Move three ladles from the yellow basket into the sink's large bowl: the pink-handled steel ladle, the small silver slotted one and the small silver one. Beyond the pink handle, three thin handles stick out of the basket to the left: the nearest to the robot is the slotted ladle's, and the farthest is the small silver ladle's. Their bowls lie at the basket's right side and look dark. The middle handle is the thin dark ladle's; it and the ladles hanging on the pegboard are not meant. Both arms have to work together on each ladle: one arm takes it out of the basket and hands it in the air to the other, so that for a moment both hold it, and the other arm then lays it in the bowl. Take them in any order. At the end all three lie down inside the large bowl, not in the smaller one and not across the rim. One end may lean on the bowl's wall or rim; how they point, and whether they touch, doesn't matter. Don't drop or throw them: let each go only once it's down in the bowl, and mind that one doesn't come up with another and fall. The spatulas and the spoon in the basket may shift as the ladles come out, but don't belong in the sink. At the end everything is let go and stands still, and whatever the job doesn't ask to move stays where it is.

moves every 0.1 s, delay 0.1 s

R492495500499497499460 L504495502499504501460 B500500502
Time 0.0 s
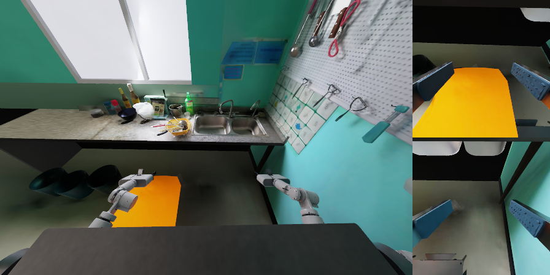C542 R606695369500567574600499501094e609642241 L394693368499566575600499502094e391642239 E500541

R482492499498494500460 L507487505499507501460
R472485499498490500460 L512480508499512502460
R465480500497487499461 L516476509498515503473
R462478500496485498474 L517473510497516504487
R462478500497485498488 L517473510497517504495
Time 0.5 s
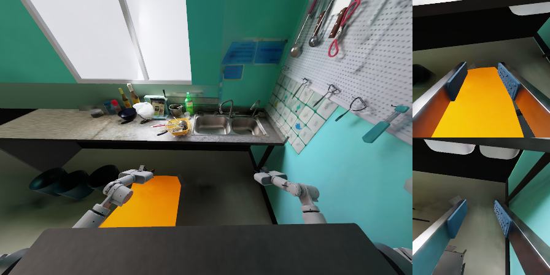C542 R593687369488571570598496520036e612641246 L400685371511570570598505480048e377637248 E500541

R462477500497486498500 L517473511498517503500
R462477500496486498500 L517473510497517503500
R462477500496485499500 L517473509497517503500
R462477499497485499500 L517472509497516503500
R462477498497486498500 L518472507497516503500
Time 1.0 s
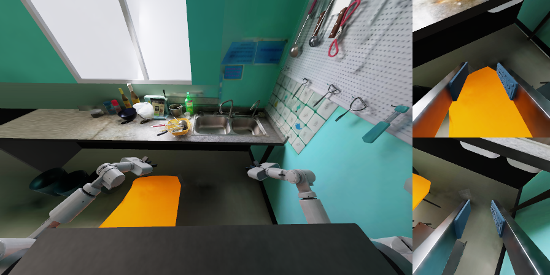C542 R574674368474575561589494546033e614638259 L408671376526576560586509450046e361625266 E500541

R462477496497486498500 L518472505498517503500
R462476495497486498500 L518473503498517503500
R462476494496485498500e499486534 L518473502497517503500
R462476493496485498500e498484534 L519473499497517503500
R463476491497485498500 L519472497497516503500
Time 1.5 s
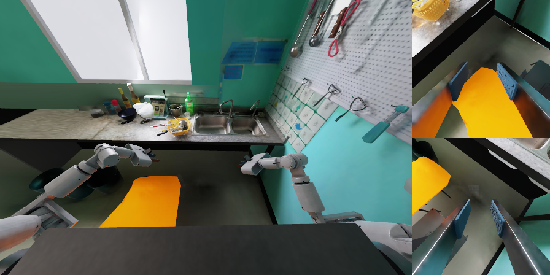C542 R557663366464579550575492566033e612633273 L416660377536581546567511427045e356612281 E500541

R462476490497486498500 L519472495497516503500
R462476489496486498500 L519473494497517503500
R462476487496485498500 L519473492497517503500
R462476485497485498500 L519473489497517503500
R463476484497486498500 L519473487497517503500
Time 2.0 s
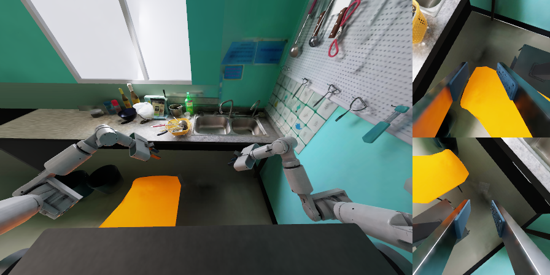C542 R537649360456583534553493585033e604623289 L425646373541587526538510408045e358596296 E500541

R464476483497486498500e483477526 L519473486497516503500
R464476483497485498500e481475525 L520473486497516503500
R464477483496485498500 L520473486497517503500
R463476483496486498500 L519473485497517503500
R464476483497486497500 L519474485497517503500
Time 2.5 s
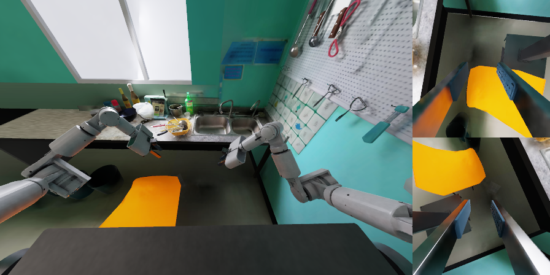C542 R518637352453586517529497596033e593611301 L433633366539592507508505400045e366584307 E500541

R464476482497485497500 L519474485497517503500
R464476482497485498500 L519474485496517503500
R478485489498492499500 L513484491498510501500
R493495495 L507494497
R500500498 L503499499
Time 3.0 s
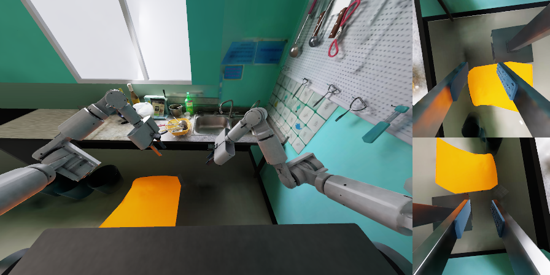C542 R504627346452588506510498599033e581600307 L439624361535593495486500401045e374575314 E500541

R500501498 L503499500
R499501498 L503499500
R499501498
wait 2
B505499501
B510498502
B515497503
B518496504
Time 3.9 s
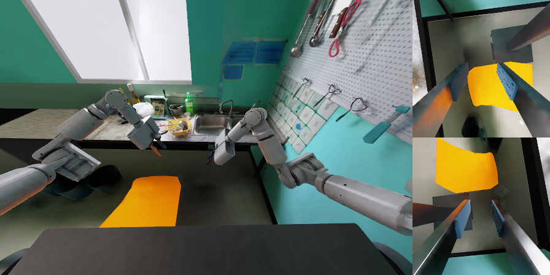C542 R505626344453588506510499600033e582599306 L440623359536593495487500401045e375573311 E500541

B519496505
B519496505
B519496505
B519495505
B519495505
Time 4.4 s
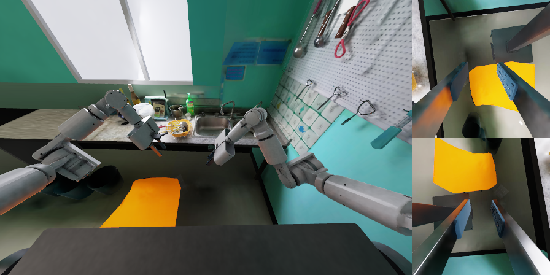C542 R499630342453588506511499599033e576602303 L435626357536593495486500401045e369577310 E500541

B519495505
B519496505
B519496505
B519496505
B519495505
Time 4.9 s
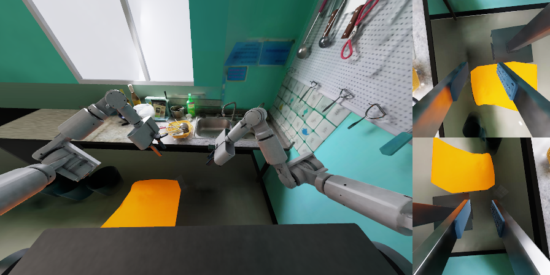C542 R502627345453588505510499600033e579600307 L437623360536593495487500401045e372574312 E500541

B519495505
B519495505
B519496505
B519496505
B519496505
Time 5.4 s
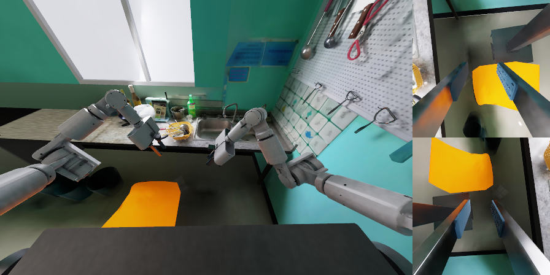C541 R503628347453588506510499600033e580601309 L438625362536593495487500401045e373575315 E500541

B519495505
B519495505
B519495505
B519496505
B519496505
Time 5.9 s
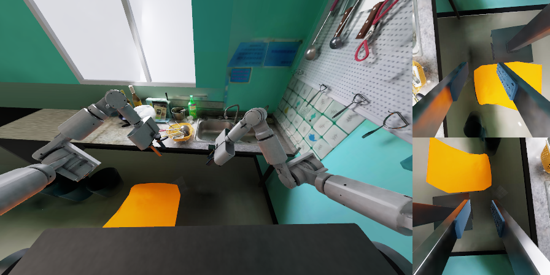C541 R501624345453588506510499599033e577597306 L436621360536593495486500401045e370571313 E500541

B519496505
B519495505
B519495505
B519495505
B519496505
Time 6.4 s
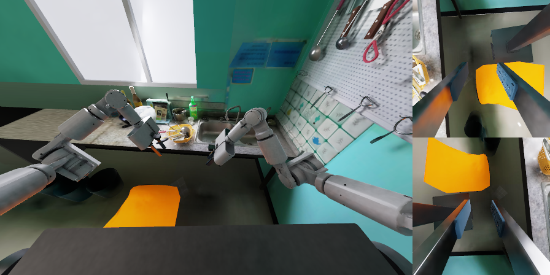C542 R503625347453588506511499599033e579598309 L438622362536593495486500401045e372572315 E500541

B519496505
B519496505
B519495505
B519495505
B519495505
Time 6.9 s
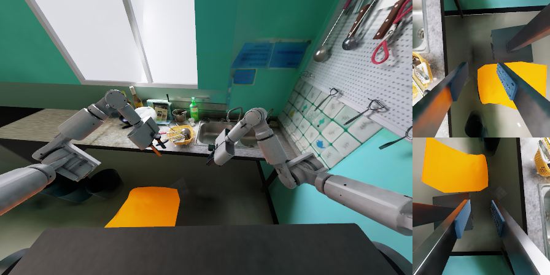C541 R501626349453588507512499599033e577599308 L436623365536593494484500401045e370573319 E500541

B519495505
B519496505
B519496505
B519496505
B519495505
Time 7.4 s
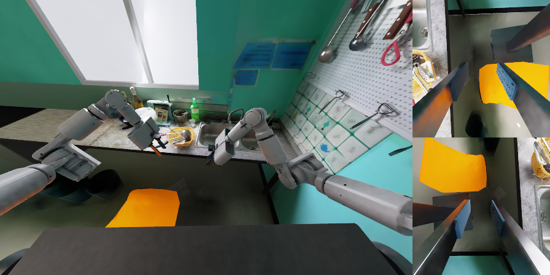C542 R504629343453588505509499600033e581602306 L439625358536593496488500401045e374576309 E500541

B519495505
B519495505
B519496505
B519496505
B519496505
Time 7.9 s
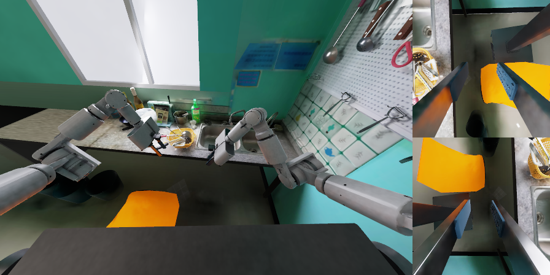C542 R502630348453588505510499600033e579602310 L437626362536593495487500401045e372577315 E500541

B519495505
B519495505
B519495505
B519495505
B519496505
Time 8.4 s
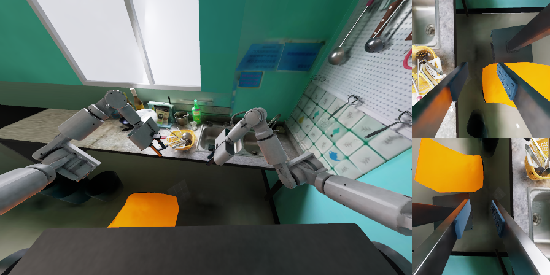C541 R500627342453588506510499599033e577600304 L435624357536593495486500401045e370574310 E500541

B519496505
B519496505
B519495505
B519495505
B518495505
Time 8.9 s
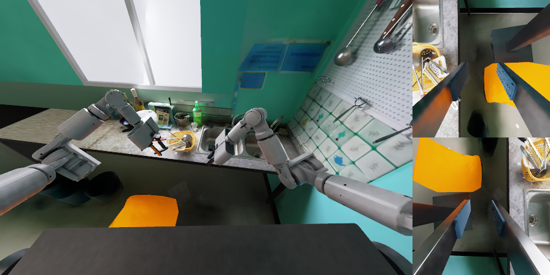C542 R503630346453588506511499599033e580603307 L439627362536593495485500401045e373577315 E500541

B518495505
B518496505
B519496505
B519496505
B519495505
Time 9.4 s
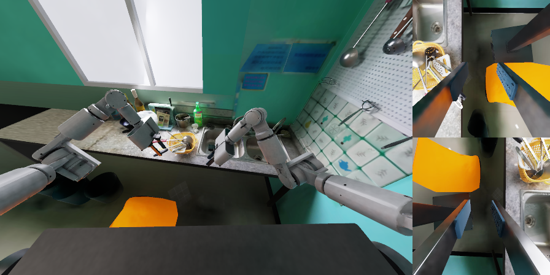C542 R503628345453588506511499599033e580600306 L438624361536593495486500401045e373575314 E500541

B519495505
B519495505
B519495505
B519495505
B519495505
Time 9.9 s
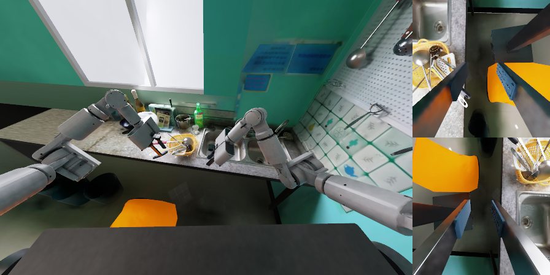C542 R502629345453588506511499599033e579601306 L437625361536593495486500401045e372576314 E500541

B519496505
B519496505
B519496505
B519496505
B519495505
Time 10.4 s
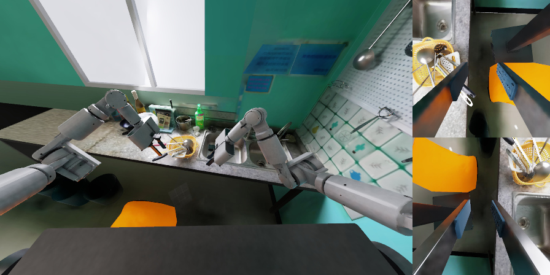C542 R505628345453588505509499600033e582601308 L440625359536593496488500401045e375575311 E500541

B519495505
B519495505
B519495505
B519496505
B519496505
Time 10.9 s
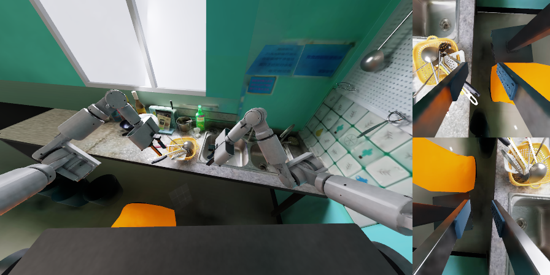C541 R502627346453588506510499599033e579599307 L437623361536593495486500401045e372574314 E500541

B519496505
B519495505
B518495505
B518495505
B518496505
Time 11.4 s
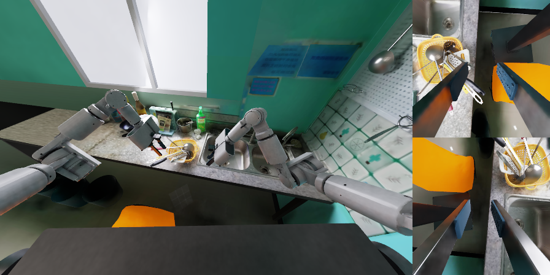C542 R503627348453588505509499600033e580600310 L438624362536593495487500401045e373575314 E500541

B519496505
B519496505
B519496505
B519496505
B519496505
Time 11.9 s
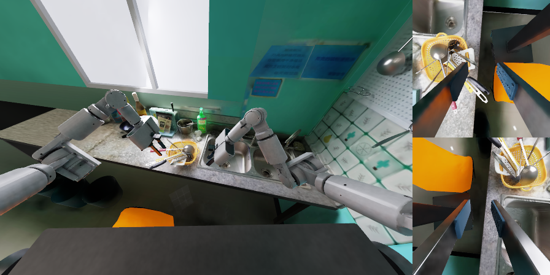C541 R501632344453588506511499599033e578604305 L436628359536593495486500401045e371579312 E500541

B519496505
B519496505
B519496505
B519496505
B519496505
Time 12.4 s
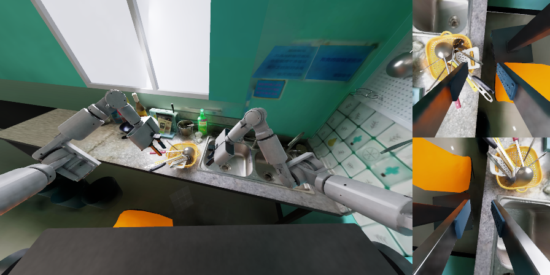C542 R501627349453588506510499599033e578600310 L436623364536593495486500401045e371574316 E500541

B519496505
B519496505
B519496505
B519496505
B519496505
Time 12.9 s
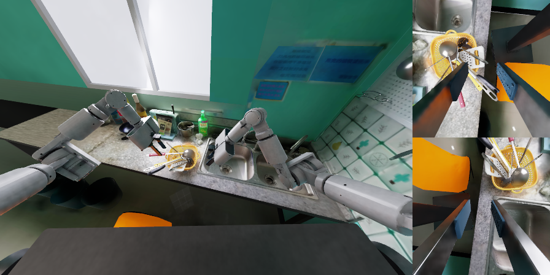C542 R504627345453588506510499599033e581600307 L439623360536593495487500401045e374574312 E500541

B519497505
B519497505
B519497505
B519497505
B519497505
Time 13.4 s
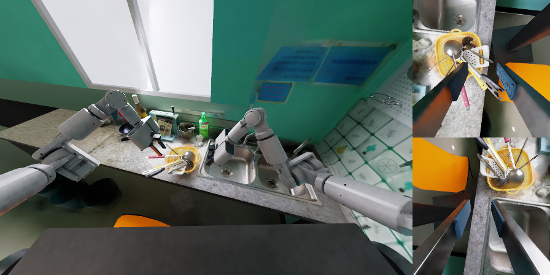C541 R500630346453588506510499599033e577603307 L435627361536593495486500401045e370577313 E500541

B519497505
B519498505
B519498505
B519498505
B519498505
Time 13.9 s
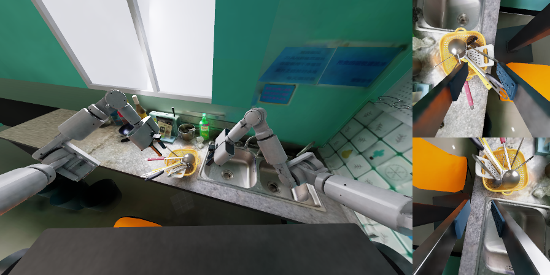C542 R502628344453588505509499600033e580601306 L437625358536593495487500401045e373575310 E500541

B520497505
B520497505
B520497505
B519497505
B519498505
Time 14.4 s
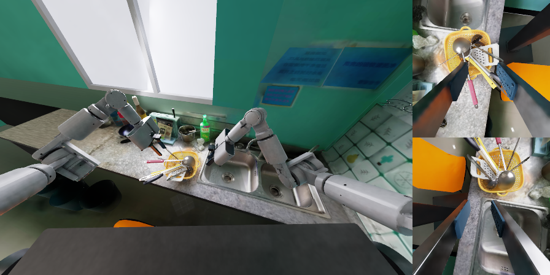C541 R505628350453588505509499600033e582601313 L440625365536593496488500401045e375575316 E500541

B519498505
B519498505
B519498505
B519497505
B519497505
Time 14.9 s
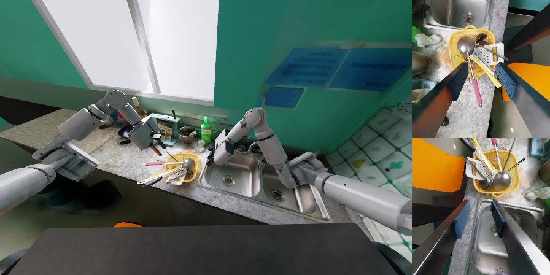C542 R505627347453588505509499600033e582600309 L440624361536593495487500401045e375574313 E500541

B520497505
B520498505
B520498505
B520498505
B519498505
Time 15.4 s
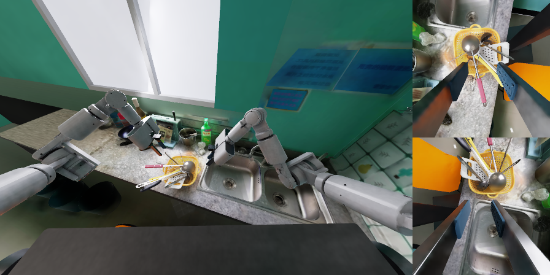C542 R501626346453588506510499599033e578599308 L436623361536593495486500401045e371573314 E500541

B519497505
B519497505
B519497505
B519498505
B519498505
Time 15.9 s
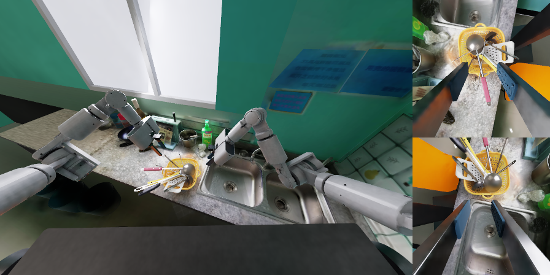C542 R504629343453588505509499600033e582602305 L439626357536593495487500401045e374576309 E500541

B519498505
B519497505
B520497505
B520497505
B520498505
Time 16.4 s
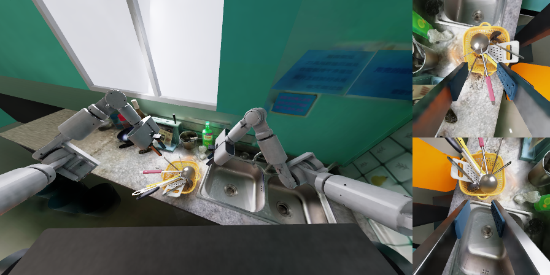C542 R500626348453588506510499599033e577599310 L435623363536593495486500401045e370573315 E500541

B520498505
B519498505
B519497505
B519497505
B519497505
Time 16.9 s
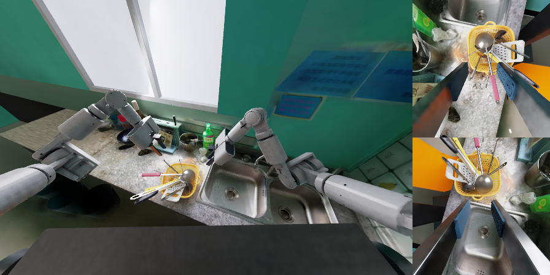C542 R504629345453588505509499600033e581602308 L439625359536593496488500401045e374576310 E500541

B515498504
B510500502
B505500501
hold
hold
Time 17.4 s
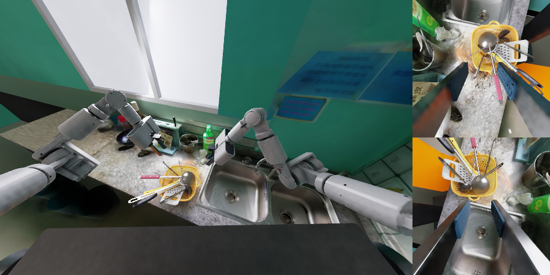C542 R503628345453588506510499599033e580601307 L438625360536593495486500401045e372577312 E500541

hold
L490512497500498504500e496505498
L467541488499493514500e487518491
L444567475500489524500e478530483
L435573465501489526500e474536477
L444561463502491522500e476532477
L465538473502494514500e484520483
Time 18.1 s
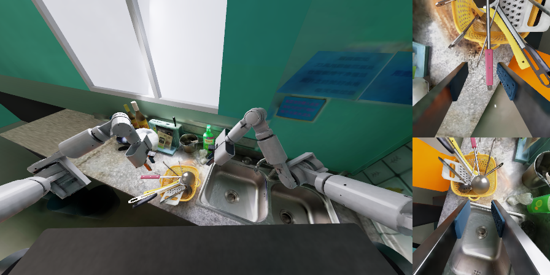C542 R503628345453588506510499599033e580601307 L414654347501600499505499400045e365587305 E500541

L486515489501498505500e493508493
L496503498
hold
hold
hold
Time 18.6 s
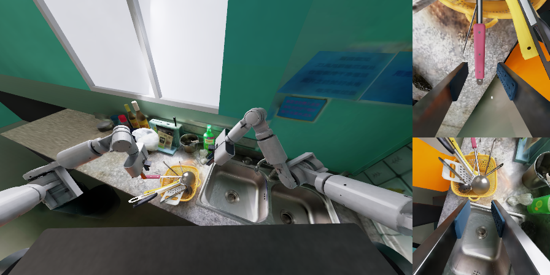C542 R503628345453588506510499599033e580601307 L411657344497600500507500400045e361592302 E500541

L501514501e502506498
L500540503e503518493
L498546502e503520491
L499524499e502511495
L500505500
hold
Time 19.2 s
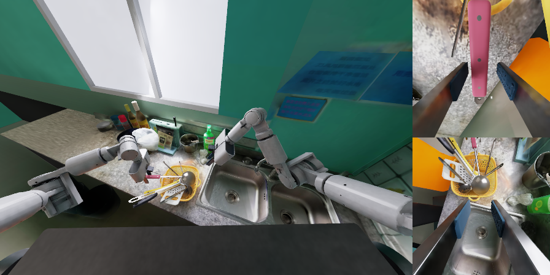C542 R503628345453588506510499599033e580601307 L410671344496600499507500400045e362597299 E500541

hold
hold
L500501500500501500460
L500500500500501500460
L500500500500500500466
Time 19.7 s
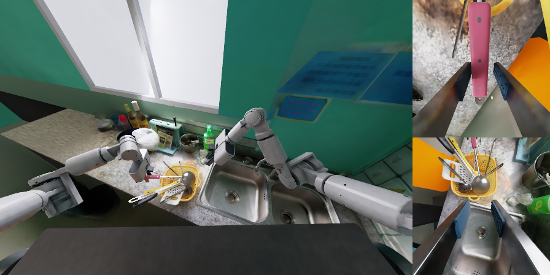C542 R503628345453588506510499599033e580601307 L410671344496600499506500400023e362598299 E500541

L500500500500500500478
L500500500500500500478
L500501500500500500478
L500498500
L500494500
L500488499e507509498
L501484500e509511498
L507473499
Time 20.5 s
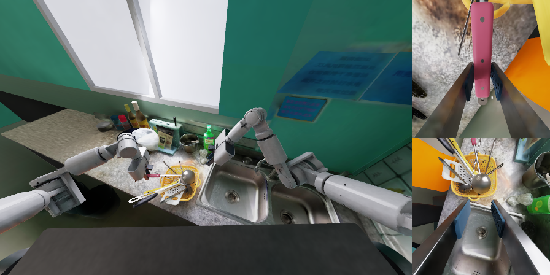C542 R503628345453588506510499599033e580601307 L410667345496600500507500400023e363598300 E500541

L510462498
L512457499
L513456498e516488514
L508474499e512495508
L503493500
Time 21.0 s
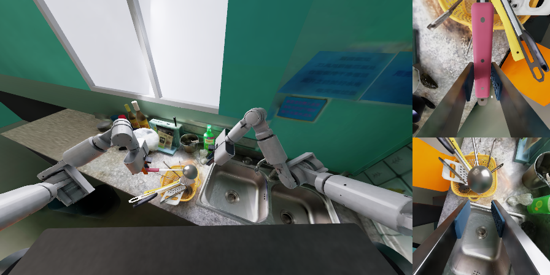C542 R503628345453588506510499599033e580601307 L416647344496600501505501400023e369594305 E500541

hold
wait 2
L508502502e507500503
L531504506499502498490e523501509
L558505510498504496490e543500515
L579505511499506495490e558497517
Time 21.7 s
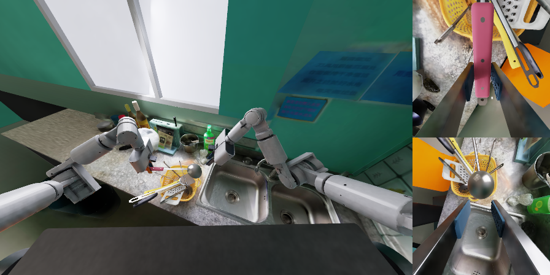C542 R503628345453588506510499599033e580601307 L424649345498600499505499400023e376593307 E500541

L590502508500507495490e567493515
L591498504500508496490e570489511
L583495500501508497490e566486506
L567494497502506498490e552486501
L541495496501504499490e532490500
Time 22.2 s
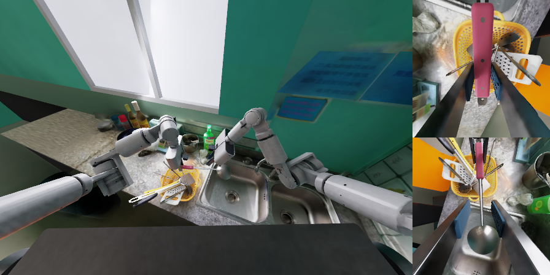C542 R503628345453588506510499599033e580601307 L467649348505600498492499400023e407589314 E500541

L516497498e513496499
L503500500
hold
hold
hold
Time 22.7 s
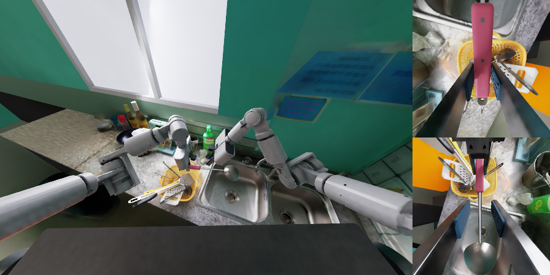C542 R503628345453588506510499599033e580601307 L475648348506600499490499401023e415586314 E500541

L500480502e502488504
L500442503e506466509
L501434502e507461509
L502465501e504479504
L500493500
hold
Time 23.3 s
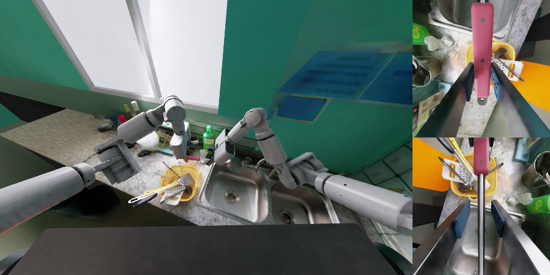C542 R503628345453588506510499599033e580601307 L475628349506600500489500401023e417575317 E500541

hold
hold
R500500500500500500467
R500500500500500500467
R500500500500500500477
R500500500500500500490
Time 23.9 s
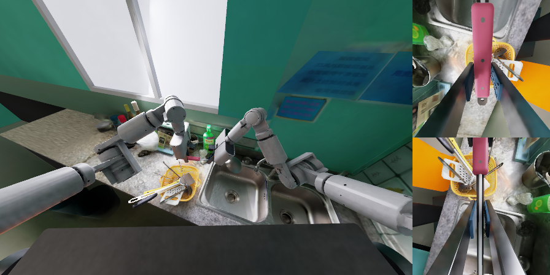C542 R503629345453588506510499599010e580601307 L475628349506600499489500401023e417575317 E500541

R500500500500500500490
R500500500500500500490
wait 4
L500500500500500500514
L500500500500500500515
L500500500500500500511
hold
hold
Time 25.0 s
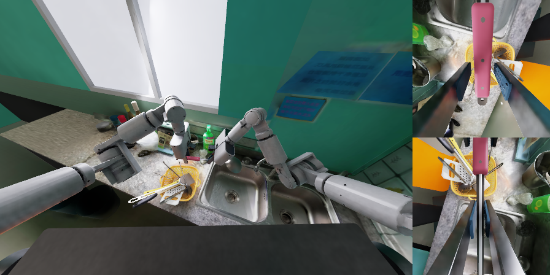C542 R503629345453588506510499599010e580601307 L475628349506600499489500401036e417575317 E500541

hold
L499489500
L499479500
L499475500
L499475500
L499486501e504495500
L500496500e503502499
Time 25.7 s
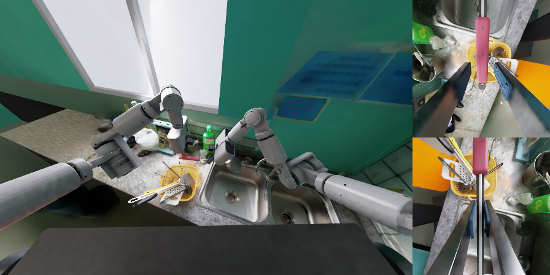C542 R503629345453588506510499599010e580601307 L474618349506600499490500401036e418569317 E500541

hold
hold
hold
R506510502499503499490e503506497
R522534506498513496490e511521489
R543563508498525492490e522539476
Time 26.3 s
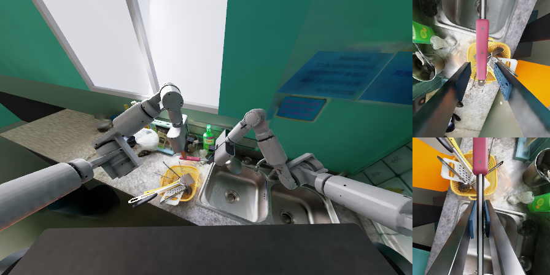C542 R507634346456589508518501598010e583607303 L474618349506600499490500400036e419569317 E500541

R562582504498532488490e530550464
R574589494499534487490e534553453
R576583484501533488490e535550445
R571569476503529489490e533541445
R557550475503522491490e527528453
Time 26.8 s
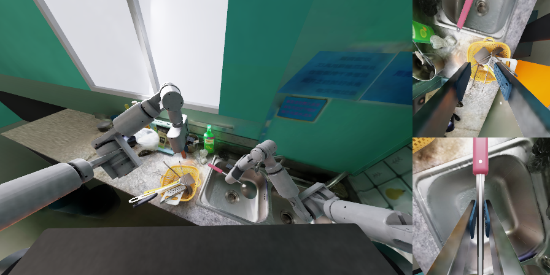C542 R539672344483595526567492574010e597627286 L474618349506600499490500401036e419569317 E500541

R535528482502513495490e517516470
R513511491501504498490e507506487
R503502499
hold
hold
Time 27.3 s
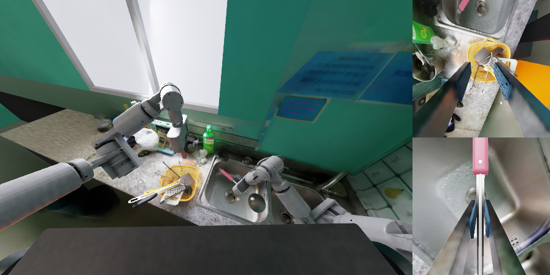C542 R553683338494595530578486561010e604634273 L474618349506600499490500401036e419569317 E500541

hold
R499503501e500501499
R498511504501501501490e500502495
R496521508502502503490e501505490
R496530509503503503490e502507485
R497537509504503503490e502507482
R498542508505503503490e503508479
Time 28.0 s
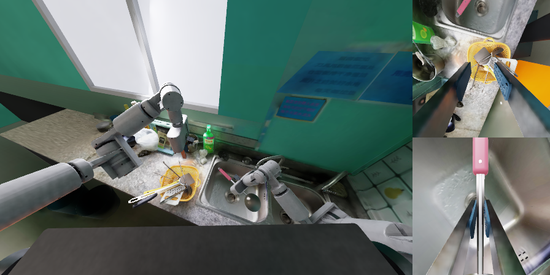C542 R550694343490593535580486558010e605636268 L474618349506600499490500401036e419569317 E500541

R499546504505503503490e503508478
R501546500505502503490e503507477
R502543497505502503490e503506477
R502539494504501503490e503505480
R501533492504500502490e502504483
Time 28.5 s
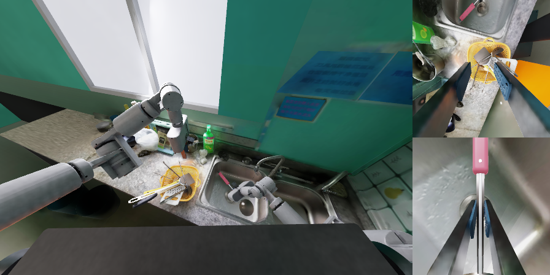C542 R549717344486589544583486554010e606639258 L474618349506600499490500401036e419569317 E500541

R502525493503501502490e501503487
R501515495e501502492
R500505498e500501497
hold
hold
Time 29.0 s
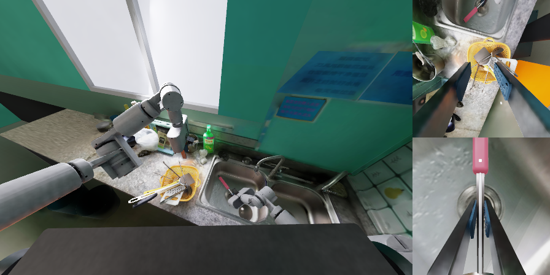C542 R550725341485588546584486553010e606640253 L474618349506600499490500401036e419569317 E500541

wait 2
R500501500
R500503500
R500503500
R500503499
hold
R500502500
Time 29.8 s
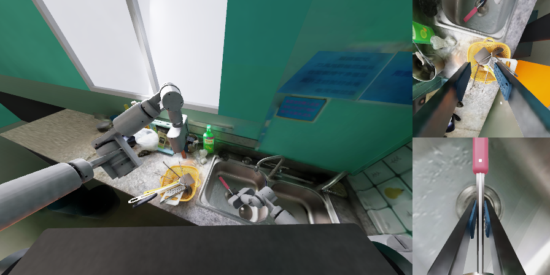C542 R551725341485588546584486553010e606640253 L474618349506600499490500401036e419569317 E500541

R500503500
R500503500
R500503500
R500500500
R500500500
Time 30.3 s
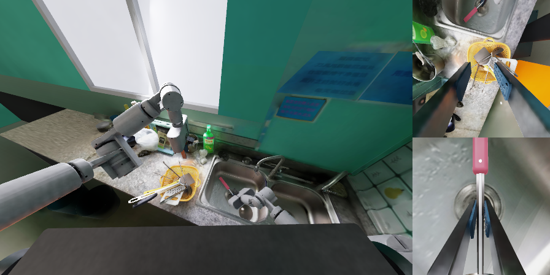C542 R551727341486588546584486553010e606640253 L474618349506600499490500401036e419569317 E500541

hold
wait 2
R500500500500500500522
R500500500500500500522
R500500500500500500516
hold
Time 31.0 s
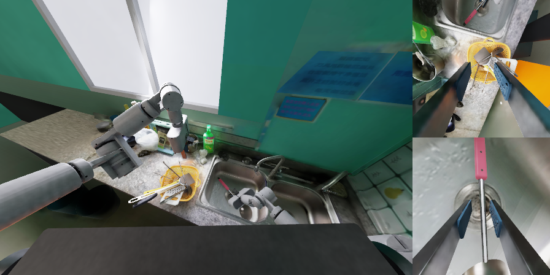C542 R551727341486588546584486553031e606640253 L474618349506600499490500401036e419569317 E500541

hold
hold
hold
R500495500
R500489500
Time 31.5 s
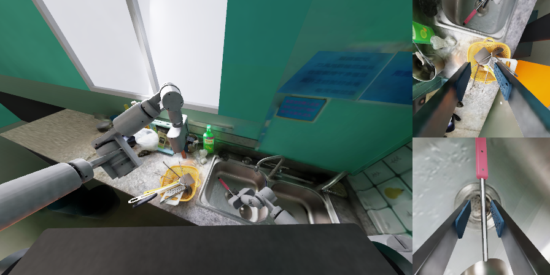C542 R551726341486588546584486553031e607640253 L474618349506600499490500401036e419569317 E500541

R498477499500499500500
R496467499500498500500
R491459497499495500500
R485453496499493501500
R483451497499492501500
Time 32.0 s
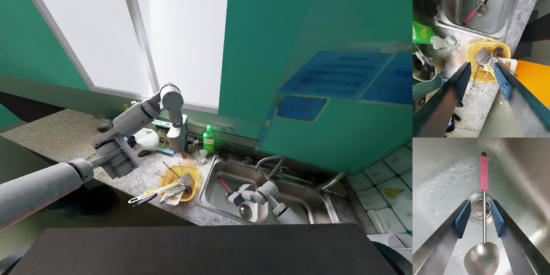C542 R546707340482588544580487558031e609639256 L474618349506600499490500401036e419569317 E500541

R484452496499492501500
R483451497499492501500
R482451498499491501500
R479452501499489501500e499486537
R477453502499488501500e498482541
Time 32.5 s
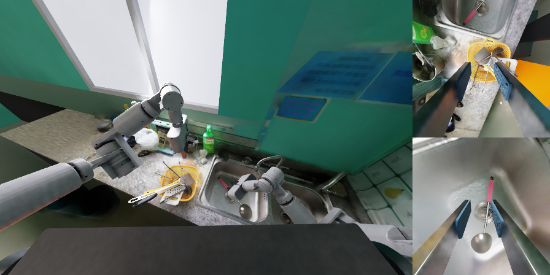C542 R539685338475589539571489569031e609636267 L474618349506600499490500401036e419569317 E500541

R476454504499487501500
R474455505499485501500
R472455507498484501500
R471455508498484502500
R471455507498484502500e485468539
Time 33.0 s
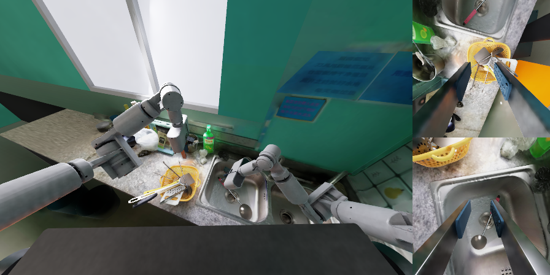C542 R524659340463589527547493588031e602623289 L474618349506600499490500400036e419569317 E500541

R471456507498484502500e484465538
R471456508498483502500
R470456507498484502500
R470455507498484502500
R471455507498483501500
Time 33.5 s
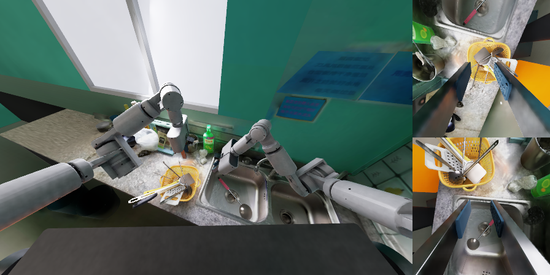C542 R510639344455589512522498598031e593608304 L474618349506600499490500401036e419569317 E500541

R483474504499491501500
R495492501
hold
hold
hold
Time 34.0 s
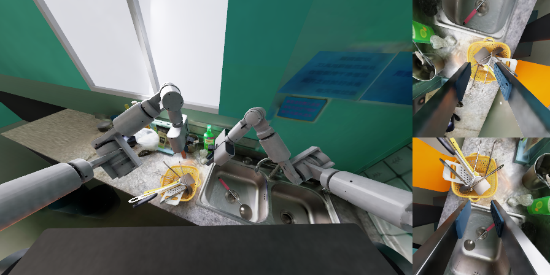C542 R503628345452588506510499600031e586598310 L474618349506600499490500400036e416571317 E500541

L496504503501500499500e495505500
L486515509502501498500e482516501
L472530516503502497500e466529500
L458543519504502496500e452540496
L445552517505503496500e440547489
L437556511506505498500e434548481
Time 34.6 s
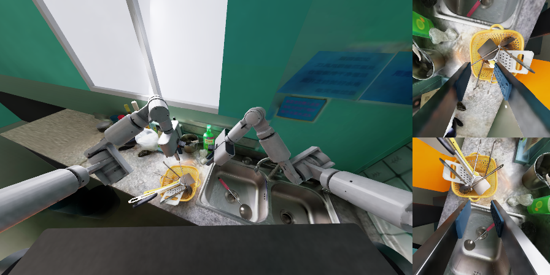C542 R503628345452588506510499600031e586598310 L460632355511599504486506401036e403582315 E500541

L432555502507506500500e432545473
L433550493507507501500e433539466
L437543487507507502500e439530463
L447533484506507503500e449521465
L461523484504506503500e463512473
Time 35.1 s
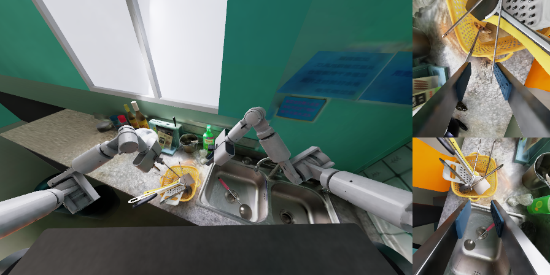C542 R503628345452588506510499600031e585598310 L427656353511598516473518405036e371602301 E500541

L477513489502504502500e478506483
L491505495e491502493
L498501499
hold
hold
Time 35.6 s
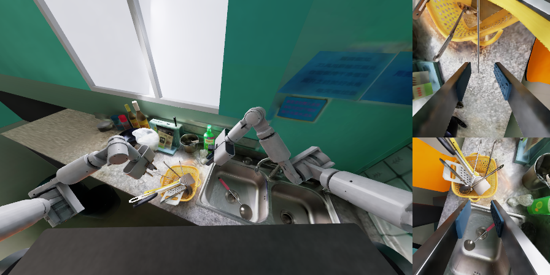C542 R503628345452588506510499600031e586598310 L419661349510598518468520407036e362605293 E500541

hold
L503513505e503504499
L507538513500501500500e509513496
L506543512e511515495
L503523505e505508497
L501505501
hold
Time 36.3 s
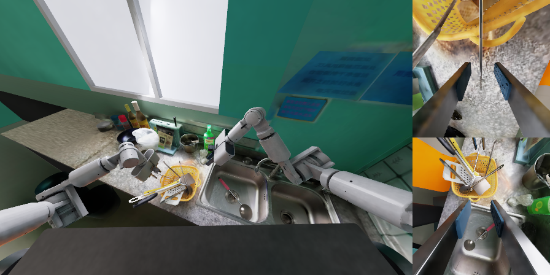C542 R503628345452588506510499600031e586598310 L421674353510598517467520408036e365609292 E500541

hold
hold
L500500500500500500464
L500500500500500500464
L500500500500500500474
L500500500500500500488
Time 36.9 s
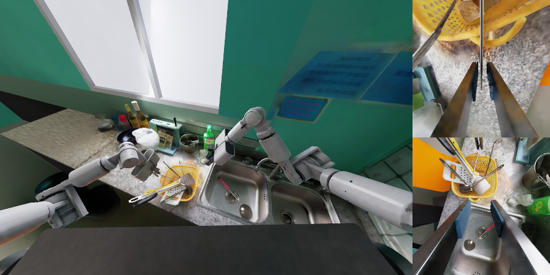C542 R503628345452588506510499600031e586598310 L421674353510598517467520408008e365609292 E500541

hold
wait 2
L500497500
L500494500
L500487500
L500482500
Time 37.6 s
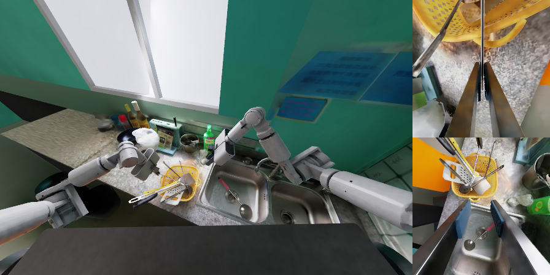C542 R503628345452588506510499600031e586598310 L421671353510598518466520408003e365608294 E500541

L505468499
L509457497e509489513
L511452496e512487516
L513451496
L508471498
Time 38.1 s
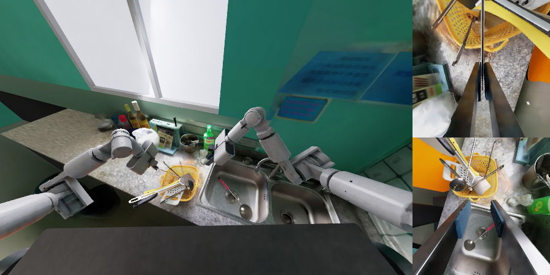C542 R503628345452588506510499600031e586598310 L425650351510598518467520408003e368603299 E500541

L502491500
hold
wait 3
L507502501499499499497e506500502
L525504503496496498497e522501509
L546505504493493497497e542500515
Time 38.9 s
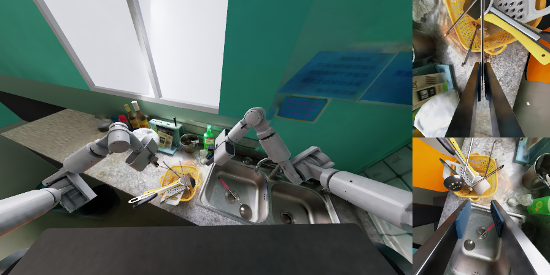C542 R503628345452588505510499600031e585598310 L430648352511598516470518407003e375599303 E500541

L564503503492491497498e557497518
L574501498491491497498e567492517
L577498492490491498498e569488513
L570495487491492500498e565484509
L555493486494495501498e552485504
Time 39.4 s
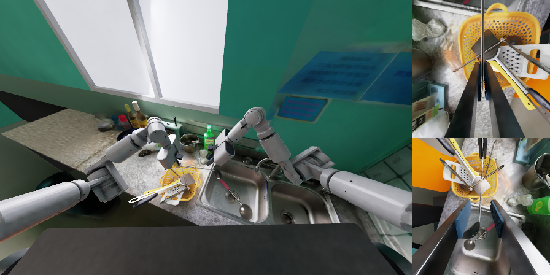C542 R503628345452588506510499600031e586598310 L462649351513599502486504401003e400597310 E500541

L534495490497497501498e532490501
L514498496e512496500
L503500499
L500500500
hold
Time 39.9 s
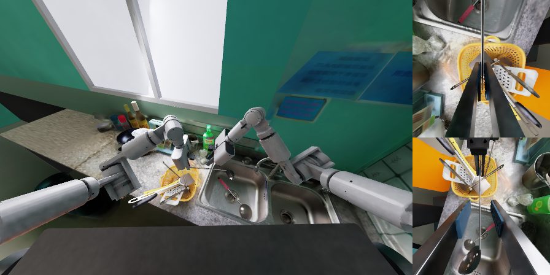C542 R503628345452588506510499600031e586598310 L475648348512599498489500401004e414592312 E500541

hold
L500479502e504486505
L500439503500500503497e513460512
L500431501501500503498e516453512
L502463500e508475506
L500492500
hold
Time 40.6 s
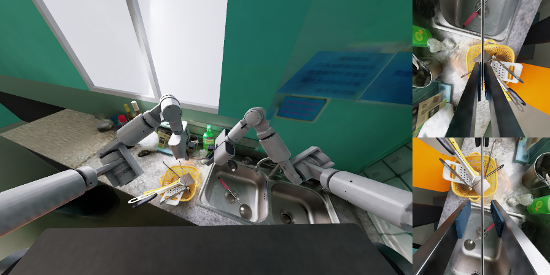C542 R503628345452588506510499600031e586598310 L475627349510600500490501401003e418579316 E500541

hold
hold
R500500500500500500468
R500500500500500500468
R500500500500500500478
R499500500500500500492
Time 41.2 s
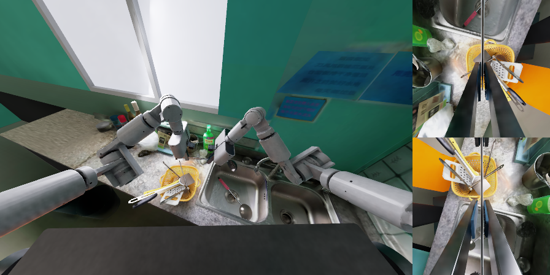C542 R503628345452588506510499599006e586598310 L475627349510600500489501401004e418579316 E500541

hold
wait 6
L500500500500500501523
L500500500500500500523
L500500500500501500516
hold
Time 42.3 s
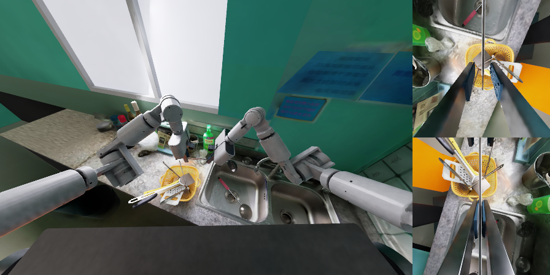C542 R503628345452588506510499599004e586598310 L475627349509600499490500401024e418579316 E500541

hold
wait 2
L499490500
L498479500
L498475501
L498475501
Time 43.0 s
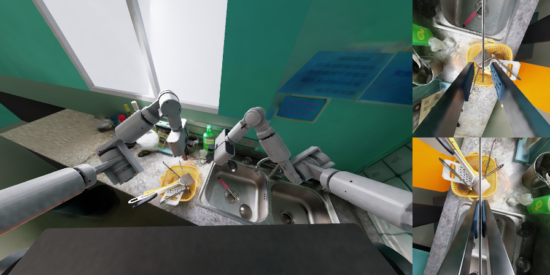C542 R503628345452588506510499599004e586598310 L474622349509600500489500401026e418576316 E500541

L498486500
L500496500
hold
hold
hold
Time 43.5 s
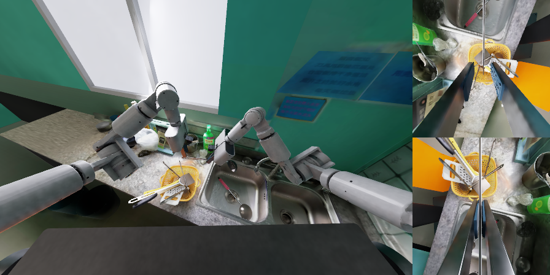C542 R503628345452588506510499599004e586600309 L474617349509600500489501401026e418572317 E500541

hold
R503507502500503500497e502506497
R511526508499512500497e508521489
R523550513498523499497e515538477
R535568513497531499497e520551464
R545577508498536499497e524557452
R553578499499537499497e526555442
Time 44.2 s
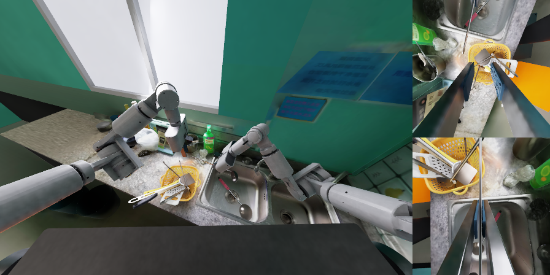C542 R514651350458589520547502588004e592615298 L474617349509600500489501401026e419572317 E500541

R556571491501534499497e526548438
R552558485502529499497e523537441
R542541484502521499497e518525452
R526523488501512499497e510513470
R510509495500505499497e504505489
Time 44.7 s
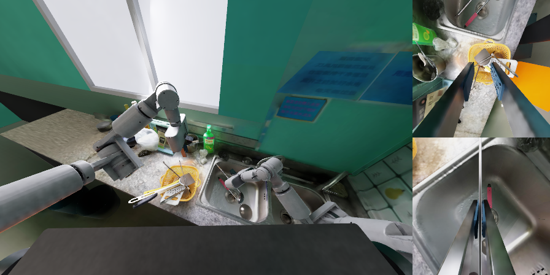C542 R539680345475589539585500553004e604635271 L474617349509600500489501401026e419572317 E500541

R502502499
hold
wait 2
R499504502500501501497e499501498
R499517507500505501497e495503495
R500534511500509501497e490505490
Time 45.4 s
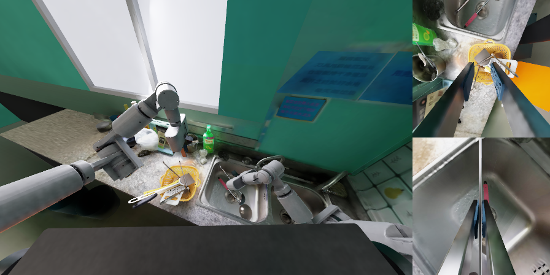C542 R541683346477588541587500549004e604636268 L474617349509600500489501401026e419572317 E500541

R499548511500510501497e485506486
R499559506500511500497e482507483
R499563498500510499497e481506482
R497562490500507499497e482505482
R496555485500505499497e484504484
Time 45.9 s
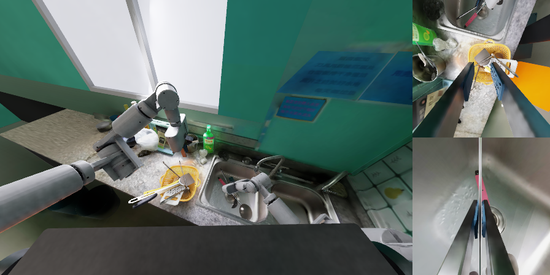C542 R541714349486588545595500531004e597639260 L474617349509600500489501401026e419572317 E500541

R495543484e487503487
R496525488e492502492
R498509495e497501496
R500502499
hold
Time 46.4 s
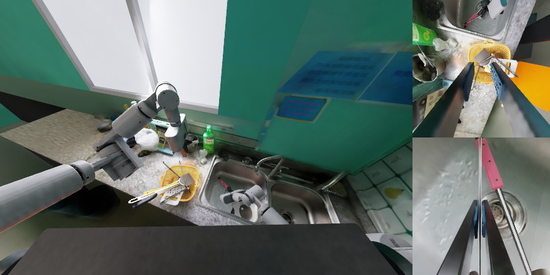C542 R540727343487589545596499529004e592640255 L474617349509600500489501401026e419572317 E500541

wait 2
R500501500
R500502500
R500503500
R500503500
R500502500
R500502501
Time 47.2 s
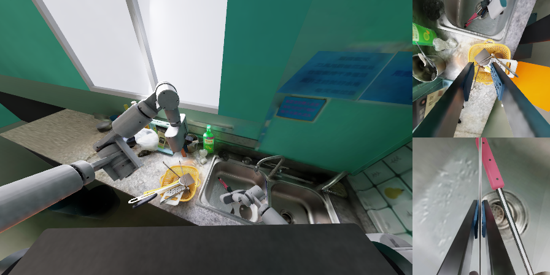C542 R540728343487589545596499529004e592640255 L474617349509600500489501401026e419572317 E500541

R500503500
R500503500
R500503500
R500503500
R500500500
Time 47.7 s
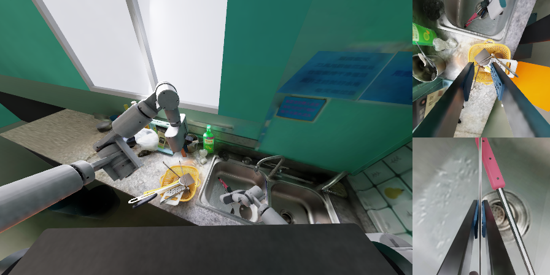C542 R540729343487588545596499529004e592640256 L474617349509600500489501401026e419572317 E500541

R500500500
hold
hold
R500500500500500500529
R500500500500500500529
R500501500500500500521
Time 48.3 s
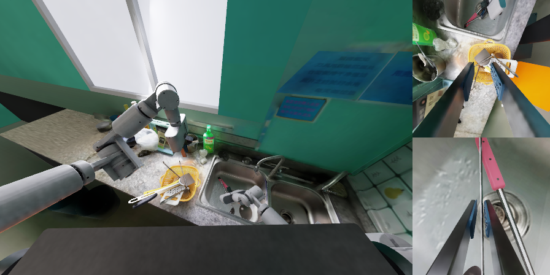C542 R539729343487588545596499529017e592640256 L474617349509600500489501401026e419572317 E500541

R500500500500500500507
hold
hold
hold
R500494500
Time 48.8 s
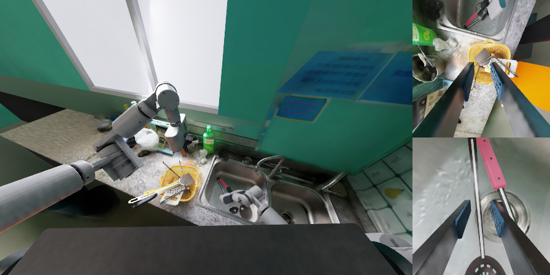C542 R539729343487588545596499529032e592640256 L474617349509600500489501401026e419572317 E500541

R500489500
R500477499500499500500
R499466498500497500500
R499457495500494500500
R498452493500491500500
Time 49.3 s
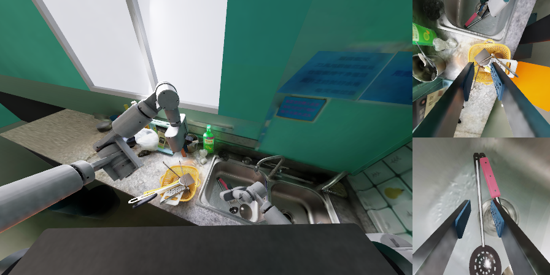C542 R538716344485588545595500532032e595640256 L474617349509600500489501401026e419572317 E500541

R498450492500490500500
R498449492500490500500
R497449493500489500500
R495449495500488500500
R490450498500486500500
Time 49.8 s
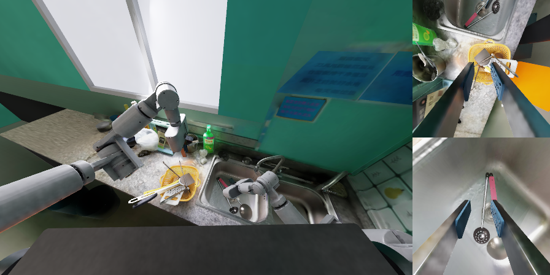C542 R537690339477588541587500550032e603638262 L474617349509600500489501401026e419572317 E500541

R485450500500485500500e508484539
R481453502500484500500e505480543
R480457504501482500500
R478461506500482500500
R477463506500483500500
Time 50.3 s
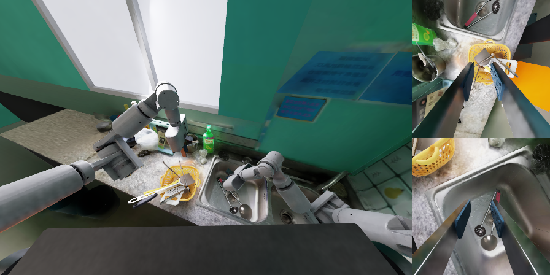C542 R528665339466589531565499576032e604628282 L474617349509600500489501401026e419572317 E500541

R476463506500483501500
R477464506500483501500e491471535
R476464506500483500500e490469534
R476464506500482500500
R476464506500483500500
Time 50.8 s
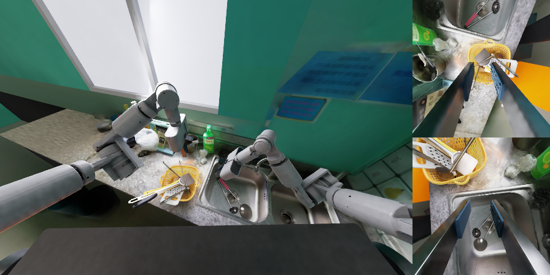C542 R516648342458588519541500591032e598615298 L474617349509600500489501401026e419572317 E500541

R476464506500483500500
R476463505500482500500
R476463505500483501500
R486479503500491501500
R496494501
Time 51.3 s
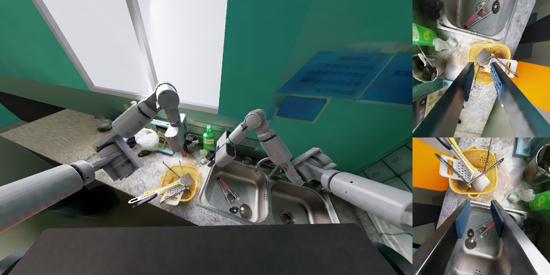C542 R504630345453588506512499599032e587600309 L474617349509600500489501401026e418572317 E500541

hold
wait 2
L499501500e499501500
L499505503500503499500e496503500
L498509507501506498500e493506500
L496514509502508497500e489510500
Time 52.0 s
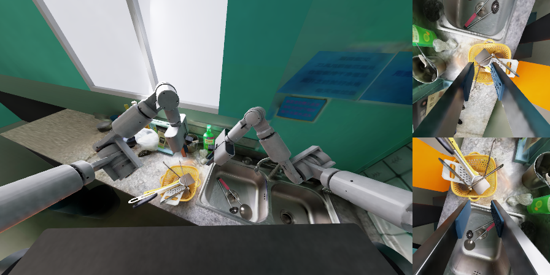C542 R503628345453588506510499599032e586598310 L474618350510600500486501401026e417573317 E500541

L495518512503511497500e485512500
L493521514504514497500e483513500
L491524515504515496500e481516499
L490527516505516496500e479517498
L488528517506517497500e478517497
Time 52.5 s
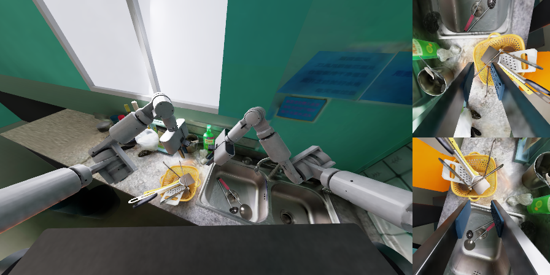C542 R503628345453588506510499599032e586598310 L470628356516599502462508408026e409579317 E500541

L486529517507518497500e477518496
L485530516507519497500e476518495
L484531514508519498500e476517494
L483530513508519499500e476516493
L482529512508519499500e478515493
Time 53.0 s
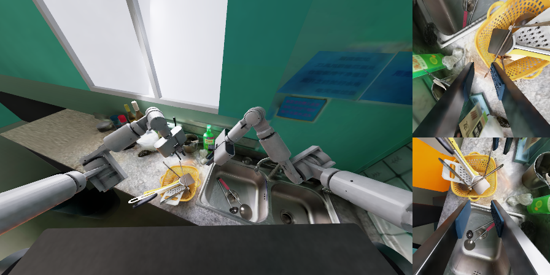C542 R503628345453588506510499599032e586598310 L463643365523597509433522430026e397588314 E500541

L483527511508517499500e479514492
L483525509507516500500e481513492
L485522507507515501500e483510493
L487519505506512501500e485509493
L488515504505510501500e487507494
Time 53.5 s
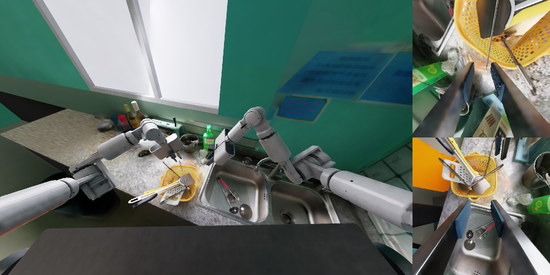C542 R503628345453588506510499599032e586598310 L454656369526595514415530458026e388595310 E500541

L491511502504507500500e490505495
L495507501502504500500e494503497
L498503500e499501499
hold
hold
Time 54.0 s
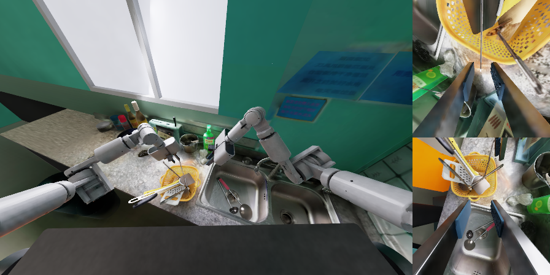C542 R503628345453588506510499599032e586598310 L451660370527595516411531467026e385598308 E500541

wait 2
L505513502e506505499
L513537506501501501500e516513496
L515542504502502501500e518515495
L508522501e508508497
L502505500
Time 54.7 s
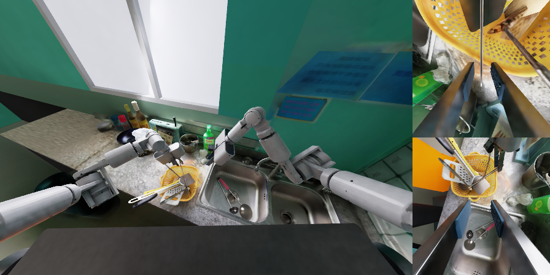C542 R503628345453588506510499599032e586598310 L456672372527595517410531469026e389601307 E500541

hold
hold
hold
L500500501
L500499502
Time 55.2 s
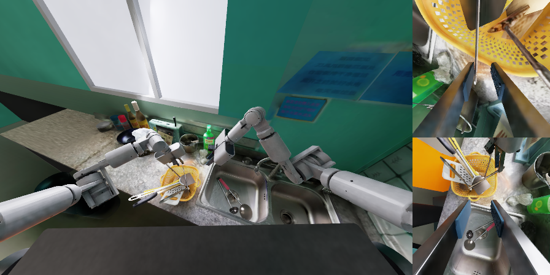C542 R503628345453588506510499599032e586598310 L456672372527595518410531470026e389601307 E500541

L500499502
L501499502e508507497
L501499502e510508496
L501500502500501500500
L501500503
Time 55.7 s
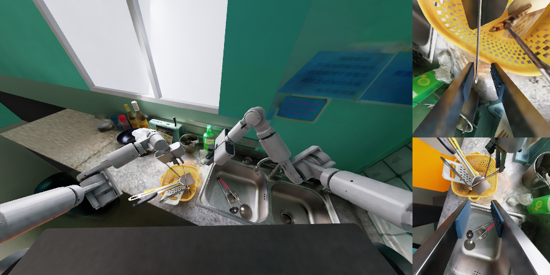C542 R503628345453588506510499599032e586598310 L456672373527595518410531470026e392602307 E500541

L501500502
L501500502
L501500502500502500500
L501500502
L501500503501502500500e506503498
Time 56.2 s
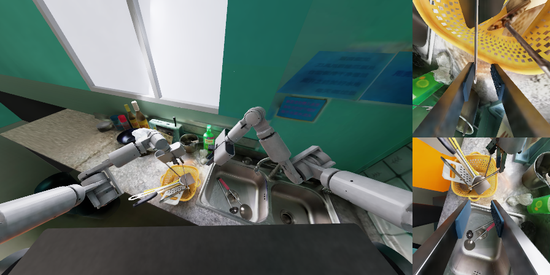C542 R503628345453588506510499599032e586598310 L456673374527595517409530472026e393602307 E500541

L501501503e507504498
L502500502500502500500
hold
hold
hold
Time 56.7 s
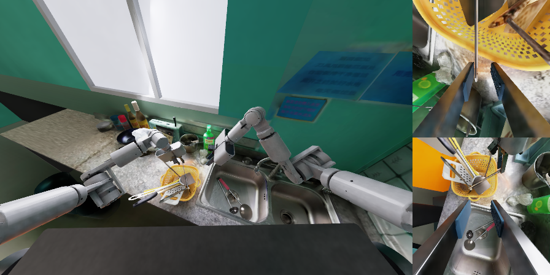C542 R503628345453588506510499599032e586598310 L457673375527595517408531475026e395602307 E500541

hold
L500500500500500500474
L500501500500500500474
L500501500500500500484
hold
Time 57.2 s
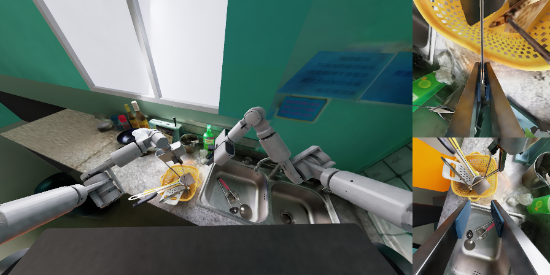C542 R503628345453588506510499599032e586598310 L457673375527595517408531475003e395602307 E500541

hold
hold
L500496500500499501498
L500493500500498500498
L501488500500496500498
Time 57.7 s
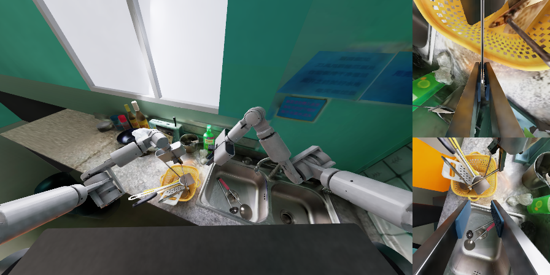C542 R503628345453588506510499599032e586598310 L457672375527595517408530474003e395602308 E500541

L501484500500494500498
L502472496501495500497
L501463492500496500497
L500455487
L500450482
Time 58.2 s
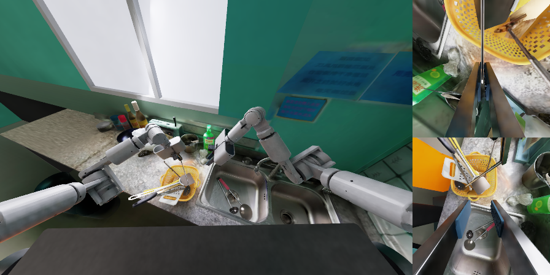C542 R503628345453588506510499599032e586598310 L458658373525595519410530468004e394600309 E500541

L499471489
L499493498
hold
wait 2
L501500499500499500497e501501500
L503500498498496500497e504502500
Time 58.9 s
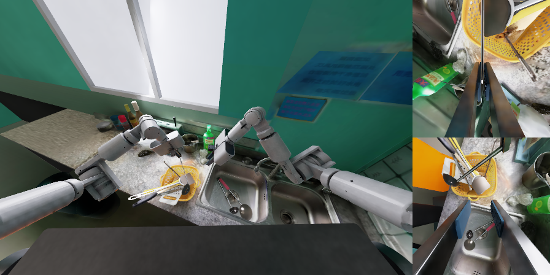C542 R503628345453588506510499599032e586598310 L458647369526595520411531468004e392596310 E500541

L505501495496491499497e508502500
L508501493495488499497e511503499
L510501491494485499497e515503500
L512500489492482499497e519503499
L513500487491481499497e521502499
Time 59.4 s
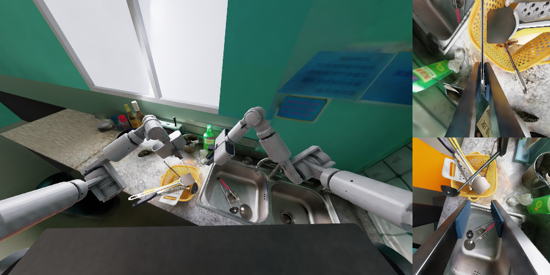C542 R503628345453588506510499599032e586598310 L462647365523596516422528443004e399598310 E500541

L514499485491479500497e523502498
L514499484491478500497e524502498
L514499483491478500497e524502497
L513499483490477501497e524501497
L513498483491478502497e524500497
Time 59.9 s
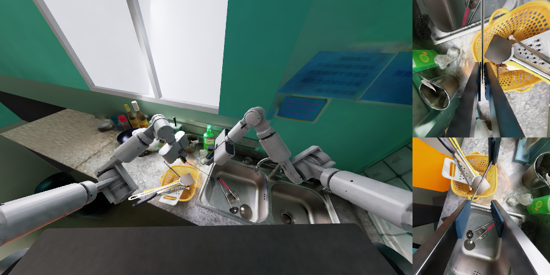C542 R503628345453588506510499599032e586598310 L468647358519598508450517415004e409599309 E500541

L512497483492480502497e521500496
L511497484493482501497e519500496
L509498486494484502497e516500496
L507498488495487502497e514499497
L505498491496491501497e510500497
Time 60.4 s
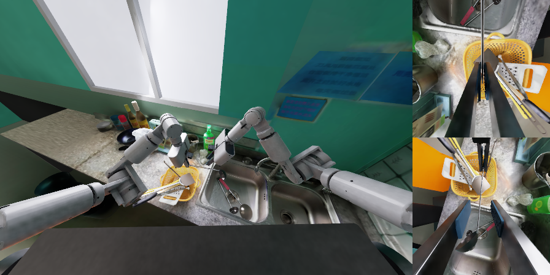C542 R503628345453588506510499599032e586598310 L474646350514599501482503402004e419599308 E500541

L504499495498495501497e506500498
L502499498e503500499
hold
hold
hold
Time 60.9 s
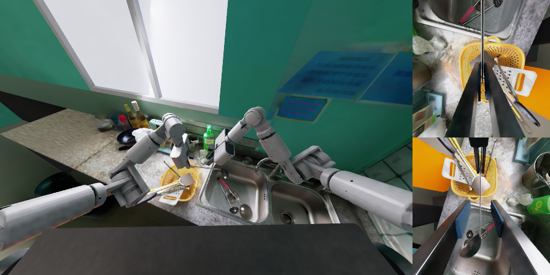C542 R503628345453588506510499599032e586598310 L475646348513599499489500401004e422596308 E500541

hold
L500481501e501488506
L500444502e504462516
L501436502501500501497e506455517
L501466501e504475509
L500493500
hold
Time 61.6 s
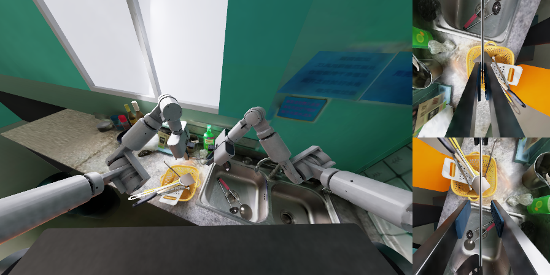C542 R503628345453588506510499599032e586598310 L475627349512599500489501401004e423585312 E500541

hold
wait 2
R500500500500500500468
R500500500500500500468
R500500500500500500479
R500500500500500500492
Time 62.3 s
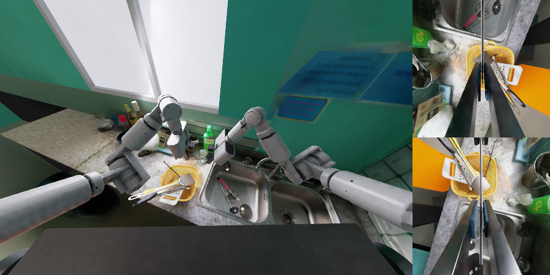C542 R503628345453588506510499599004e586598310 L475627349512599499489501401004e423585312 E500541

hold
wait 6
L500500500500500500523
L500500500500500500523
L500500500500500500516
hold
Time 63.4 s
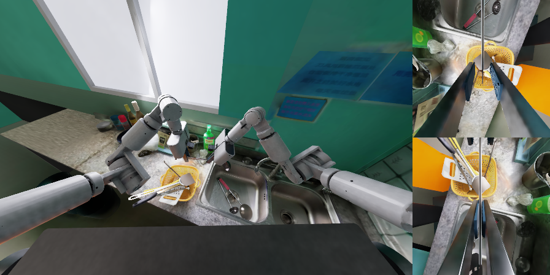C542 R503628345453588506510499599004e586598310 L475627349512599499489501401024e423585312 E500541

hold
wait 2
L499489500
L497479500
L497475501
L497475501e488473511
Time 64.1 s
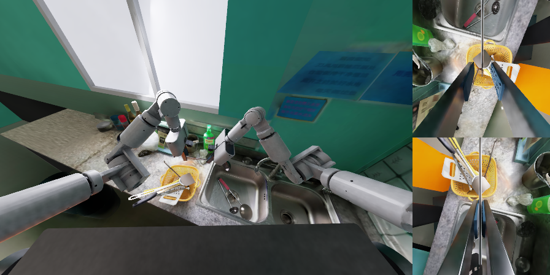C542 R503628345453588506510499599004e586598310 L474621349512599499489500401026e423582313 E500541

L498486500e487480509
L498496501
hold
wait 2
R501504501500502499497e500503498
R506517504499508499497e503512493
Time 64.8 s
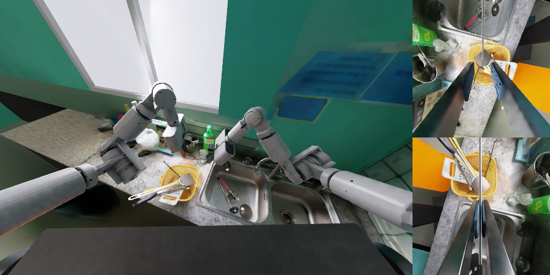C542 R503629345453588506511499599004e586599309 L473616349512599499489501401026e420576316 E500541

R512533507499516498497e506525486
R518547508498522498497e509535478
R524555507498527498497e511541471
R530559504499530498497e512544464
R533558500500531498497e512543458
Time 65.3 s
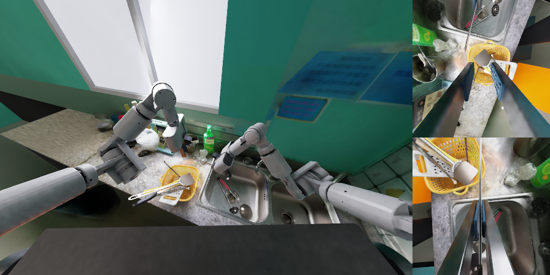C542 R512650349460590520547502588003e590613299 L473616349512599499489501401026e420576316 E500541

R535555495501531499497e513540455
R535548491502529500497e513536453
R534540488502525500497e511530455
R529530487502521501497e509523460
R522521489502516501497e508516469
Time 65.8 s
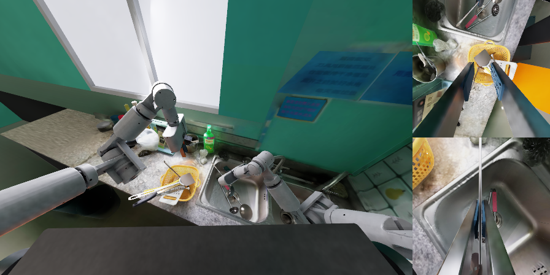C542 R531676345477589540587500549003e596632277 L473616349512599499489501401026e420576316 E500541

R513512493502509500497e505509482
R505504497501503500497e502503493
hold
hold
hold
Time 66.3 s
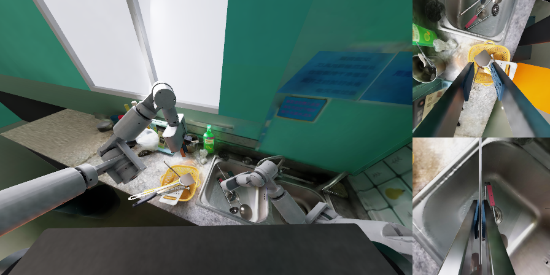C542 R534679343480588542591500542003e598636269 L473616349512599499489501401026e420576316 E500541

hold
R500504502500501500497e498500500
R500513507500505500497e494501497
R500526512499510501497e489502495
R499538513499513501497e485503492
R499547511500513500497e482503489
R498553507500513500497e480503487
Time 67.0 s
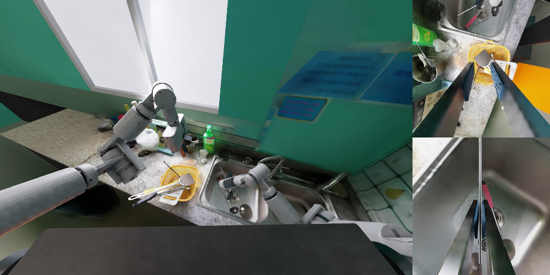C542 R535692349487588545596501526004e594636267 L473616349512599499489501401026e420576316 E500541

R498556500500512499497e479503487
R496554493500509499497e479502487
R493550488500506499497e481501487
R492543485500504500497e484500489
R492532485e488500492
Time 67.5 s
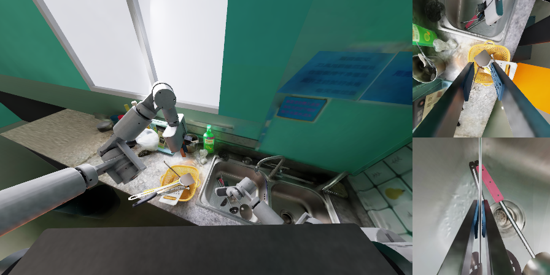C542 R533719347496588547600499509003e584637261 L473616349512599499489501401026e420576316 E500541

R495519490e493500495
R497507496e496500499
hold
hold
hold
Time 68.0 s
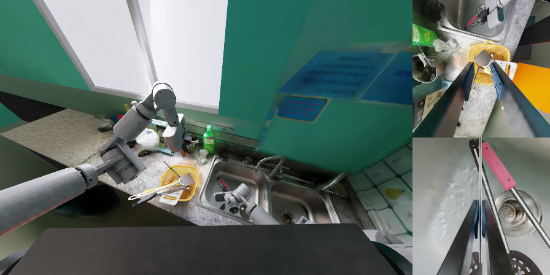C542 R532727343496588547600500508004e581638259 L473616349512599499489501401026e420576316 E500541

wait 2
R500502500
R500503500
R500503500
hold
R500502500
R500502500
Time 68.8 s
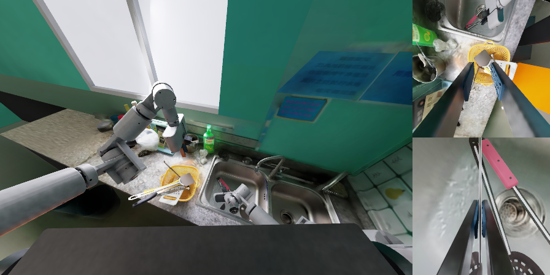C542 R532728343496588546600500508004e581638259 L473616349512599499489501401026e420576316 E500541

R500503500
R500503500
R500503500
R500503500
R500502500e503499506
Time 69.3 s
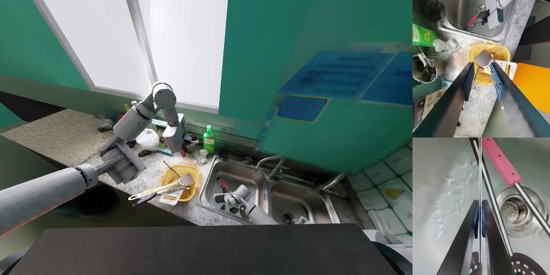C542 R532730342496589546600500508004e581637259 L473616349512599499489501401026e420576316 E500541

R500502500e503499506
R500502501
R500503500
R500503500
R500500500
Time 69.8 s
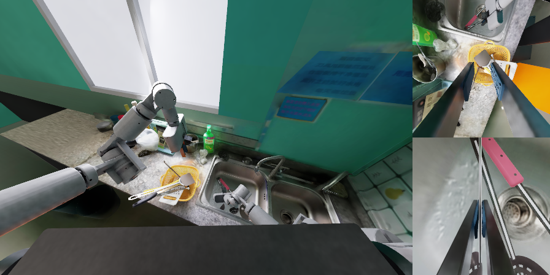C542 R531730343496588547600500508004e581637260 L473616349512599499489501401026e420576316 E500541

R500500500
hold
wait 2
R500500500500500500529
R500500500500500500529
R500500500500500500521
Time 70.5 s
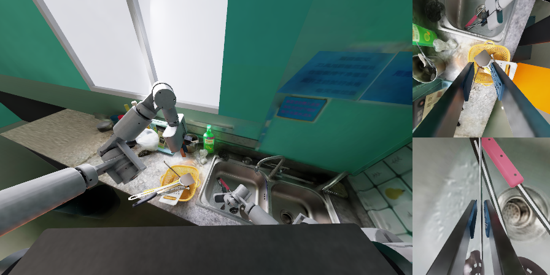C542 R531730343496588547600500508024e581637261 L473616349512599499489501401026e420576316 E500541

R500500500500500500508
hold
hold
hold
R500495500
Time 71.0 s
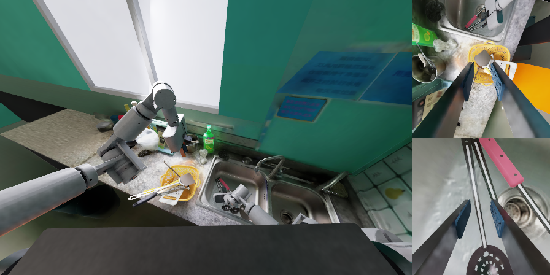C542 R531730343496588547600500508032e582637260 L473616349512599499489501401026e420576316 E500541

R500489500
R501478500
R502470499
R503461496
R505455494
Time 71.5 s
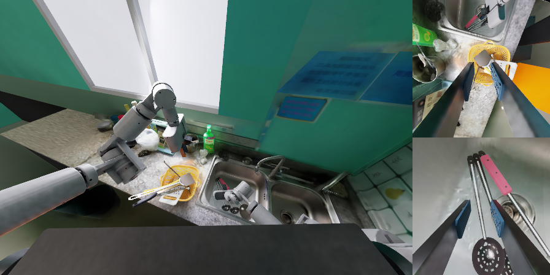C542 R531719344496588547600500508032e584638259 L473616349512599499489501401026e420576316 E500541

R506453494
R506453494
R506452494
R506452495
R506452495
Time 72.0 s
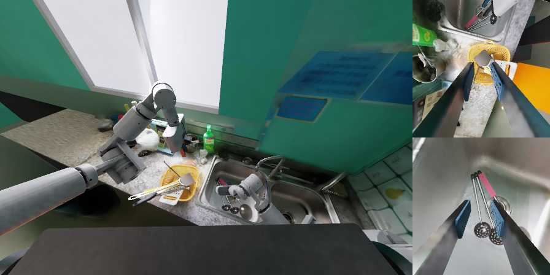C542 R534694340496588546600500508032e587638259 L473616349512599499489501401026e420576316 E500541

R506452495
R505452495e503493522
R505452495e502490527
R503472498
R501492501
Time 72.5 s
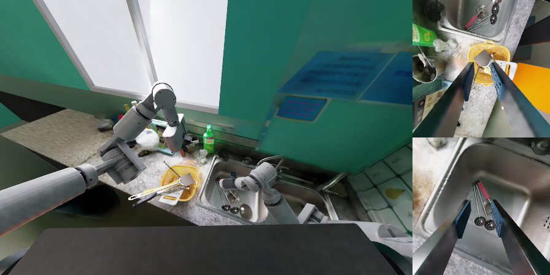C542 R537668338496588547600501507032e588636268 L473616349512599499489501401026e420576316 E500541

hold
hold
hold
hold
hold
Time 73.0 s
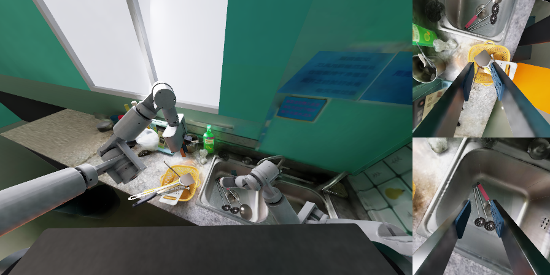C542 R537668338496588547600500508032e587635269 L473616349512599499489501401026e420576316 E500541

hold
hold
hold
hold
hold
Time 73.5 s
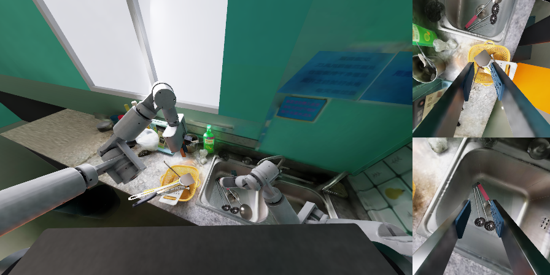C542 R537668338496588547600500508032e587635269 L473616349512599499489501401026e420576316 E500541

hold
hold
hold
hold
hold
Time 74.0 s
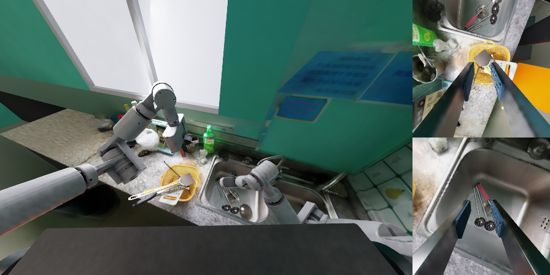C542 R537668338496588547600500508032e587635269 L473616349512599499489501401026e420576316 E500541

done
